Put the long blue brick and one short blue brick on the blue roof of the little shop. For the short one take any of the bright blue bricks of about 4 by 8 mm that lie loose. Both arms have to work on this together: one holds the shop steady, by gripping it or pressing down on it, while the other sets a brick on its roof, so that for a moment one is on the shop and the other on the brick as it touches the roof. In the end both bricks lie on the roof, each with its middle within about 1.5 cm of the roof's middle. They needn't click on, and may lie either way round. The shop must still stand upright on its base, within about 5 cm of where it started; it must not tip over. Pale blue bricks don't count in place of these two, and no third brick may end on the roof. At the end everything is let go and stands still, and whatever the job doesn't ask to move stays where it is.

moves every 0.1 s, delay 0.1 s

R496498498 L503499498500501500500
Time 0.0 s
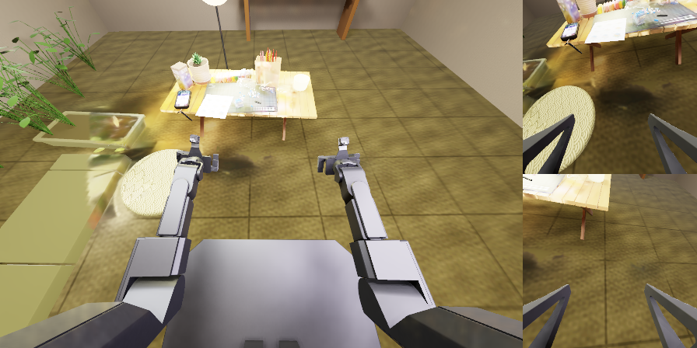C559 R576628352510556583599485498099e582602235 L440625354490554584599517500099e435602237

R490497496498499501500 L506498496500502499500
R480493493496497502500 L512495491499505498500
R469488490496495503500 L518491486500507497500
R454483485495493504500 L524488479500510497500
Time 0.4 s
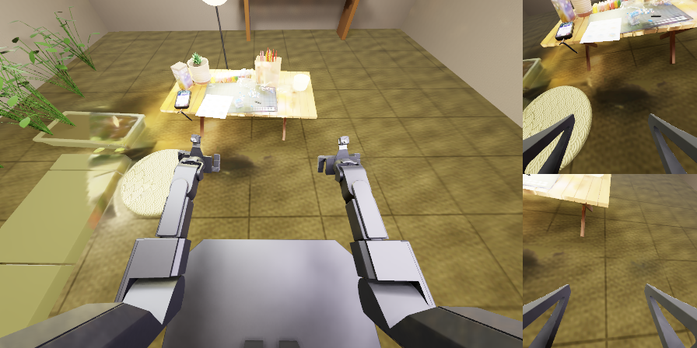C559 R574625351509560580599485500099e580603235 L445624352497554584599514495099e434602235

R446483480493493504500 L531487475499512497500
R443480480494492505500 L534483474499513497500
R443479481494492505500 L536482473499514496500
R446479481493493505500 L533482474500514496500
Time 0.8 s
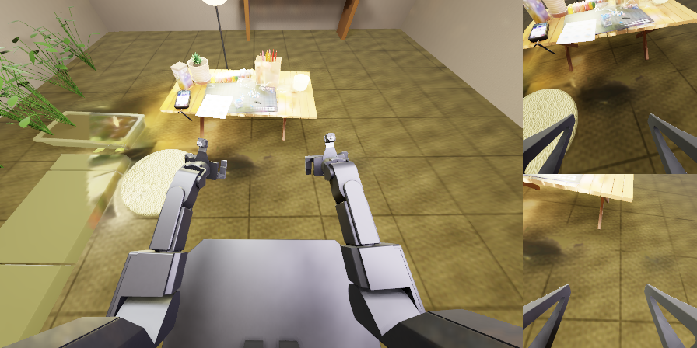C559 R555620343499569572599491510099e574604234 L458620342516557580597507477099e433602229

R446479480493493505500 L532484474500513496500
R452480483495493504500 L526486478500510497500
R460482486497494503500e489501505 L523488481500509497500
R472487491498496503500e497500506 L515492487500506499500
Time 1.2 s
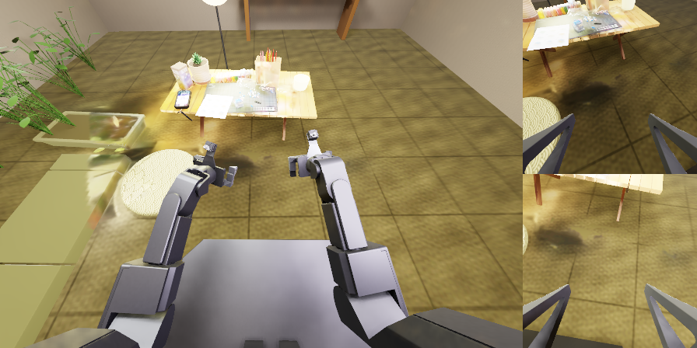C559 R539615337491576564598497517099e568605235 L469615334531557576592500462099e431601225

R480490494499496502500 L509495490500504500500
R489493498 L505497494
R493493500 L503499495
R494493500 L501499496
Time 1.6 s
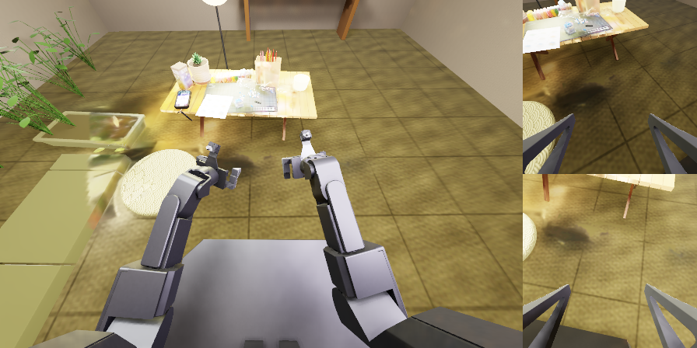C559 R535614335489577562598498519099e567605236 L471614333534557575591500459099e431601224

R494493500 L501499496
R494494500 L501499496
R494495500 L501499496
R495495501 L501500497
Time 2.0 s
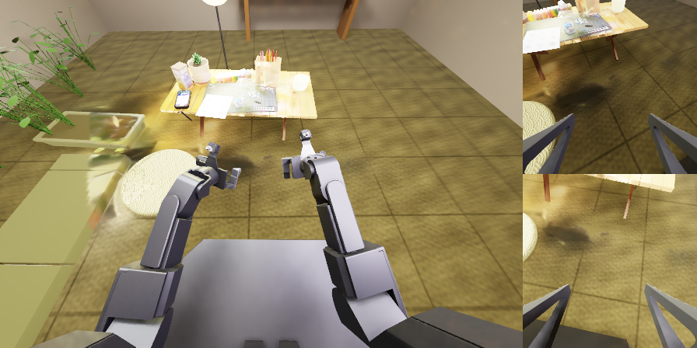C559 R535614335489577563598498520099e567605236 L471614332534557575591500459099e431601224

R496496501
R497498501
R497499500
hold
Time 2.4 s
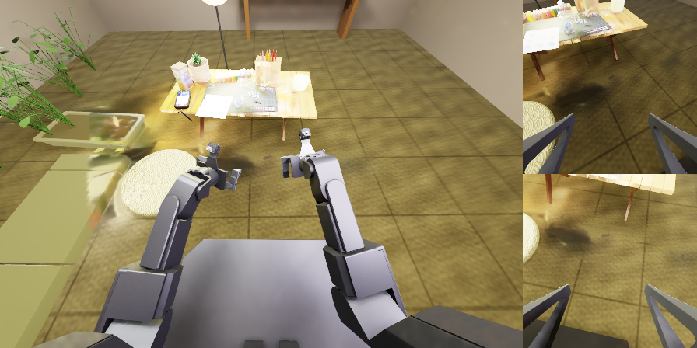C559 R534612335488577563598499520099e567605236 L472614332534557575591500459099e431601224

hold
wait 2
B505501501
B510502501
B515503500
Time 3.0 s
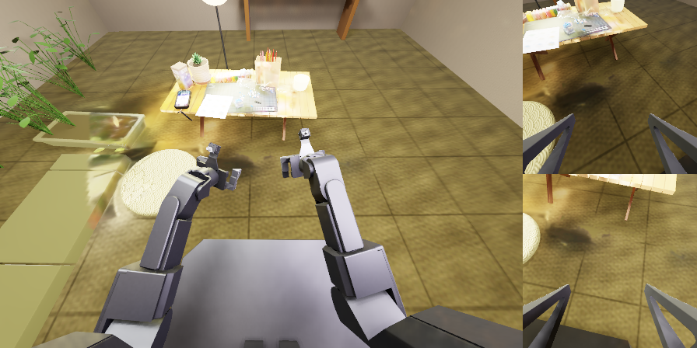C559 R534612335488577563598499520099e567605237 L472614332534557575591500459099e431601224

B518504500
B520504500
B520504500
B520504500
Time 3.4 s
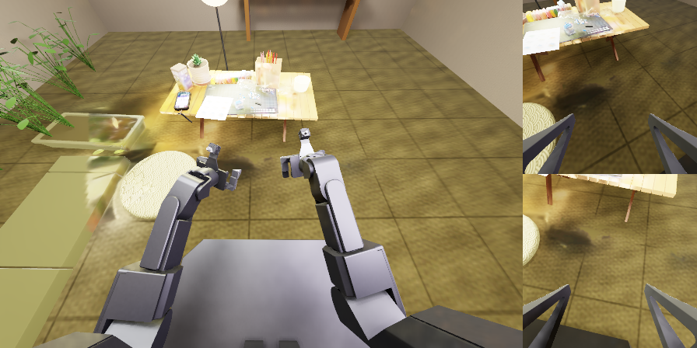C560 R534615330488577563598499520099e566607231 L472617327534557575591500458099e430604219

B520504500
B520505500
B520505500
B520505500
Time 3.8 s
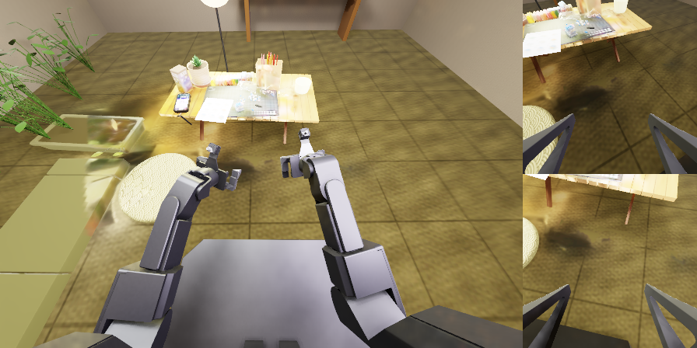C559 R529617334488577563598499520099e561610235 L466619330534557575591500459099e425606222

B520505500
B520504500
B520504500
B520504500
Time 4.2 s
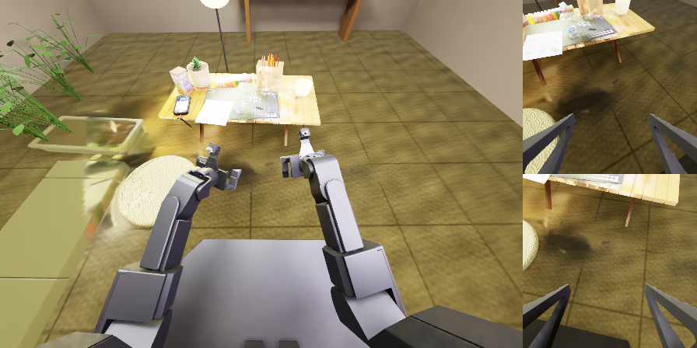C560 R530613331488577563598499521099e563606233 L468615328534557575591500459099e427602219

B520504500
B520505500
B520505500
B520505500
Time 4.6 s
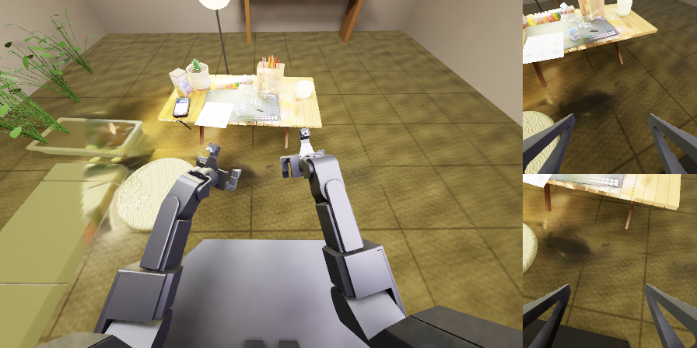C560 R533617331488577563598499520099e565609232 L471619328534557575591500458099e429606220

B520504500
B520504500
B520504500
B520504500
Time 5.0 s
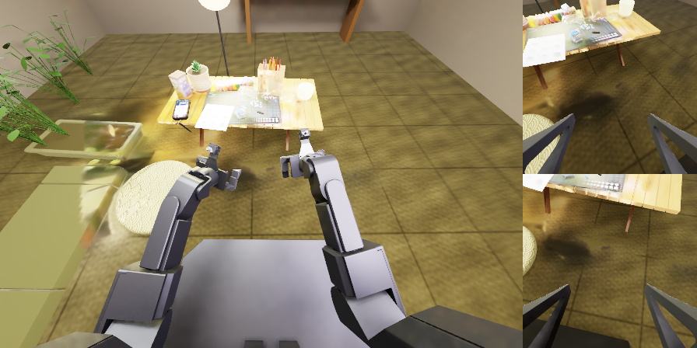C561 R531622331488577563598499520099e563615232 L469624328534557575591500458099e427611220

B520505500
B520505500
B520505500
B520505500
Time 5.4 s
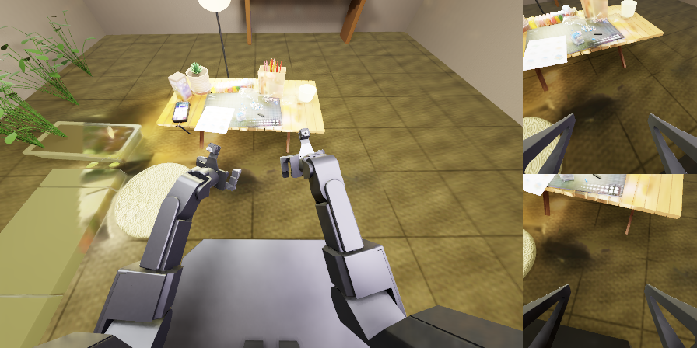C560 R526618330488577563598499519099e558610231 L464619327535557574591500458099e422606219

B520504500
B520504500
B520504500
B520504500
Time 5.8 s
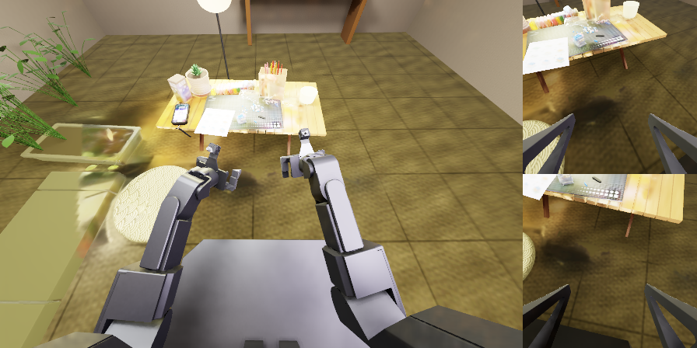C559 R532616333488577563598499521099e565609235 L470618330534557575591500459099e429605221

B520505500
B520505500
B520505500
B520505500
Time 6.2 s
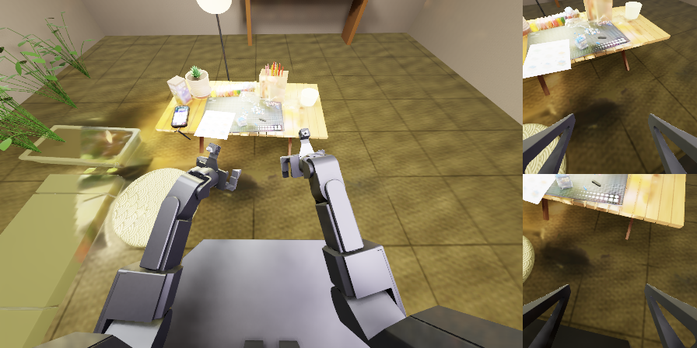C559 R529616337488577563598499521099e562608238 L467617333534557575591500459099e426605225

B520504500
B520504500
B520504500
B520504500
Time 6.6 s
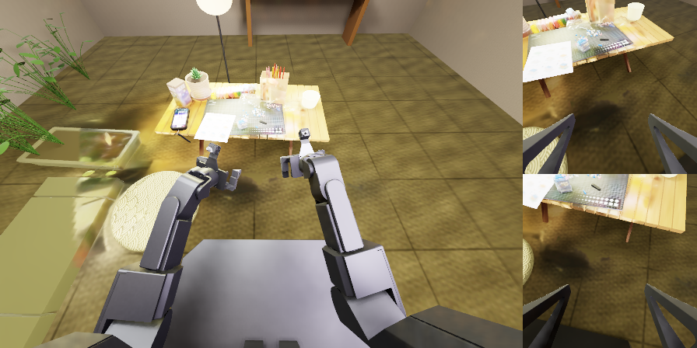C560 R527614335487577563598499521099e560606236 L465616331534557575591500459099e425603222

B520505500
B520505500
B520505500
B520504500
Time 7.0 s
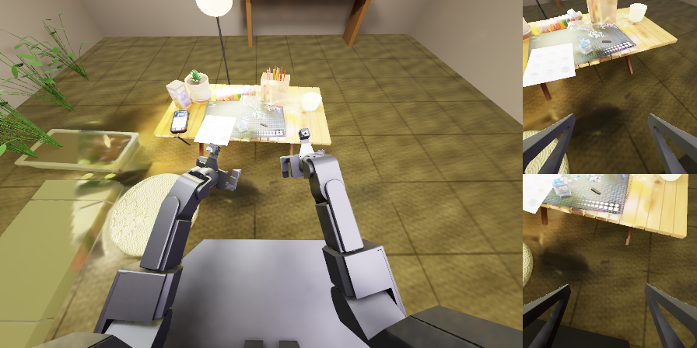C559 R531616333487577563598499521099e565608234 L469617329534557575591500459099e429604221

B520504500
B520504500
B520504500
B520505500
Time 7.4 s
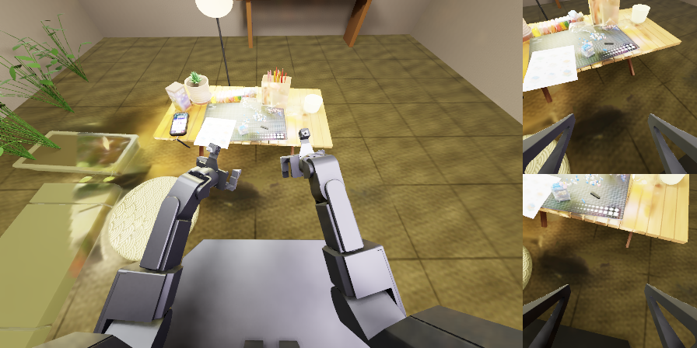C559 R532616332488577563598499520099e565608233 L470617329534557575591500458099e429604221

B520505500
B520505500
B520505500
B520504500
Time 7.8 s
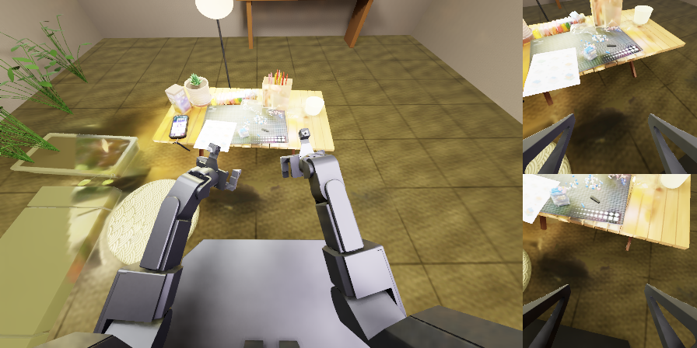C560 R530619334488577563598499521099e564612235 L468621330534557575591500459099e428608222

B520504500
B520504500
B520504500
B520505500
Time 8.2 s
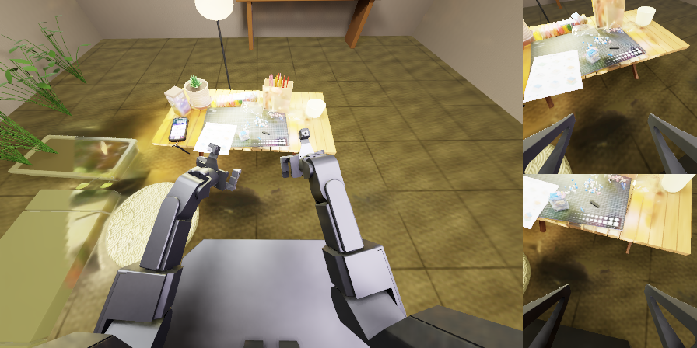C559 R531618332488577563598499520099e563610233 L469619328534557575591500458099e427606220

B520505500
B520505500
B520504500
B520504500
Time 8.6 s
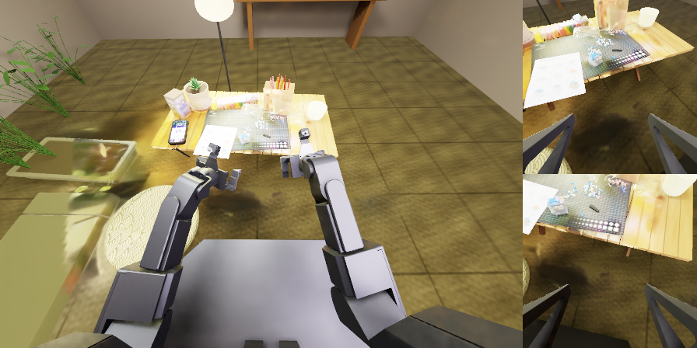C560 R530616329488577563598499521099e563608231 L468618326534557575591500459099e427605217

B520504500
B520504500
B520505500
B520505500
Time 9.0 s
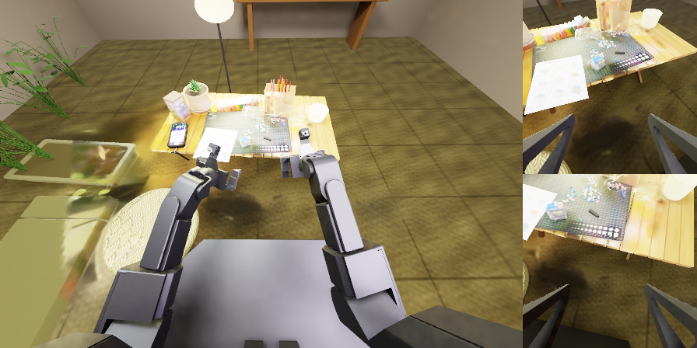C559 R531615332488577563598499520099e564608233 L469617328534557575591500459099e428604220

B520505500
B520505500
B520504500
B520504500
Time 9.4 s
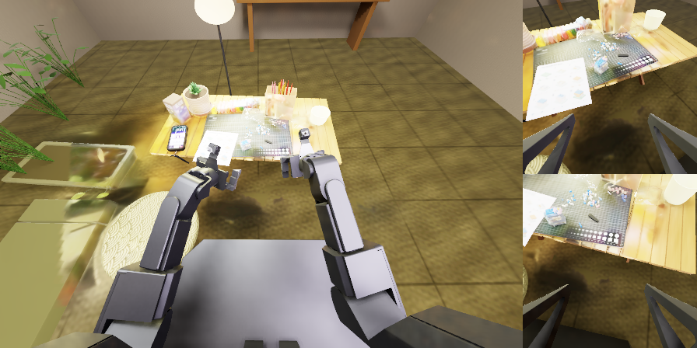C560 R530614330488577563598499521099e563607232 L467616327534557575591500459099e427603218

B520504500
B520504500
B520505500
B520505500
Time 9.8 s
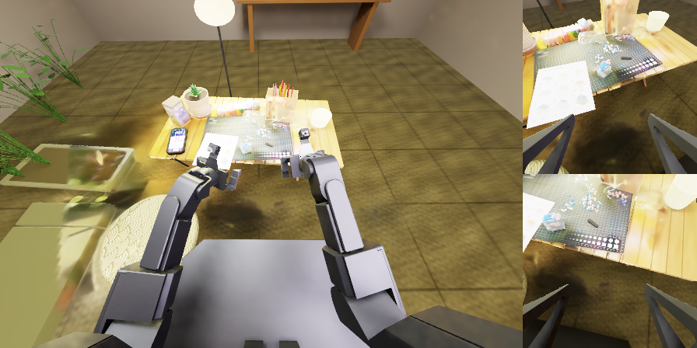C559 R531615332488577563598499520099e564607234 L469617329534557575591500458099e428604221

B520505500
B520504500
B520504500
B520504500
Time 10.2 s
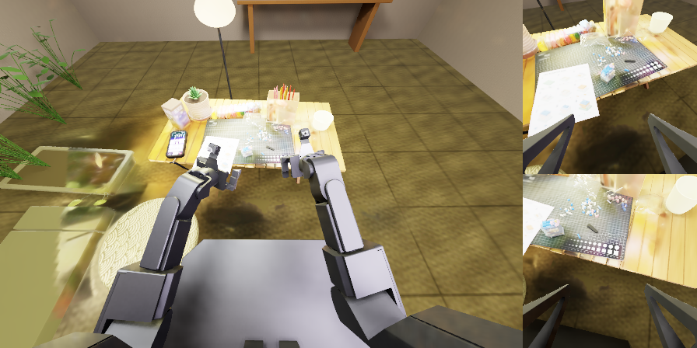C559 R530618330488577563598499519099e562610231 L468620327535557574591500458099e426607219

B520504500
B520505500
B520505500
B520505500
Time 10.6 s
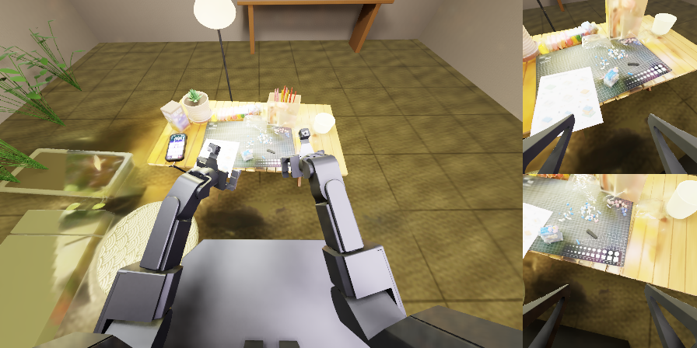C560 R535616330488577563598499520099e567608231 L473617327535557575591500458099e431605219

B520504500
B520504500
B520504500
B520504500
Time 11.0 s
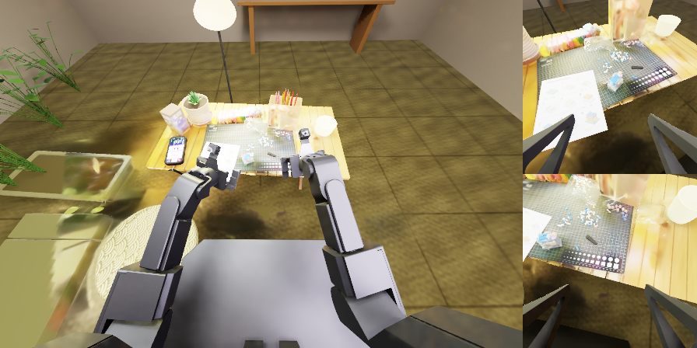C559 R537618331488577563598499520099e569611232 L475620327534557575591500458099e433607219

B520505500
B520505500
B520505500
B520505500
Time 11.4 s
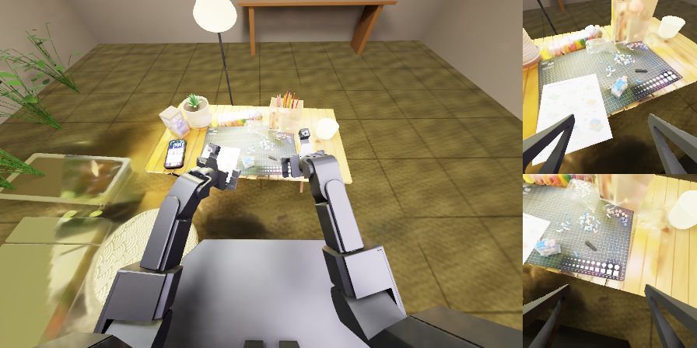C559 R530615333488577563598499520099e562607234 L468616330534557575591500458099e426603222

B520504500
B520504500
B520504500
B520504500
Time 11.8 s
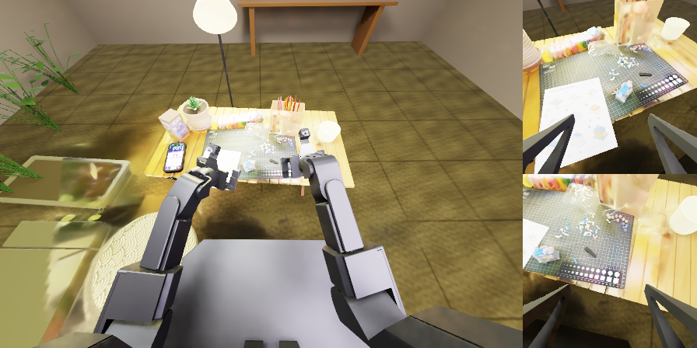C560 R533618335488577563598499520099e566610236 L471620332534557575591500459099e430607223

B520505500
B520505500
B520505500
B520504500
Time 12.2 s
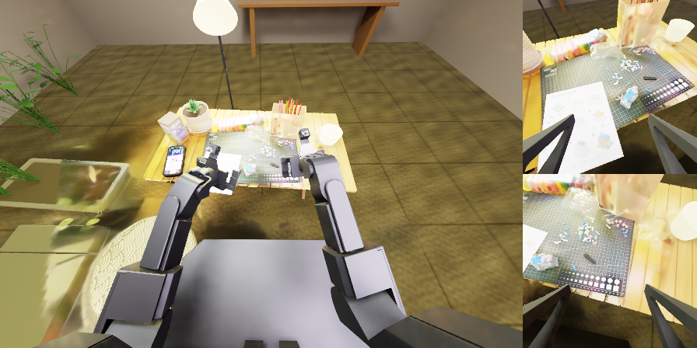C560 R531617331488577563598499520099e564609232 L468619327534557575591500459099e428606219

B515503500
B510502500
B505502500
hold
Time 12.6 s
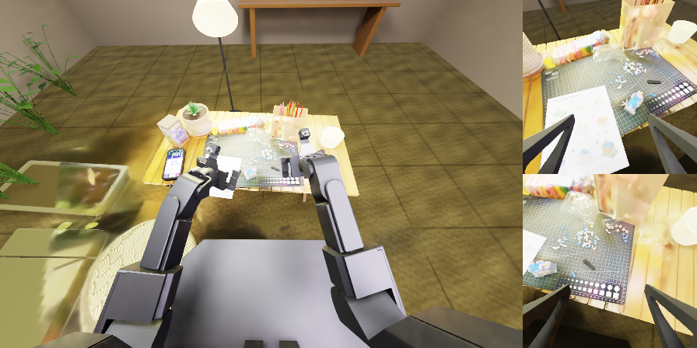C559 R531618331488577563598499520099e564610232 L469619328534557575591500458099e428607219

hold
hold
R498502502500497500500 L501501501500503499500
R496503504500495499500 L501502502501507498500
R492506509499488498490 L500506505502514497500
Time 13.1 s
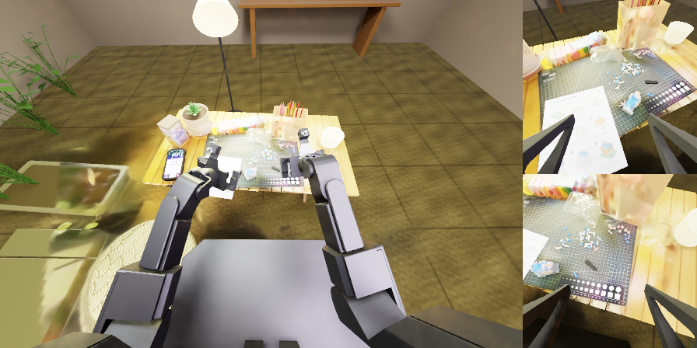C559 R530617331486576563598500522099e565610233 L471619327538556574589499455099e426606220

R489512513498482498490 L500510508501520496500
R491517520499478496483e533488534 L497514511501525496492
R487520521498475496489e533485540 L498516512501527495492
R488523522498474494483 L495521513500526496492
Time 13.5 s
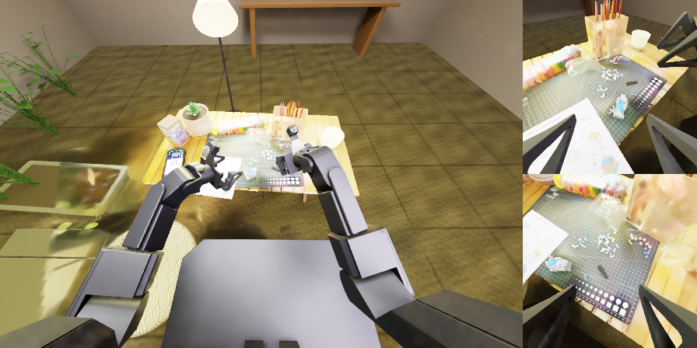C559 R522620336468577556587500550081e572607243 L474619328566547559568496427093e414600230

R487523522497474495489 L497521513499527494500
R487525521496474495482 L497520512499527494493
R489524523497475495489 L494521515499525496495
R490525522496475495483 L496518514498525495494
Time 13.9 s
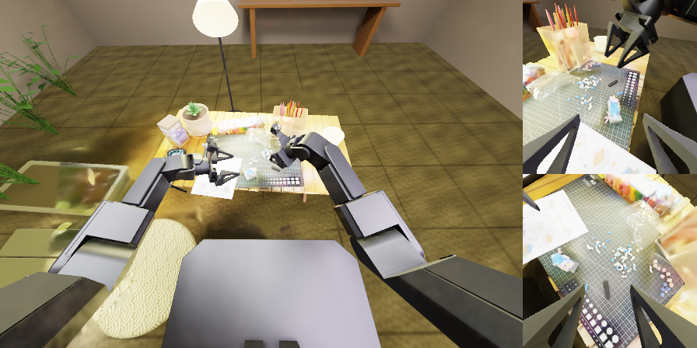C559 R511625346450579537555496584054e579596265 L476624331591535521523496403082e407587258

R490526521495475495489 L499516514498526494500
R491526522495476495482 L504511513499527493494
R489525521495477495489 L504516508500529498500
R485507515495482496489 L507501503500528498494
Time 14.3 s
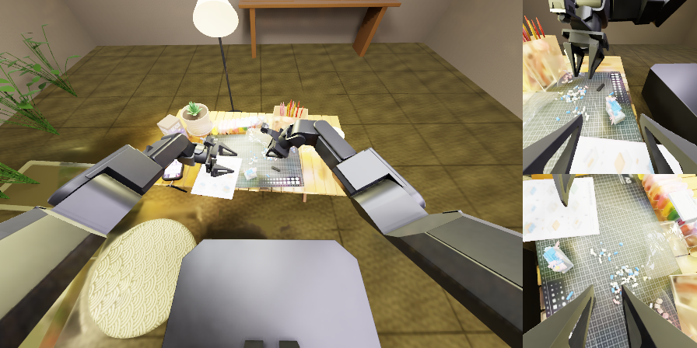C559 R504631354443581514518495598031e576581286 L475626336596523483482501402075e413570285

R492518506496493497495 L507516501498514501500
R493526504498494499500 L502508502502509504500
R498533499497495499500e481489514 L500508500501505501500e527478524
R500528500497499497500e484493510 L501511501502504500500e529480523
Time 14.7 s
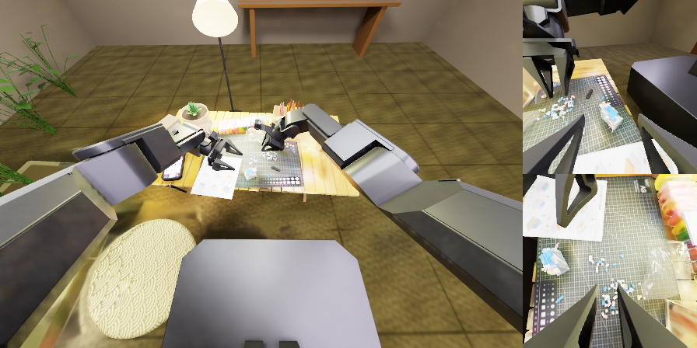C559 R501633358443582506506496600026e570571297 L480621336594515469468502405071e425560299

R500513496497501498500 L491522500502504510500e525488516
R502505498 L494511501500501506500
R501504498 L501502502
R501504498 L503500503
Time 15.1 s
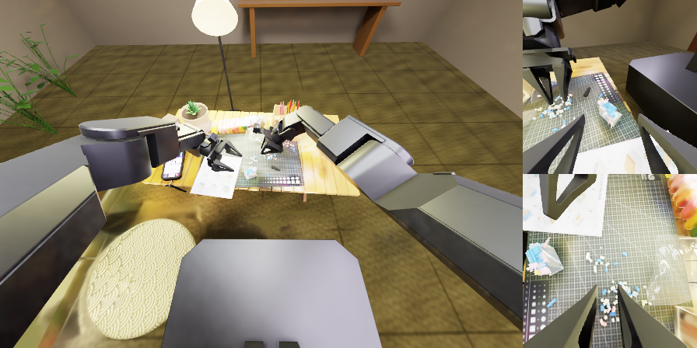C559 R500635357445583505506498600026e567568299 L477626335591524466465501406071e430555303

R501504498 L504500503
R501504498 L505499502
R501503498 L505499502
R501503499 L503499501
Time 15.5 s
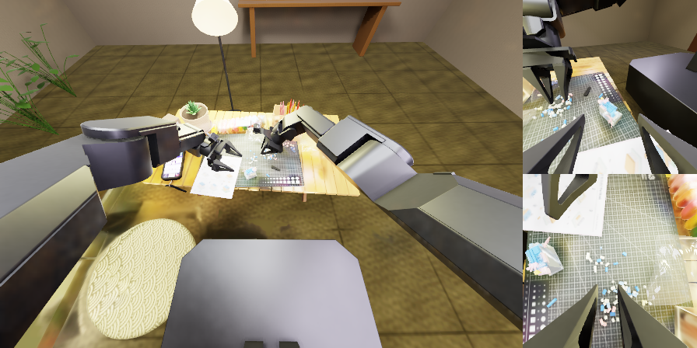C559 R500635357445583505506498600026e567568299 L477626336591524466465501406071e430555303

R501503499
R501503499
R501502499
R501502499
R501502499
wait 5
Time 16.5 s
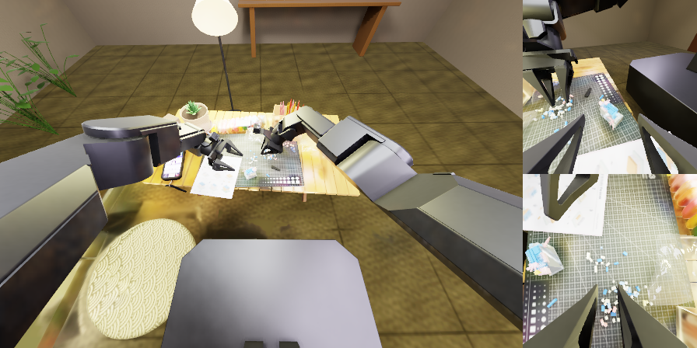C559 R500635357445583505506499600026e567569298 L478626336591524466465501406071e431555303

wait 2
Re501504500 L499504500e500504500
Re503508499 L499507500e500507500
Re504511499 L500510500e500510500
R499500502e504513499 L500512500e500512500
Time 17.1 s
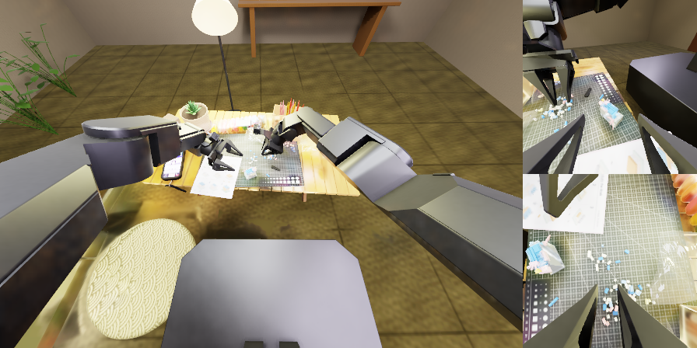C559 R501636356446584504506500600026e567569298 L478626336591524466465501406071e431555303

R501502503e505514499 L500513500e500513500
R500502503e504513499 L500511500e500511500
R501502502e503510499 L500509500e500509500
R497499501e503508499 L500508500e500508500
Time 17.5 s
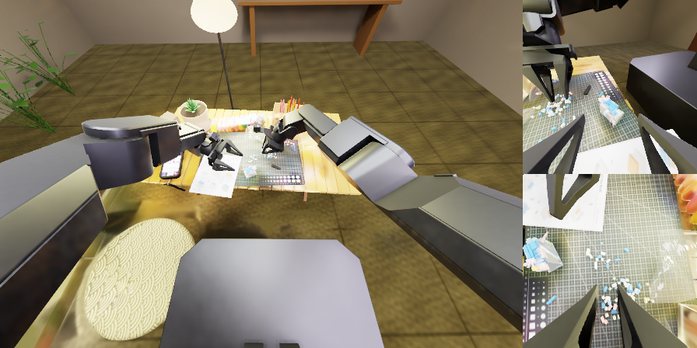C560 R502632356447585504506499600026e569568298 L478624335591524466465501406071e432553302

R496497501e503506500 L501506500e500507500
R500499503e503506501 L502508499e500508500
R498498502e503506501 L502507499e500508500
R497497502e504506501 L502506499e500507500
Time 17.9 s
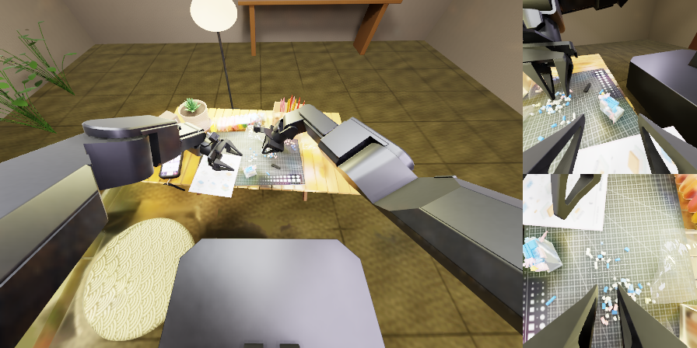C560 R502629359444583504507501600026e569567300 L479623339591525466464501407071e433552307

R503501503e504507500 L501508498e500508500
R500499502e504507500 L501507498e500508500
R498497502e504506501 L501506499e500507500
R502501503e504507500 L501507499e500508500
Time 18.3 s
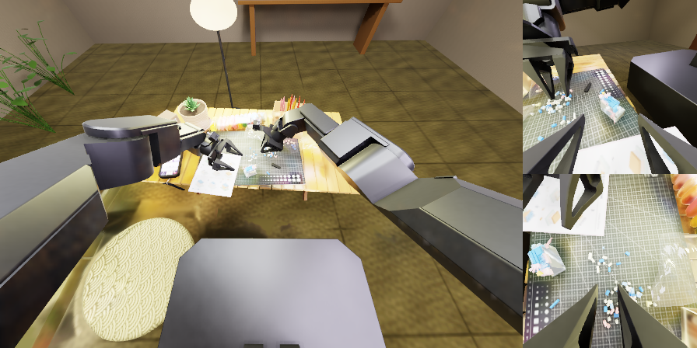C560 R502628359445584504507500600026e570567300 L479623340591524466465501406071e433552307

R501500503e504506500 L501507498e499508500
R499498502e504506501 L501506499e499507500
R498497501e504507501 L502506499e500508500
R502502502e504508500 L501509498e500509500
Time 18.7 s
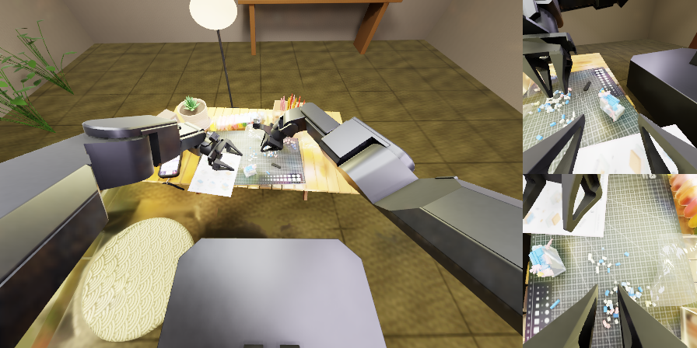C559 R500629359446584504505499600026e568570300 L477625339591525467466501406071e431554305

Re503507500 L501508498e500509500
R502502503e503507501 L500508498e499509500
R500500502e503506501 L501507499e499508500
R499497502e503505501 L502504499e500506500
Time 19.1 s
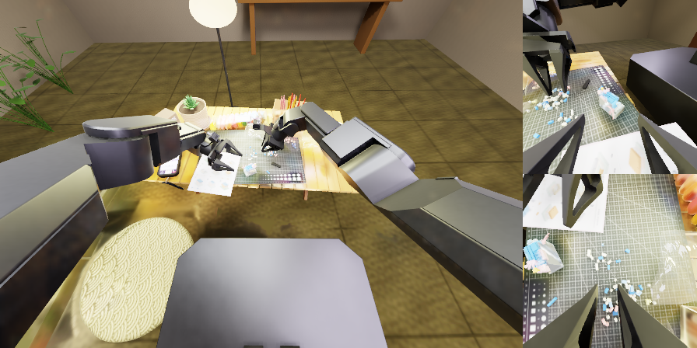C559 R500628358445584503506500600026e569570300 L477625338591526467465501406071e431554305

R502501504e502504501 L501505499e500506500
R501500503e502503501 L501504499e499505500
R500497503e502502501 L502503498e499504500
R499497502e502502501 L501503498e499504500
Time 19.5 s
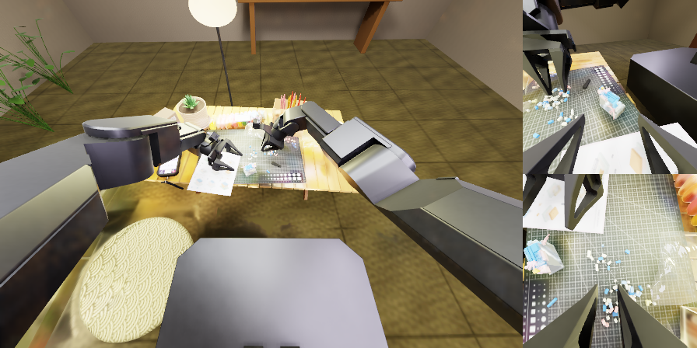C559 R500628359446584504505499600026e569570300 L477625338591525467466501406071e431554305

R499497502 L501503499
R499498502 L501503499
R499498502 L501502499
R499498502 L500502500e498503499
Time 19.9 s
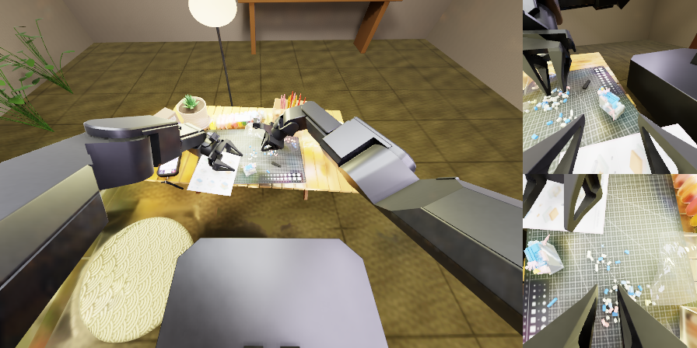C559 R500628359445584504505499600026e569570300 L477625338591524467465501406071e431554305

R499498502 Le497503499
R499499501 L502499502
L499502499
L498504498
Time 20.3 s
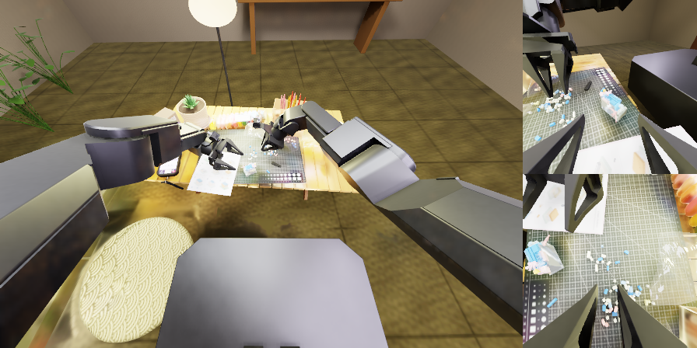C559 R500628359445584504505499600026e569570300 L477625338591524467466501406071e431554305

hold
Le497503499
Le496503499
Le496503499
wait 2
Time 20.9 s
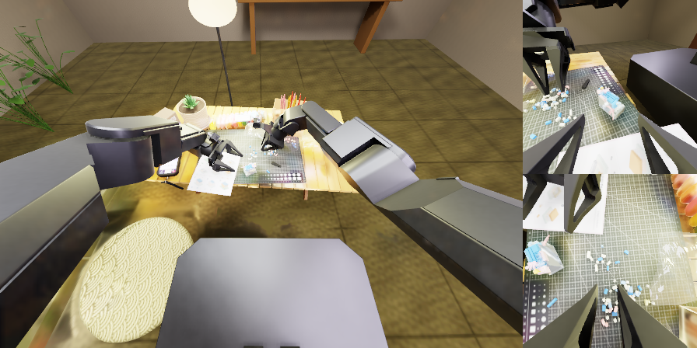C559 R500628359445584504505499600026e569570300 L477625338591524467466501406071e432554305

hold
R498503500 L503501500
R496506501 L506502499
R491510500 L513504496499499499500
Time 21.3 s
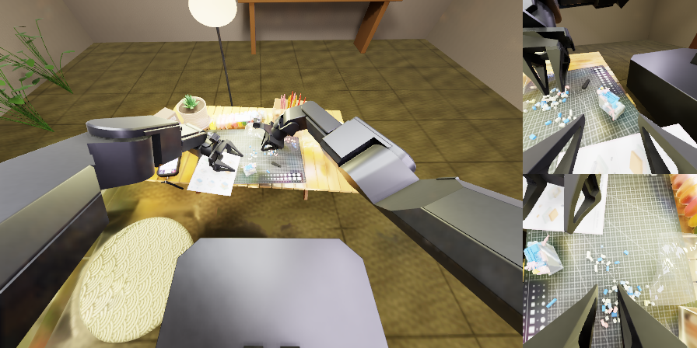C559 R500628359445583504505498600026e568569300 L478625338591524467466501406071e432554305

R487514500499500500500 L517505494499499498500
R486511499 L516504492498500497500
R490509499 L516504491498501497500
R496505500 L511503493
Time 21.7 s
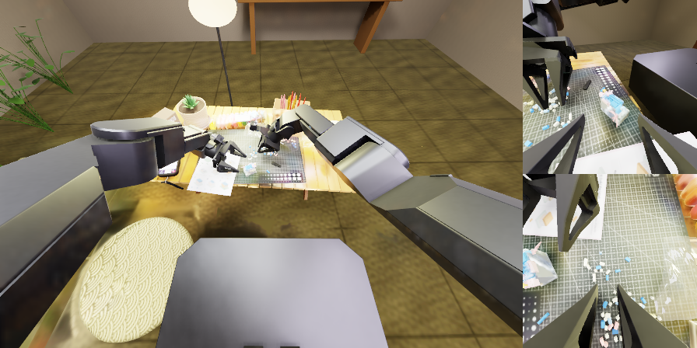C559 R496632359443582504506499600026e565568301 L482627337592524468467500406071e433555305

R499503500 L506500496
R498502500 L504500496
R498502500 L504500496
R498501500 L504500496
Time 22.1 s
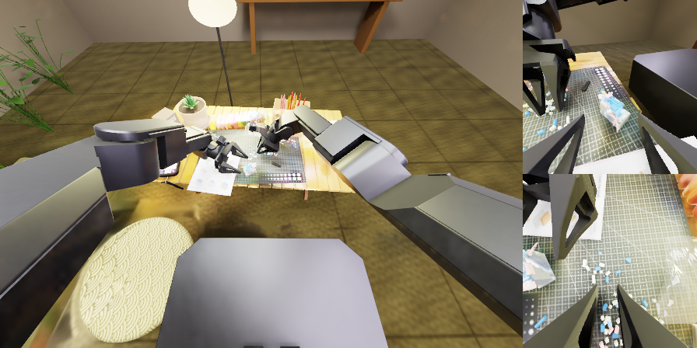C559 R496632359443582504506499600026e564568301 L483627337592524468467500406071e434556305

R498500500 L504500496
R498500500 L502501497
L500501498
hold
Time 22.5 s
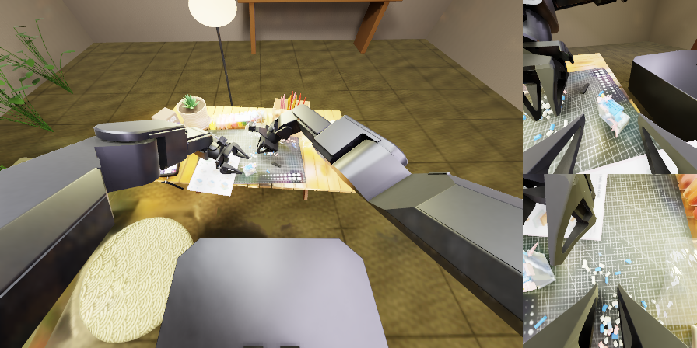C559 R495632359444583504506499600026e564567302 L484627336592523467466501406071e434556305

hold
hold
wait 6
R498503500500500500493 L502502499
R496505500500500500493 L506504498
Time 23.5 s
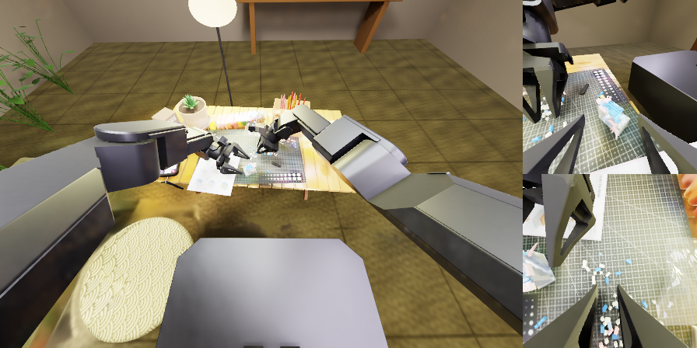C559 R495632359444583504506499600023e563567302 L485627336592523467466501406071e434556305

R495507500 L511505495
R495508500 L516506493
R496509500 L515504493500500499500
R497508500 L513503494
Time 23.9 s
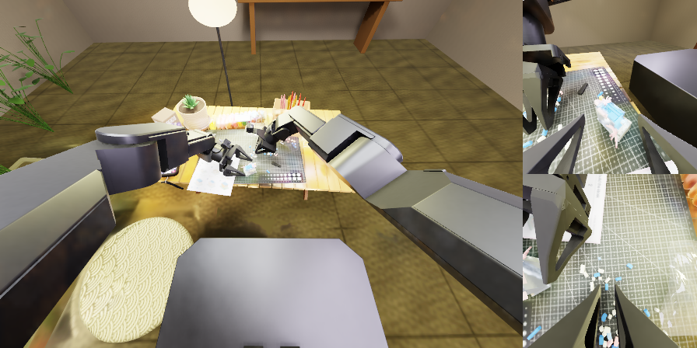C559 R493635360444583504506499600019e560566303 L488630334592523469468500405071e433557304

R499505499 L508501496
R500503500 L504500499
L503500500
R501502500 L502500500
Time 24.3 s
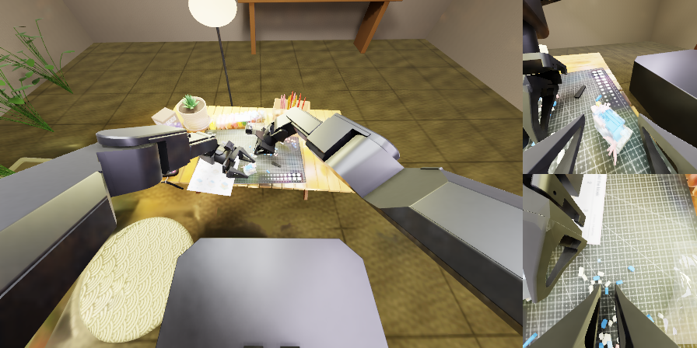C559 R492636360444583504506499600019e559565303 L490630334592523468468500405071e433558304

hold
L502500500
hold
R500501499500500500495 L502501500
R501501499500500500495 L504501500
R500500499500499501495 L504501500500500500495
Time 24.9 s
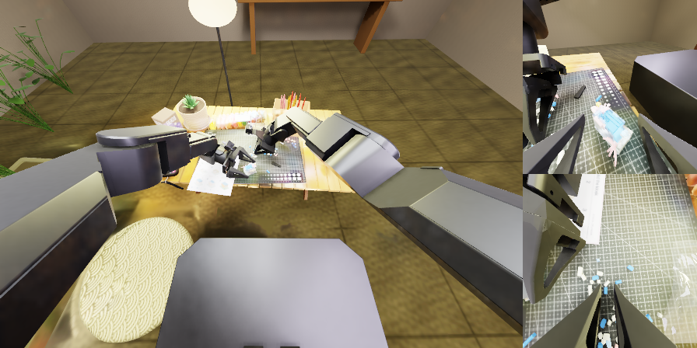C559 R492636360444583504506499600015e559565304 L490630333592523468468501405071e433558304

R501499500500500500495 L504500499500500499495
R501495499499500500495 L504500499500500499495
R501488500500500500495 L503501498499501500495
R500474498500501502495 L502501499499501500495
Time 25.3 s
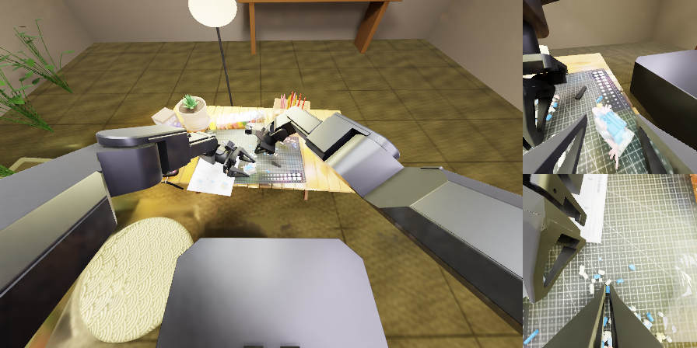C559 R492634359447584503505499600002e560567302 L490629334592522469468500405063e433558304

R501463495500501503500 L502502499500500500495
R503469482501513501500 L501503500501500501495
R501477469501526499500 L498502500500500500495
R497485447500530500500 L498501500500500500495
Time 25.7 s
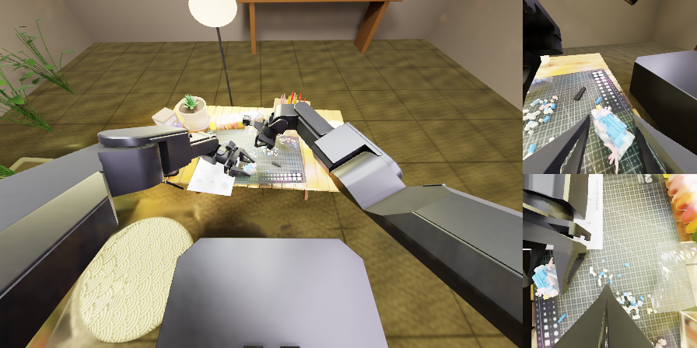C559 R493625356451587509518501598000e564576294 L491630333592522468468500405056e434558304

R496481440500532500508e500563423 L499502500500500501495
R494472443502533500500e493548430 L499501500500500501495
R491470442503531499500 L499501500500500500495
R479483457503517502500 L499501501500500500495
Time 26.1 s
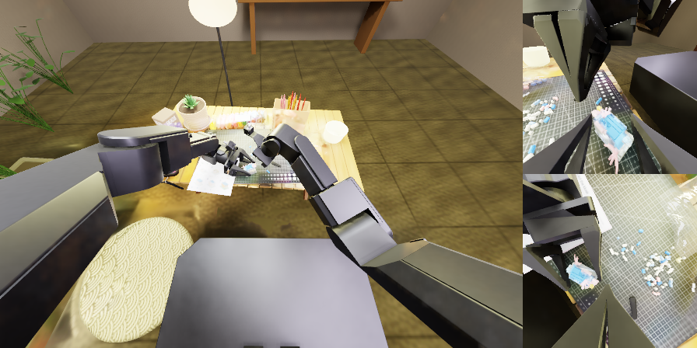C559 R497622336470591530567498574000e563598269 L491629333592522468468500405052e434558304

R472497479502506505500e488507487 L499501501500500500495
R487505504502503501500e502496510 L500501501500500500508
R496511507
R504512507
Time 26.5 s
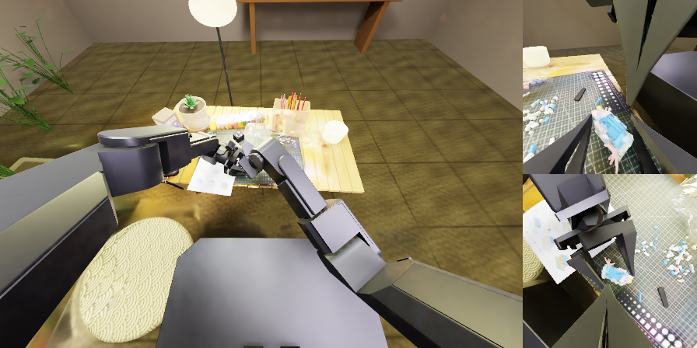C559 R488621331467588534570500571000e558602261 L491629333592522469468500405052e434558304

R505508503
R504504502
R504503503
R504503502
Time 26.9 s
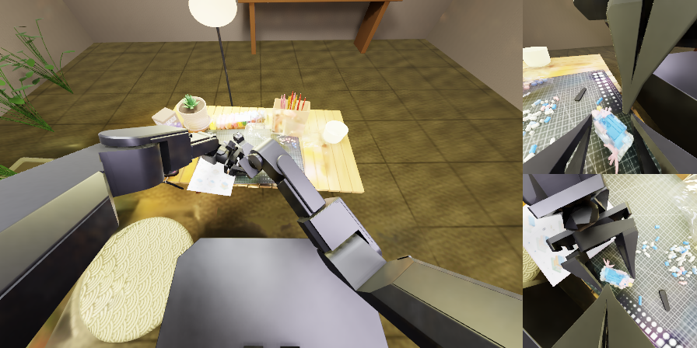C559 R488622331467589533570500571000e558602262 L491629334592521468468500405052e434558304

R505503503
R504503502
R502502501
hold
hold
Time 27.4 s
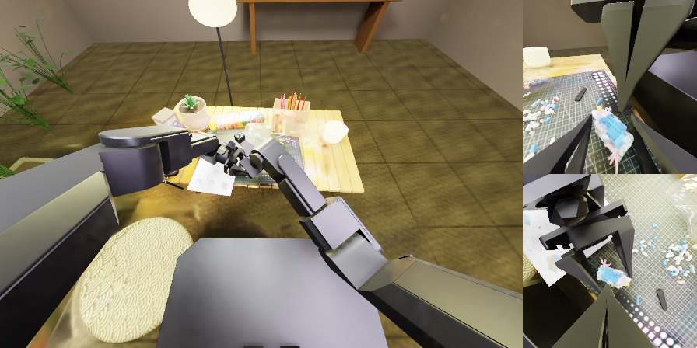C559 R489622332468589533570499571000e559602263 L491629334592521468468500405052e434558304

hold
R503497502
R505493503
R511493513501493501514
R514494522501486502507e531481532
R525502539503481501507e541469546
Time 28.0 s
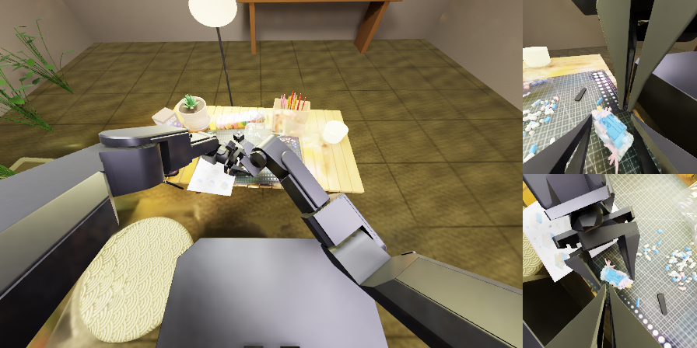C559 R489620333462588529563502577007e563599267 L491629334592521468468500405052e434558304

R528512544504474500500
R526519543501475501511
R525522542500475500509
R522522537499478499511
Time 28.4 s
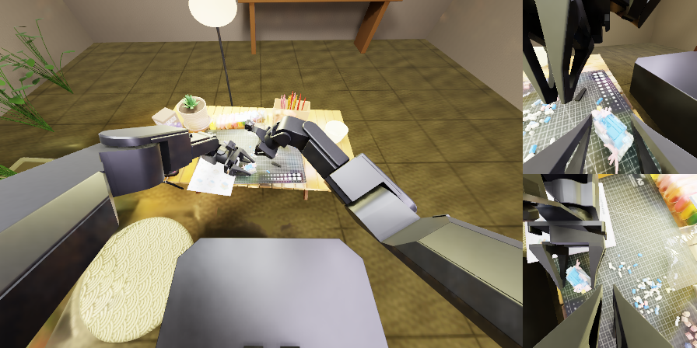C559 R495621348446582516527499596016e575583286 L491629334592521468468500405052e434558304

R521522534499481498507
R505526519497491498500
R488527507496500496500
R476523492497498499500
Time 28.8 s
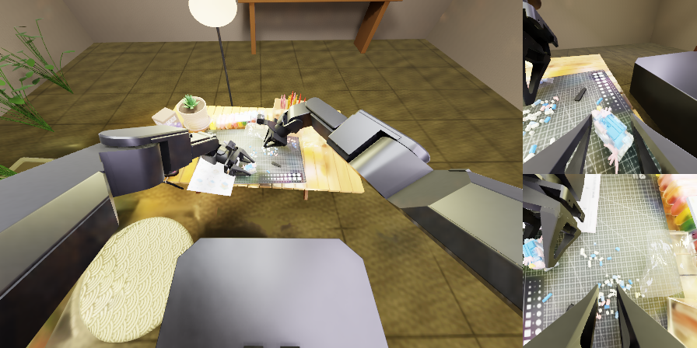C559 R501628362443582506507497600024e571565302 L491629334592521468468500405052e434558304

R479518491498498499500
R490509497
R494503498
R493500498
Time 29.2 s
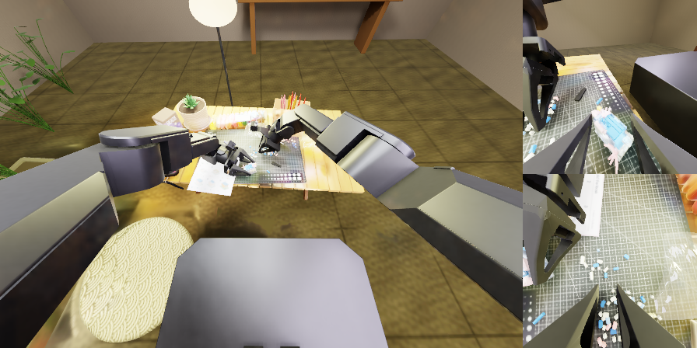C559 R497633360444583504507500600024e565564303 L491629333592521468468500405052e434559304

R492500498
R492500498
R493500498
R493499498
R495500498
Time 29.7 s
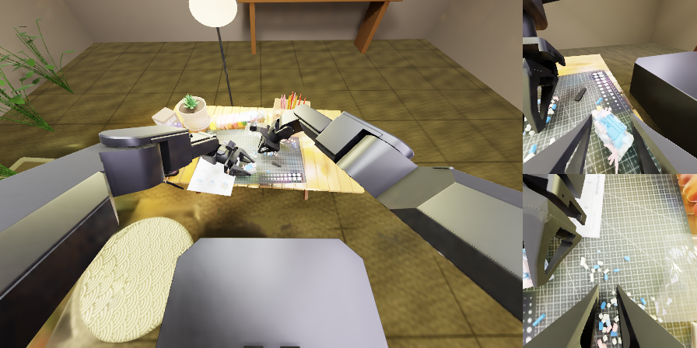C559 R496632360444583504506499600024e565564304 L491629333592521468468500405052e434559304

R498500499
hold
hold
R497503500500500500495
R495505500500500500495
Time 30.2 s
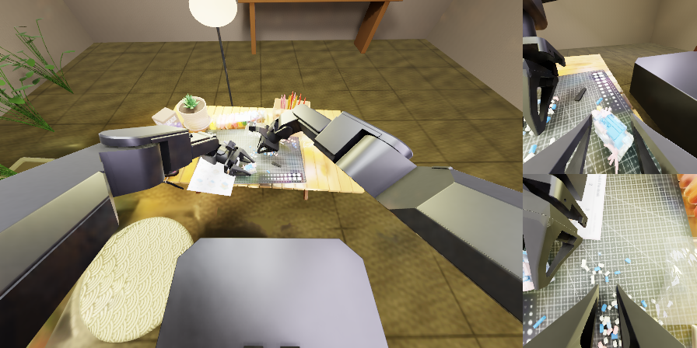C559 R496632360444583504506499600023e564564304 L491629333592521468468500405052e434559304

R493506500499500501495
R495508501
R498509501
R499509501
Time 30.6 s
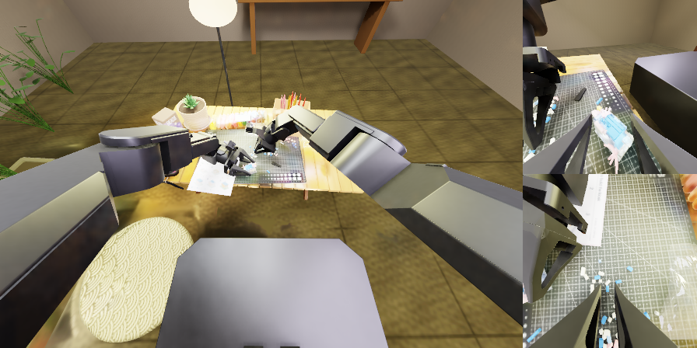C559 R492634360443582504505499600018e561563305 L491629333592521468468500405052e434559304

R500506500
R502503501
R502501501
R503501501
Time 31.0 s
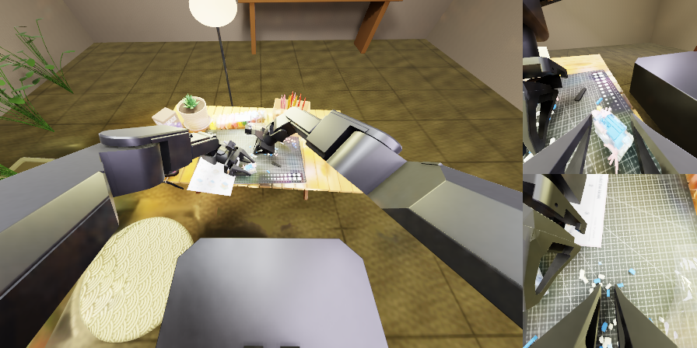C559 R492636360443582503505500600018e558562305 L491629333592521468468500405052e434559304

R502501501
R502501501
R502501501
R503501501
R503501501
R503501501
R502501501
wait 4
R502501499
R503501499
R504502499
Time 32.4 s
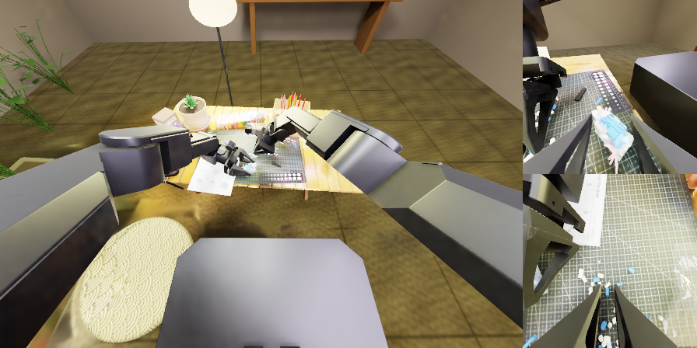C559 R492636360444583503506500600018e559562305 L491629333592521468468500405052e434559304

R505503498
R503503498
R502501498
R500501498
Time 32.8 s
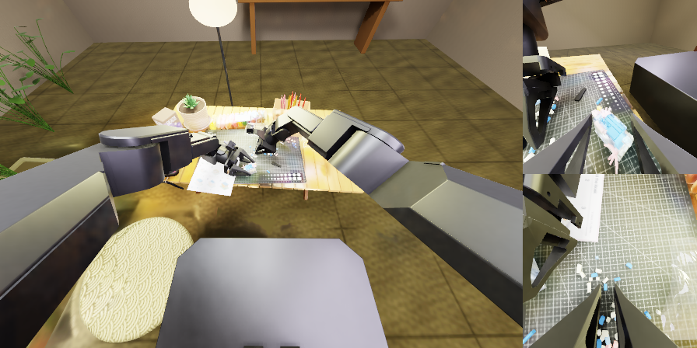C559 R494636360444583504506500600018e560562305 L491629333592521468468500405052e434559304

R500501498
R500502498
R500502498
R500502498
R499503497
R499503497
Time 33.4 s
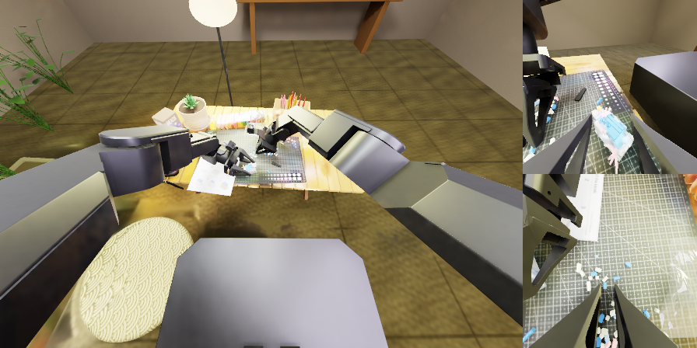C559 R494636360444583504506499600018e560562305 L491629333592521468468500405052e434559304

R500502498
R500502499
R500502499
R500502499
R498502499
R496501500
R496501500
R496500500
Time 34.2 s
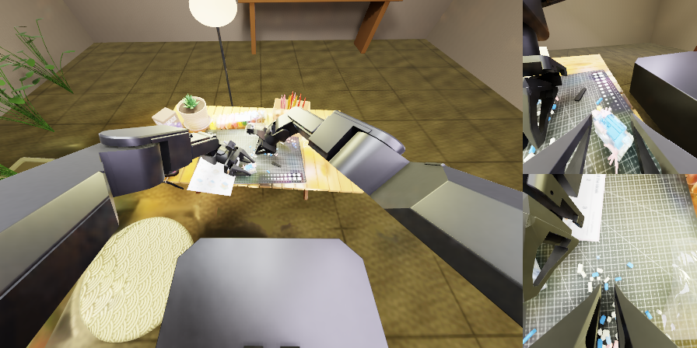C559 R494636360444583504506499600018e560563305 L491629333592521468468500405052e434559304

R496500500
R496500500
R496500500
R496500500
R496500500
R496500500
R496499500
R497499500
R497500500
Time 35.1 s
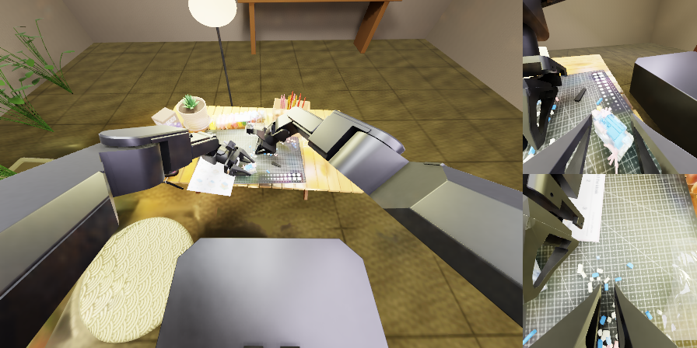C559 R493636360444583503506500600018e559562305 L491629333592521468468500405052e434559304

hold
R502500501
R502500501
R502500502
R502500501501500500495
R502501501500500499495
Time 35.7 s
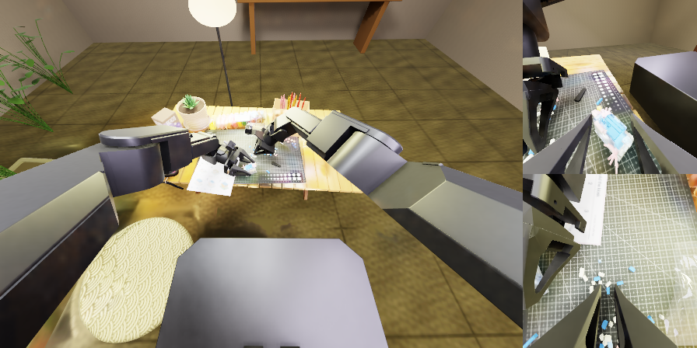C559 R492636359443582503505500600017e559562305 L491629333592521468468500405052e434559304

R502500501500500500495
R502501501500500500495
R502500501500500500495
R501501501500500499495
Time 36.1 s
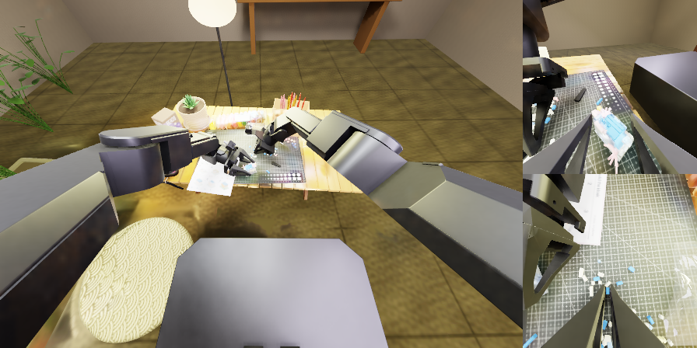C559 R492636359443582503505500600004e559562305 L491629333592521468468500405052e434559304

R501501501
R501500501
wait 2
R501499501500500500508
R501498500
R500493500
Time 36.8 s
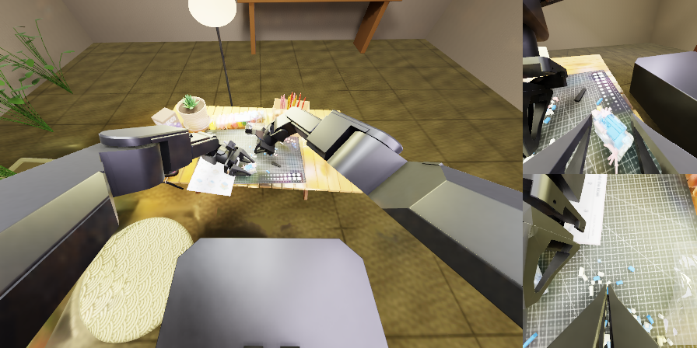C559 R492636359444583503505500600002e559562305 L491629333592521468468500405052e434559304

R500488500
R499475497
R497464493
R495469477501512502500
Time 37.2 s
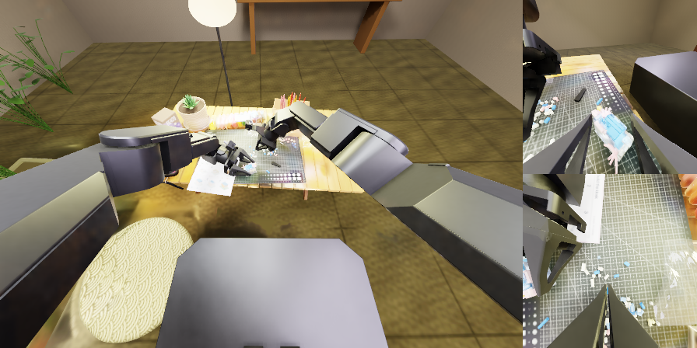C559 R494629360447585503507501600003e563565303 L491629333592521468468500405052e434559304

R493478463501524500500
R491485442499528500500
R491481434500531500500
R491472435501534501500
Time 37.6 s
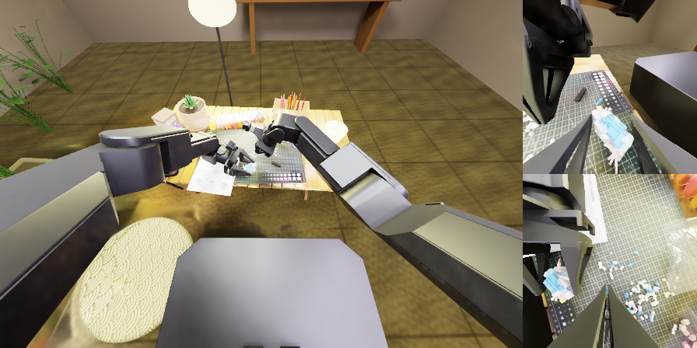C559 R494625347458589518540501592003e569586284 L491629333592521468468500405052e434559304

R493472434501535500500
R480482449501523504500e482532453
R468492472502508507500e484513482
R482499501503502502500
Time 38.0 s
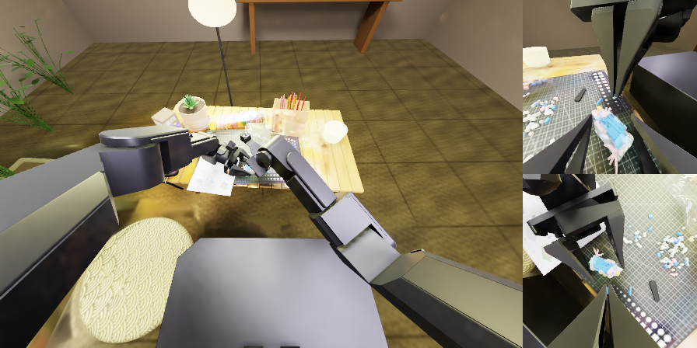C559 R492622330469590531570499572003e566600266 L491629333592521468468500405052e434559304

R487504506
R490504503
R493502500e499498505
R494499499e501499504
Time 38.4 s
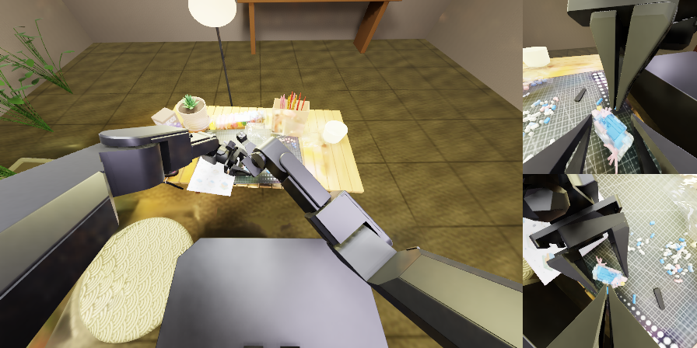C559 R490623332469589532571499571003e564599267 L491629333592521468468500405052e434559304

R496499499
hold
R499501499
R499501499
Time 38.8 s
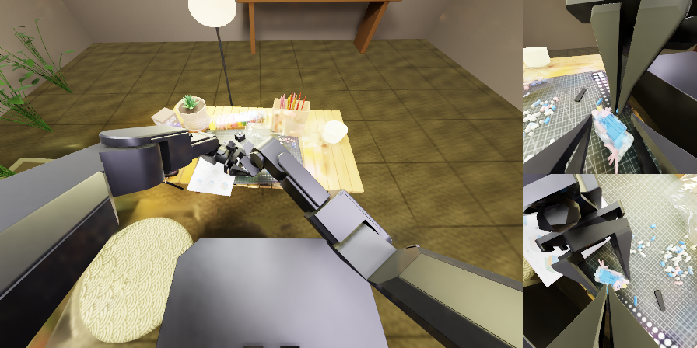C559 R489623333468589533570499571003e564599268 L491629333592521468468500405052e434559304

hold
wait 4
R499503500
R498505501
R497508502
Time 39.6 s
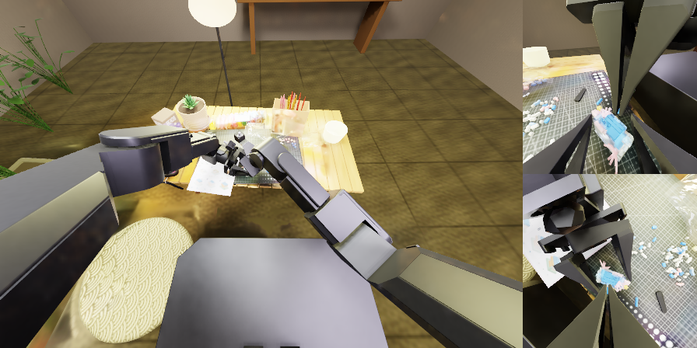C559 R488623333467589533570499571003e564599268 L491629333592521468468500405052e434559304

R497509503e502496508
R496508503e502495509
R498506505
R500505504
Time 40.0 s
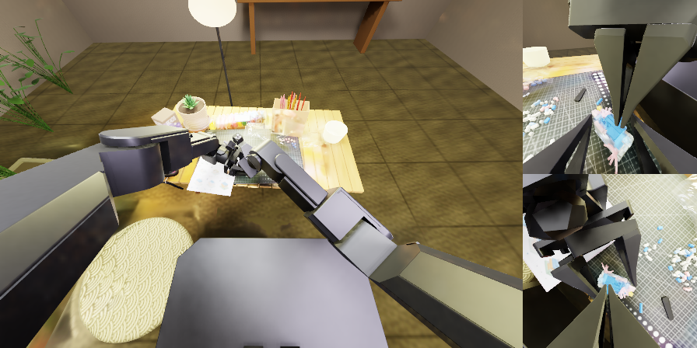C559 R487626333467589533570500571003e564598270 L491629333592521468468500405052e434559304

R501503501
R500502501
R500502501
R500502501
R500502501
R500502501
R500502500
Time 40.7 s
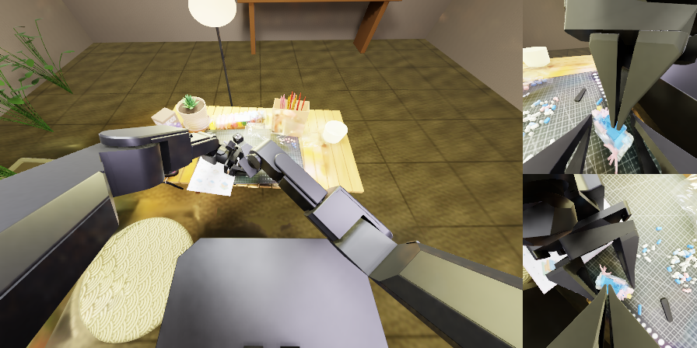C559 R487626334467589533570499571003e564597270 L491629333592521468468500405052e434559304

R500502500
R500502499
R500502500
R499502499
R500502500
R500501500
R500500500
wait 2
R500499500500500500515
R500499500500500500515
R500499500500500500510
hold
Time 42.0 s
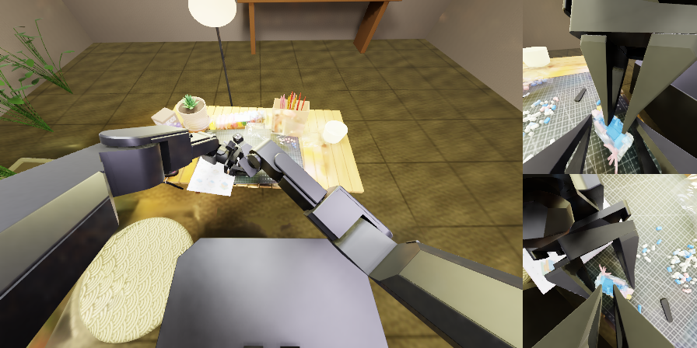C559 R487626334468589532570499571016e564597271 L491629334592521468468500405052e434559304

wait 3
R498497502502500501500
R497496504503500503500
R495495505504500504500e505497505
R494495506504500504500e505497506
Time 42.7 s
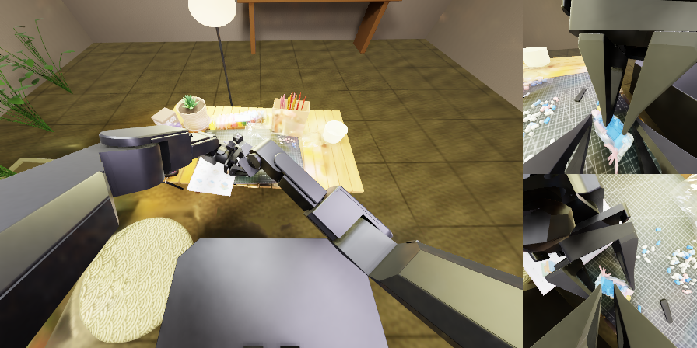C559 R486625334466588534571500571016e564597271 L491629334592521468468500405052e434559304

R495494505505498503500
R497494506504500503500
R499492503503500502500
R500488502
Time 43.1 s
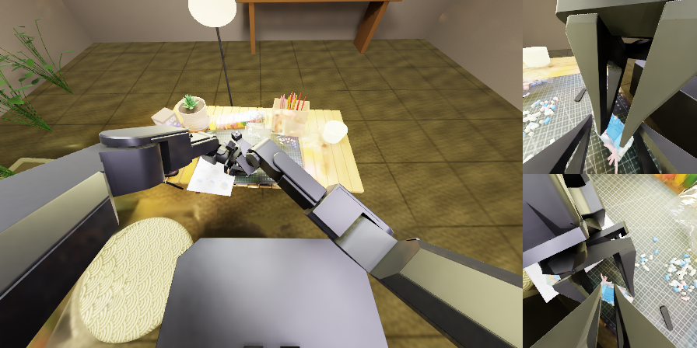C559 R484624336463585537571500571016e564596272 L491629334592521468468500405052e434559304

R503477501
R505465501
R521478498504500503505e525497500
R538498496504502503505e540501488
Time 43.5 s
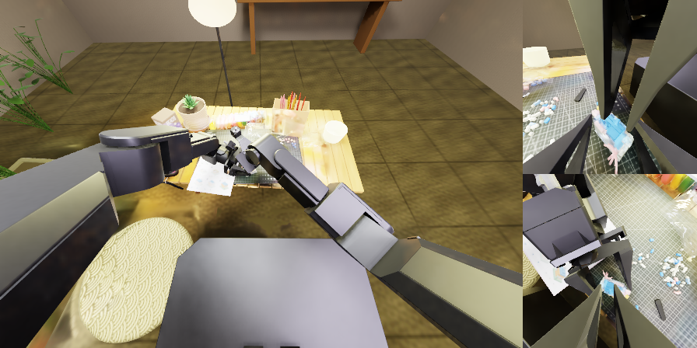C559 R485616335462585537570501571018e569596271 L491629333592521468468500405052e434559304

R554518492503503500506
R548525483501503502500
R537522485501502503505
R532518491501502502500
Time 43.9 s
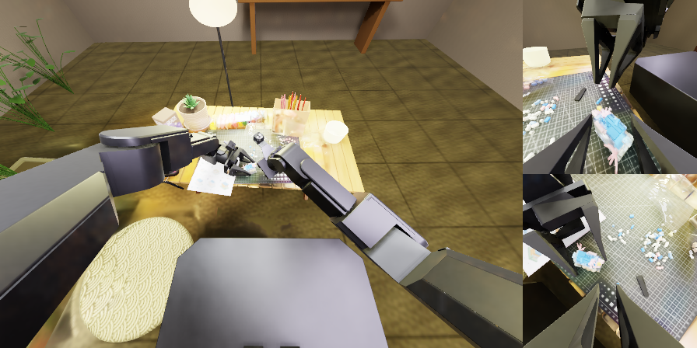C559 R505626332464584540573499568024e582596265 L491629334592521468468500405052e434559304

R514516502
R498517507
R492516508
R490512507
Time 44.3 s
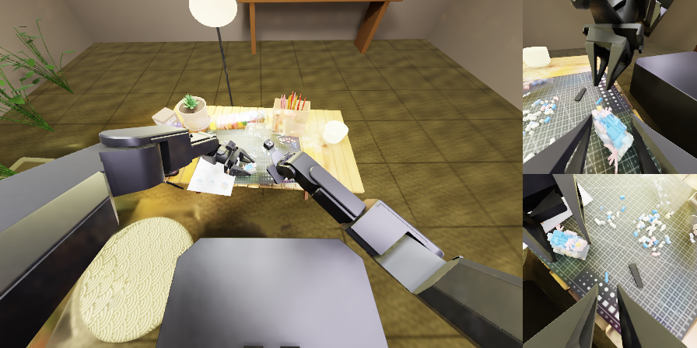C559 R509632333464584541574499567025e586597262 L491629334592521468468500405052e434559304

R492502506
R493499504
R494498501
R494498501
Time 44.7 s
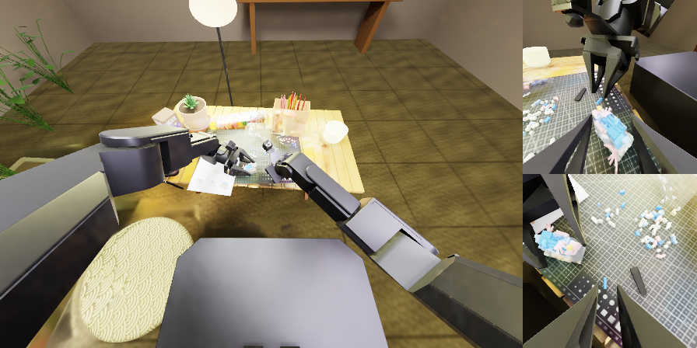C559 R508633334464584541575499566025e584597263 L491629333592521468468500405052e434559304

R494497501
R494497501
R495498501
R497499500
hold
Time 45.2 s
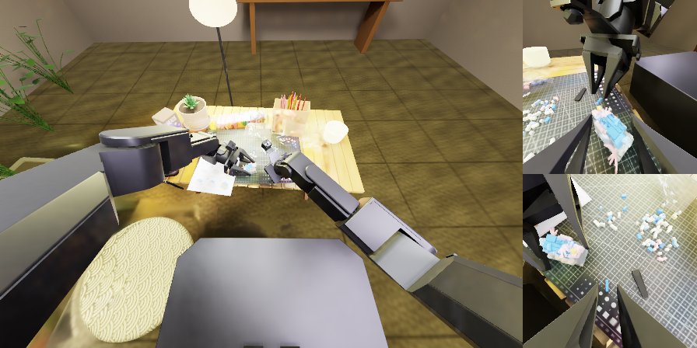C559 R507633335463583542574499567025e584597263 L491629333592521468468500405052e434559304

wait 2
R498503502500500500495
R496506504500500500495
R496509505
R496511504
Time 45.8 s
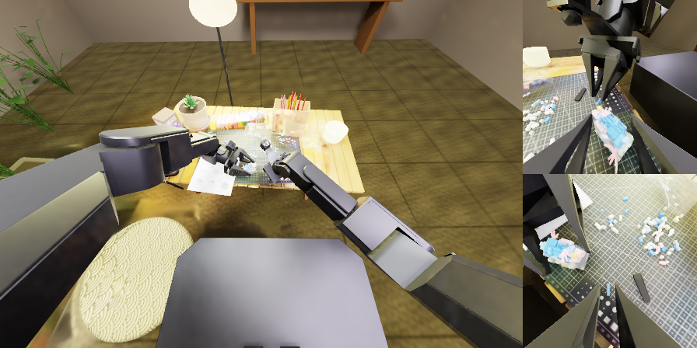C559 R505634336462583542574499567020e582597264 L491629334592521468468500405052e434559304

R499508502
R500505500
R501502500
R501502501
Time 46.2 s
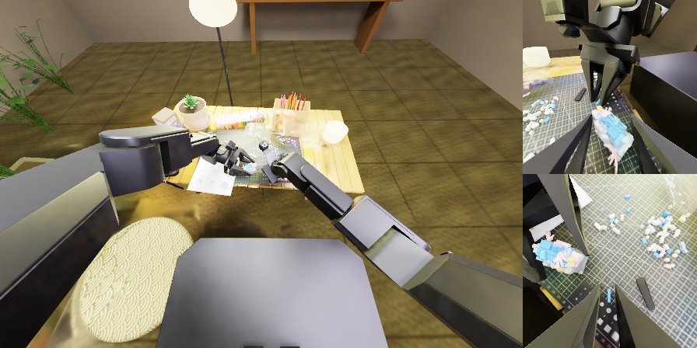C559 R504635336463583542574499567020e581597264 L491629333592521468468500405052e434559304

R501502501
hold
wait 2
R500501500500500500495
R500501500500500500495
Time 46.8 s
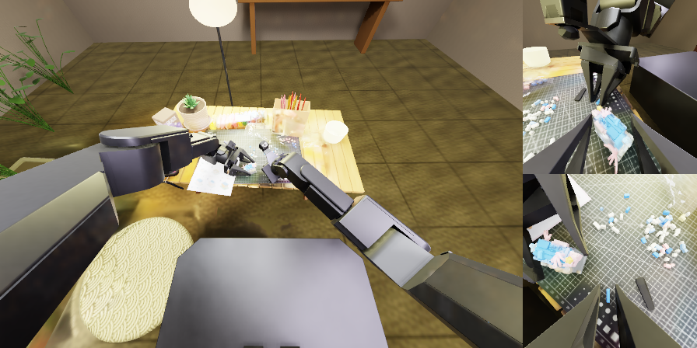C559 R505636336463583542574499567018e581597264 L491629333592521468468500405052e434559304

R500500500500500500495
R500500500500500500495
R500500500500500500495
R500500500500500500495
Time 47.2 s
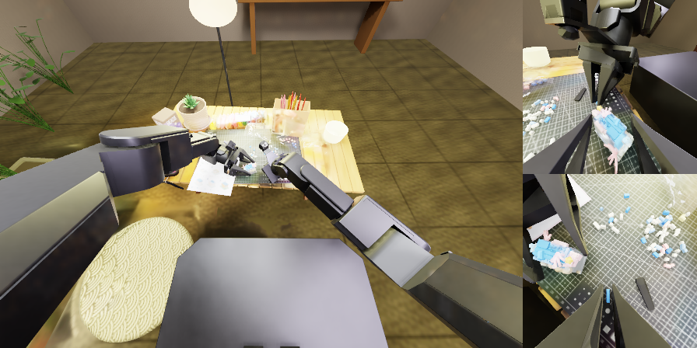C559 R505636336463583542574499567010e581597264 L491629333592521468468500405052e434559304

R500501500500500500495
R500501500500500500495
hold
hold
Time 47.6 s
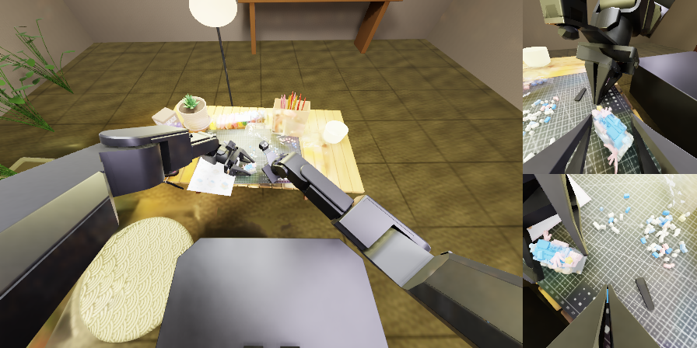C559 R505636337463583542574499567003e581597265 L491629333592521468468500405052e434559304

hold
R500499500500500500508
hold
R500492500
R500487500
R496471499
R492457498
R474454494499497499500
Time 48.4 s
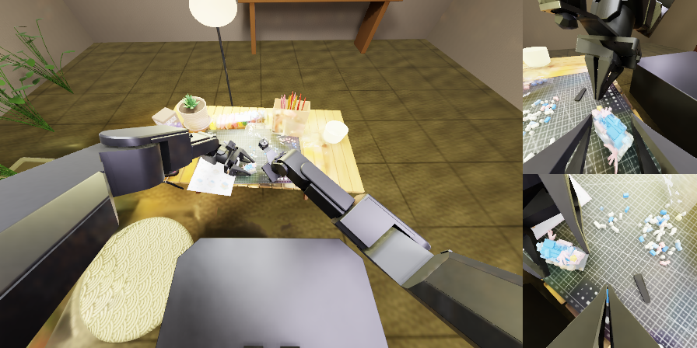C559 R505631335466585540574499567003e580597266 L491629334592521468468500405052e434559304

R459460488495495496500
R456478495497495498500
R465496502499496500500
R486513506498499498500
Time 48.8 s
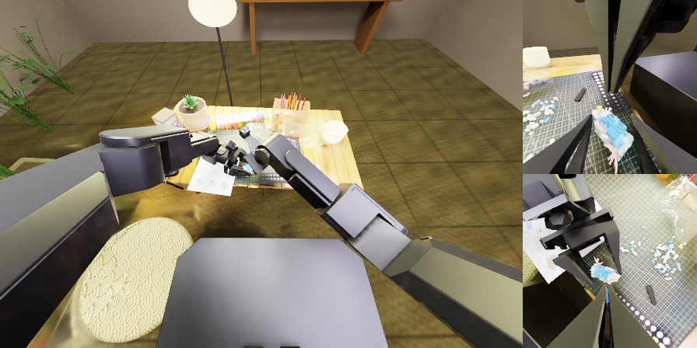C559 R491618333466588534571500571003e571595273 L491629333592521468468500405052e434559304

R496519508498501497500
R499512504
R499505501e502497505
Re503497504
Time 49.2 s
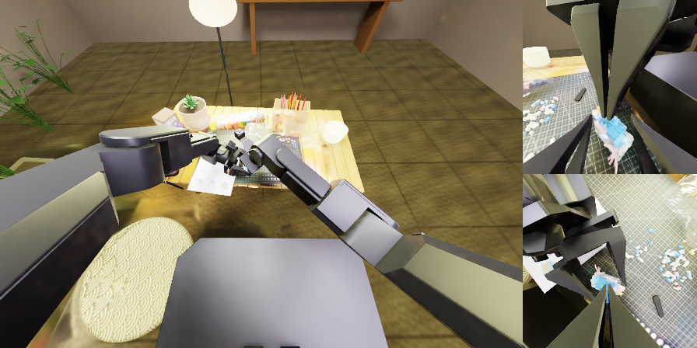C559 R488623335468589533571499570003e567594275 L491629334592521468468500405052e434559304

R502501500
R505503500
R505504500
R505504500
R505503500
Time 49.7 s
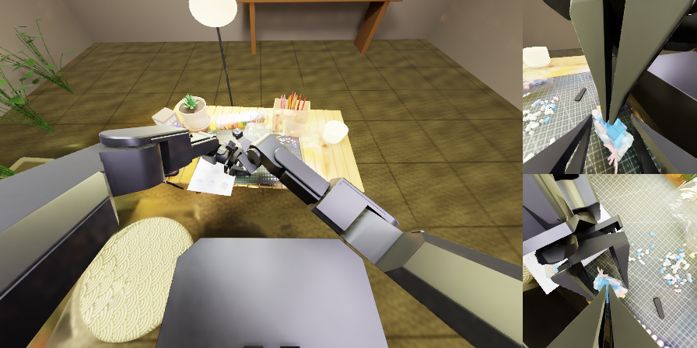C559 R487622336468589533570499571003e567593276 L491629334592521468468500405052e434559304

R503503500
R501502499
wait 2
R499503501
R498505502
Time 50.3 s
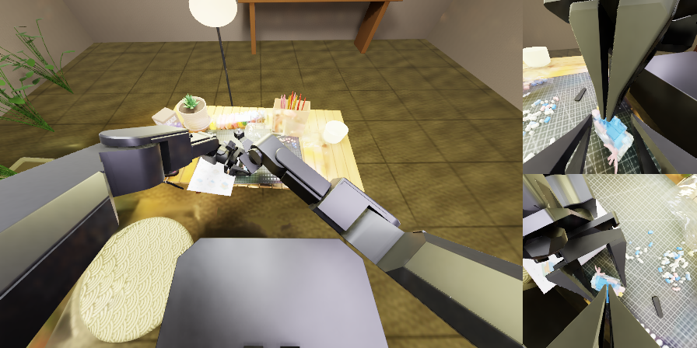C559 R488623336468589534571499571003e568593276 L491629334592521468468500405052e434559304

R498508502
R496509502
R494509501
R493508501
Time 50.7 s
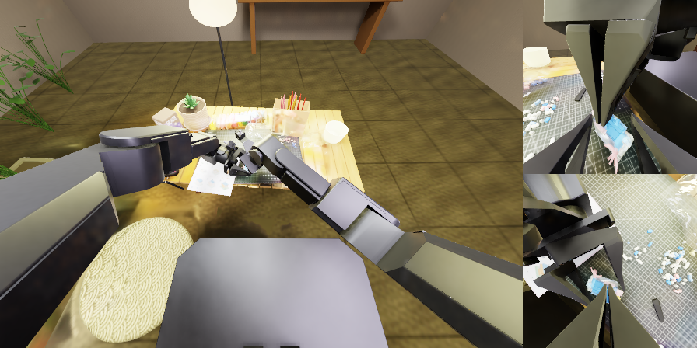C559 R488625337469589534571498570003e568593276 L491629334592521468468500405052e434559304

R494507500e498497506
R495505499e499497506
R497503499
R500503500
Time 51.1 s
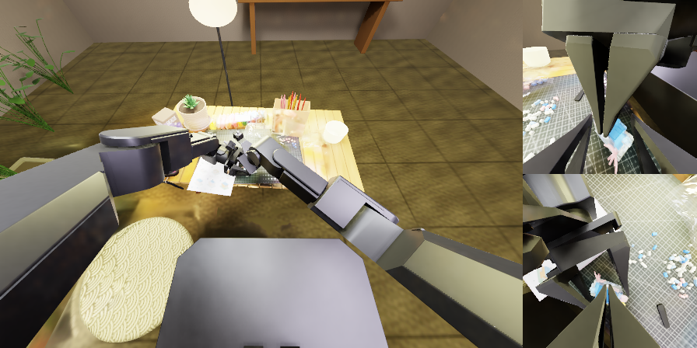C559 R486626337468589533571499570003e567592278 L491629334592521468468500405052e434559304

R500503500
R500503500
R500503500
R500503500
R500503499
R500503499
R500503499
R500503499
R500502499
R500502500
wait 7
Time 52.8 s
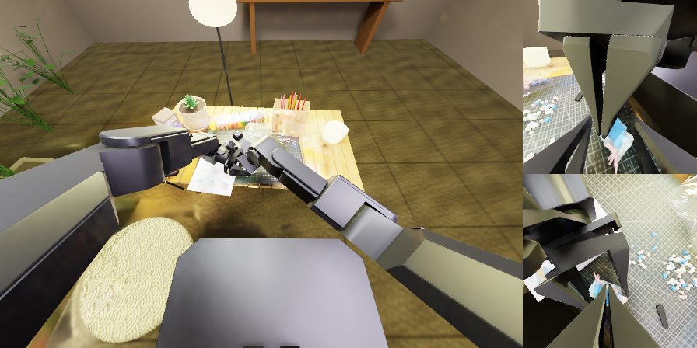C559 R486626337468589533571499571003e567592278 L491629334592521468468500405052e434559304

R500501500
R500499500
hold
hold
R500500500500500501514
R500500500500500501507
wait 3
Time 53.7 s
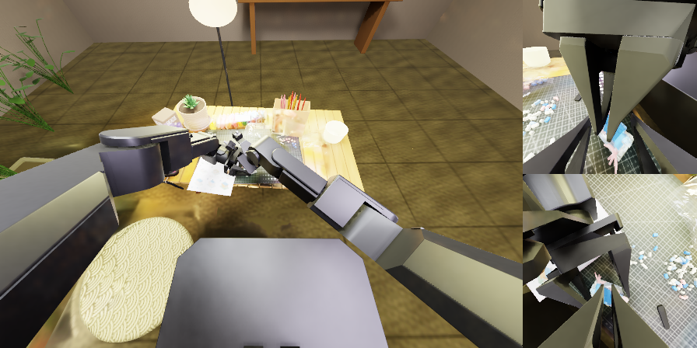C559 R486626337468589533571499571010e567592278 L491629334592521468468500405052e434559304

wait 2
R500499502501500501500
R498498503502500502500
R496496505503500503500
R495495505504500504500
R494493505504500504500 L500501499500500500524
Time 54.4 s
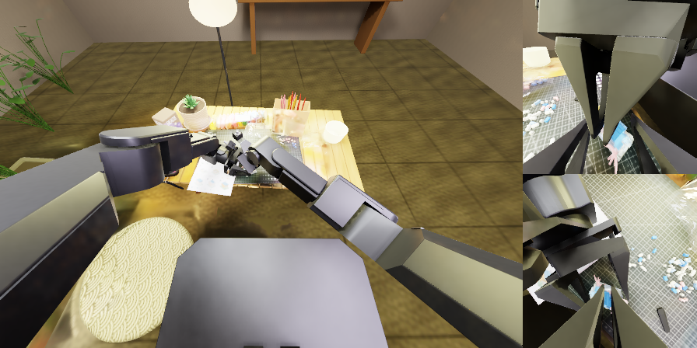C559 R485626338466587535571499571009e567592278 L491629334592521468468500405052e434559304

R494492504504500504500 L500501500500500500524
R495489503503500503500 L500500500500500500514
R497487501
R499477499 L495499501
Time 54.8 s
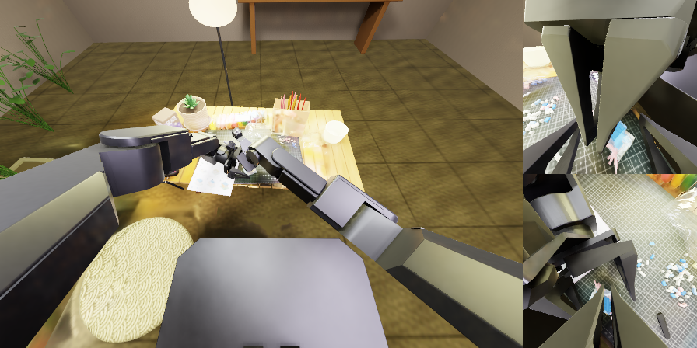C559 R484625339464585537571499571009e567592278 L491629334592522468468500405075e434558304

R500468498502499502500 L490499503
R509465491503499504517 L479496507501498503500
R520469486504500503517 L470494511502495506500
R524476482503500503522e531500491 L466480514502492506500
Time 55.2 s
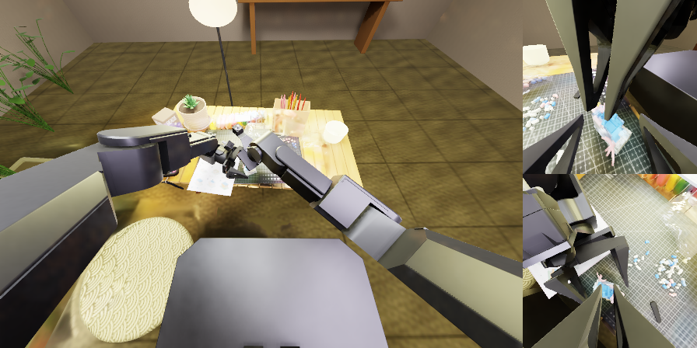C559 R489617337465586538571498570024e571592277 L486630334592525470469499405075e430557303

R520483479502499503513e528500491 L471472513503492505500
R512485483503497501511 L485472508503497501500
R502488485502497502505 L494478504502499500500
R496491489501498502500 L501489501
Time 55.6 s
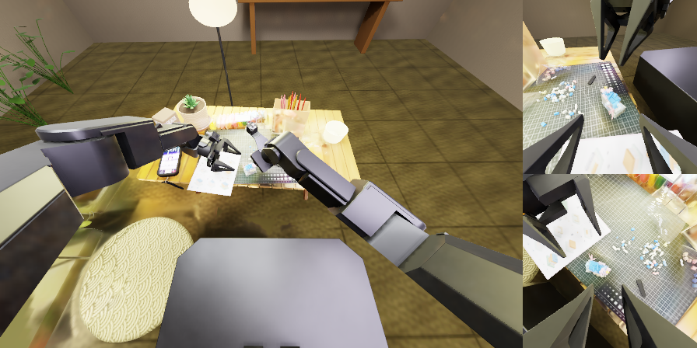C559 R497614333464585539572498569038e579592274 L477623338592533479478499403075e418551301

R496493492 L502492500
R496495494 L498496502
R496495494 L497496502
R496495494 L497496502
R496495494 L497496502
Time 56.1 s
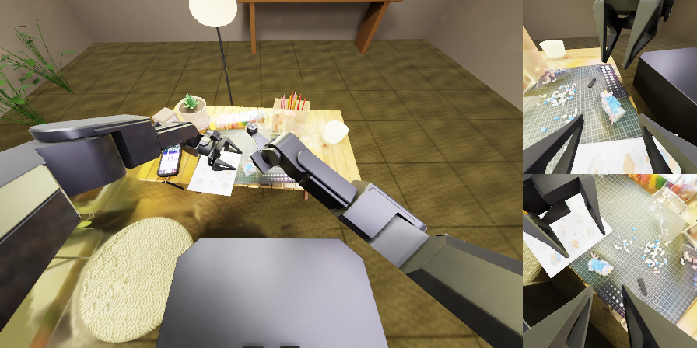C559 R497613332464584539572499569039e580592274 L478621338592532478477500403075e416550300

R497497496 L498497502
R499498498 L500498501
hold
hold
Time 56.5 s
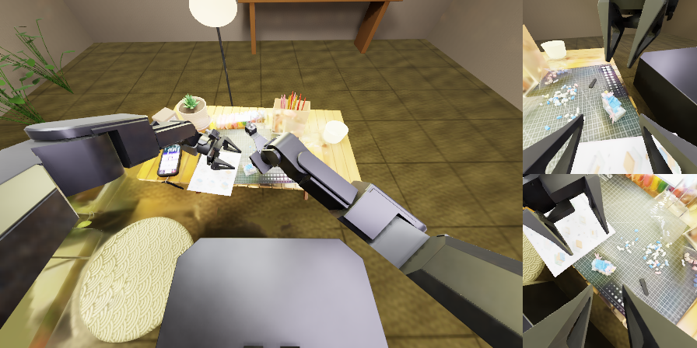C559 R496612331463584539571499570039e580592274 L477620338592532478477500403075e416550300

hold
hold
hold
hold
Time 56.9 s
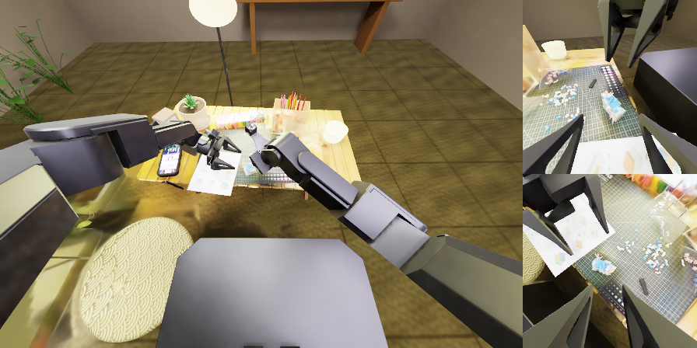C559 R496612331463584539571499570039e580592274 L477620338592532479477500403075e416550300

hold
hold
hold
hold
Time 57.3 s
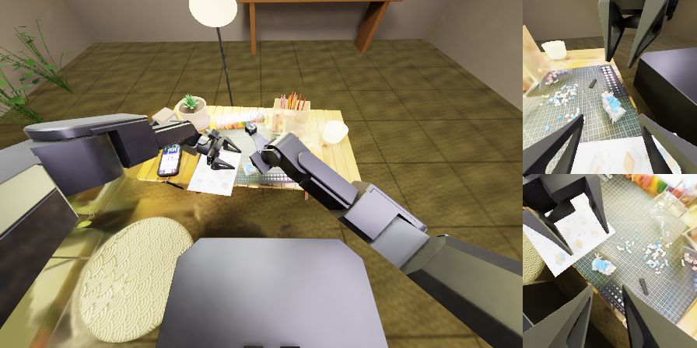C559 R496612331463584539571499570039e580592274 L477620338592532479477500403075e416550300

hold
hold
hold
hold
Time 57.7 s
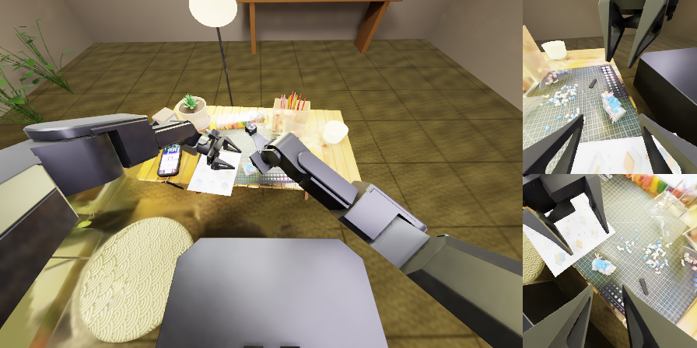C559 R496612331463584539571499570039e580592274 L477620338592532479477500403075e416550300

done
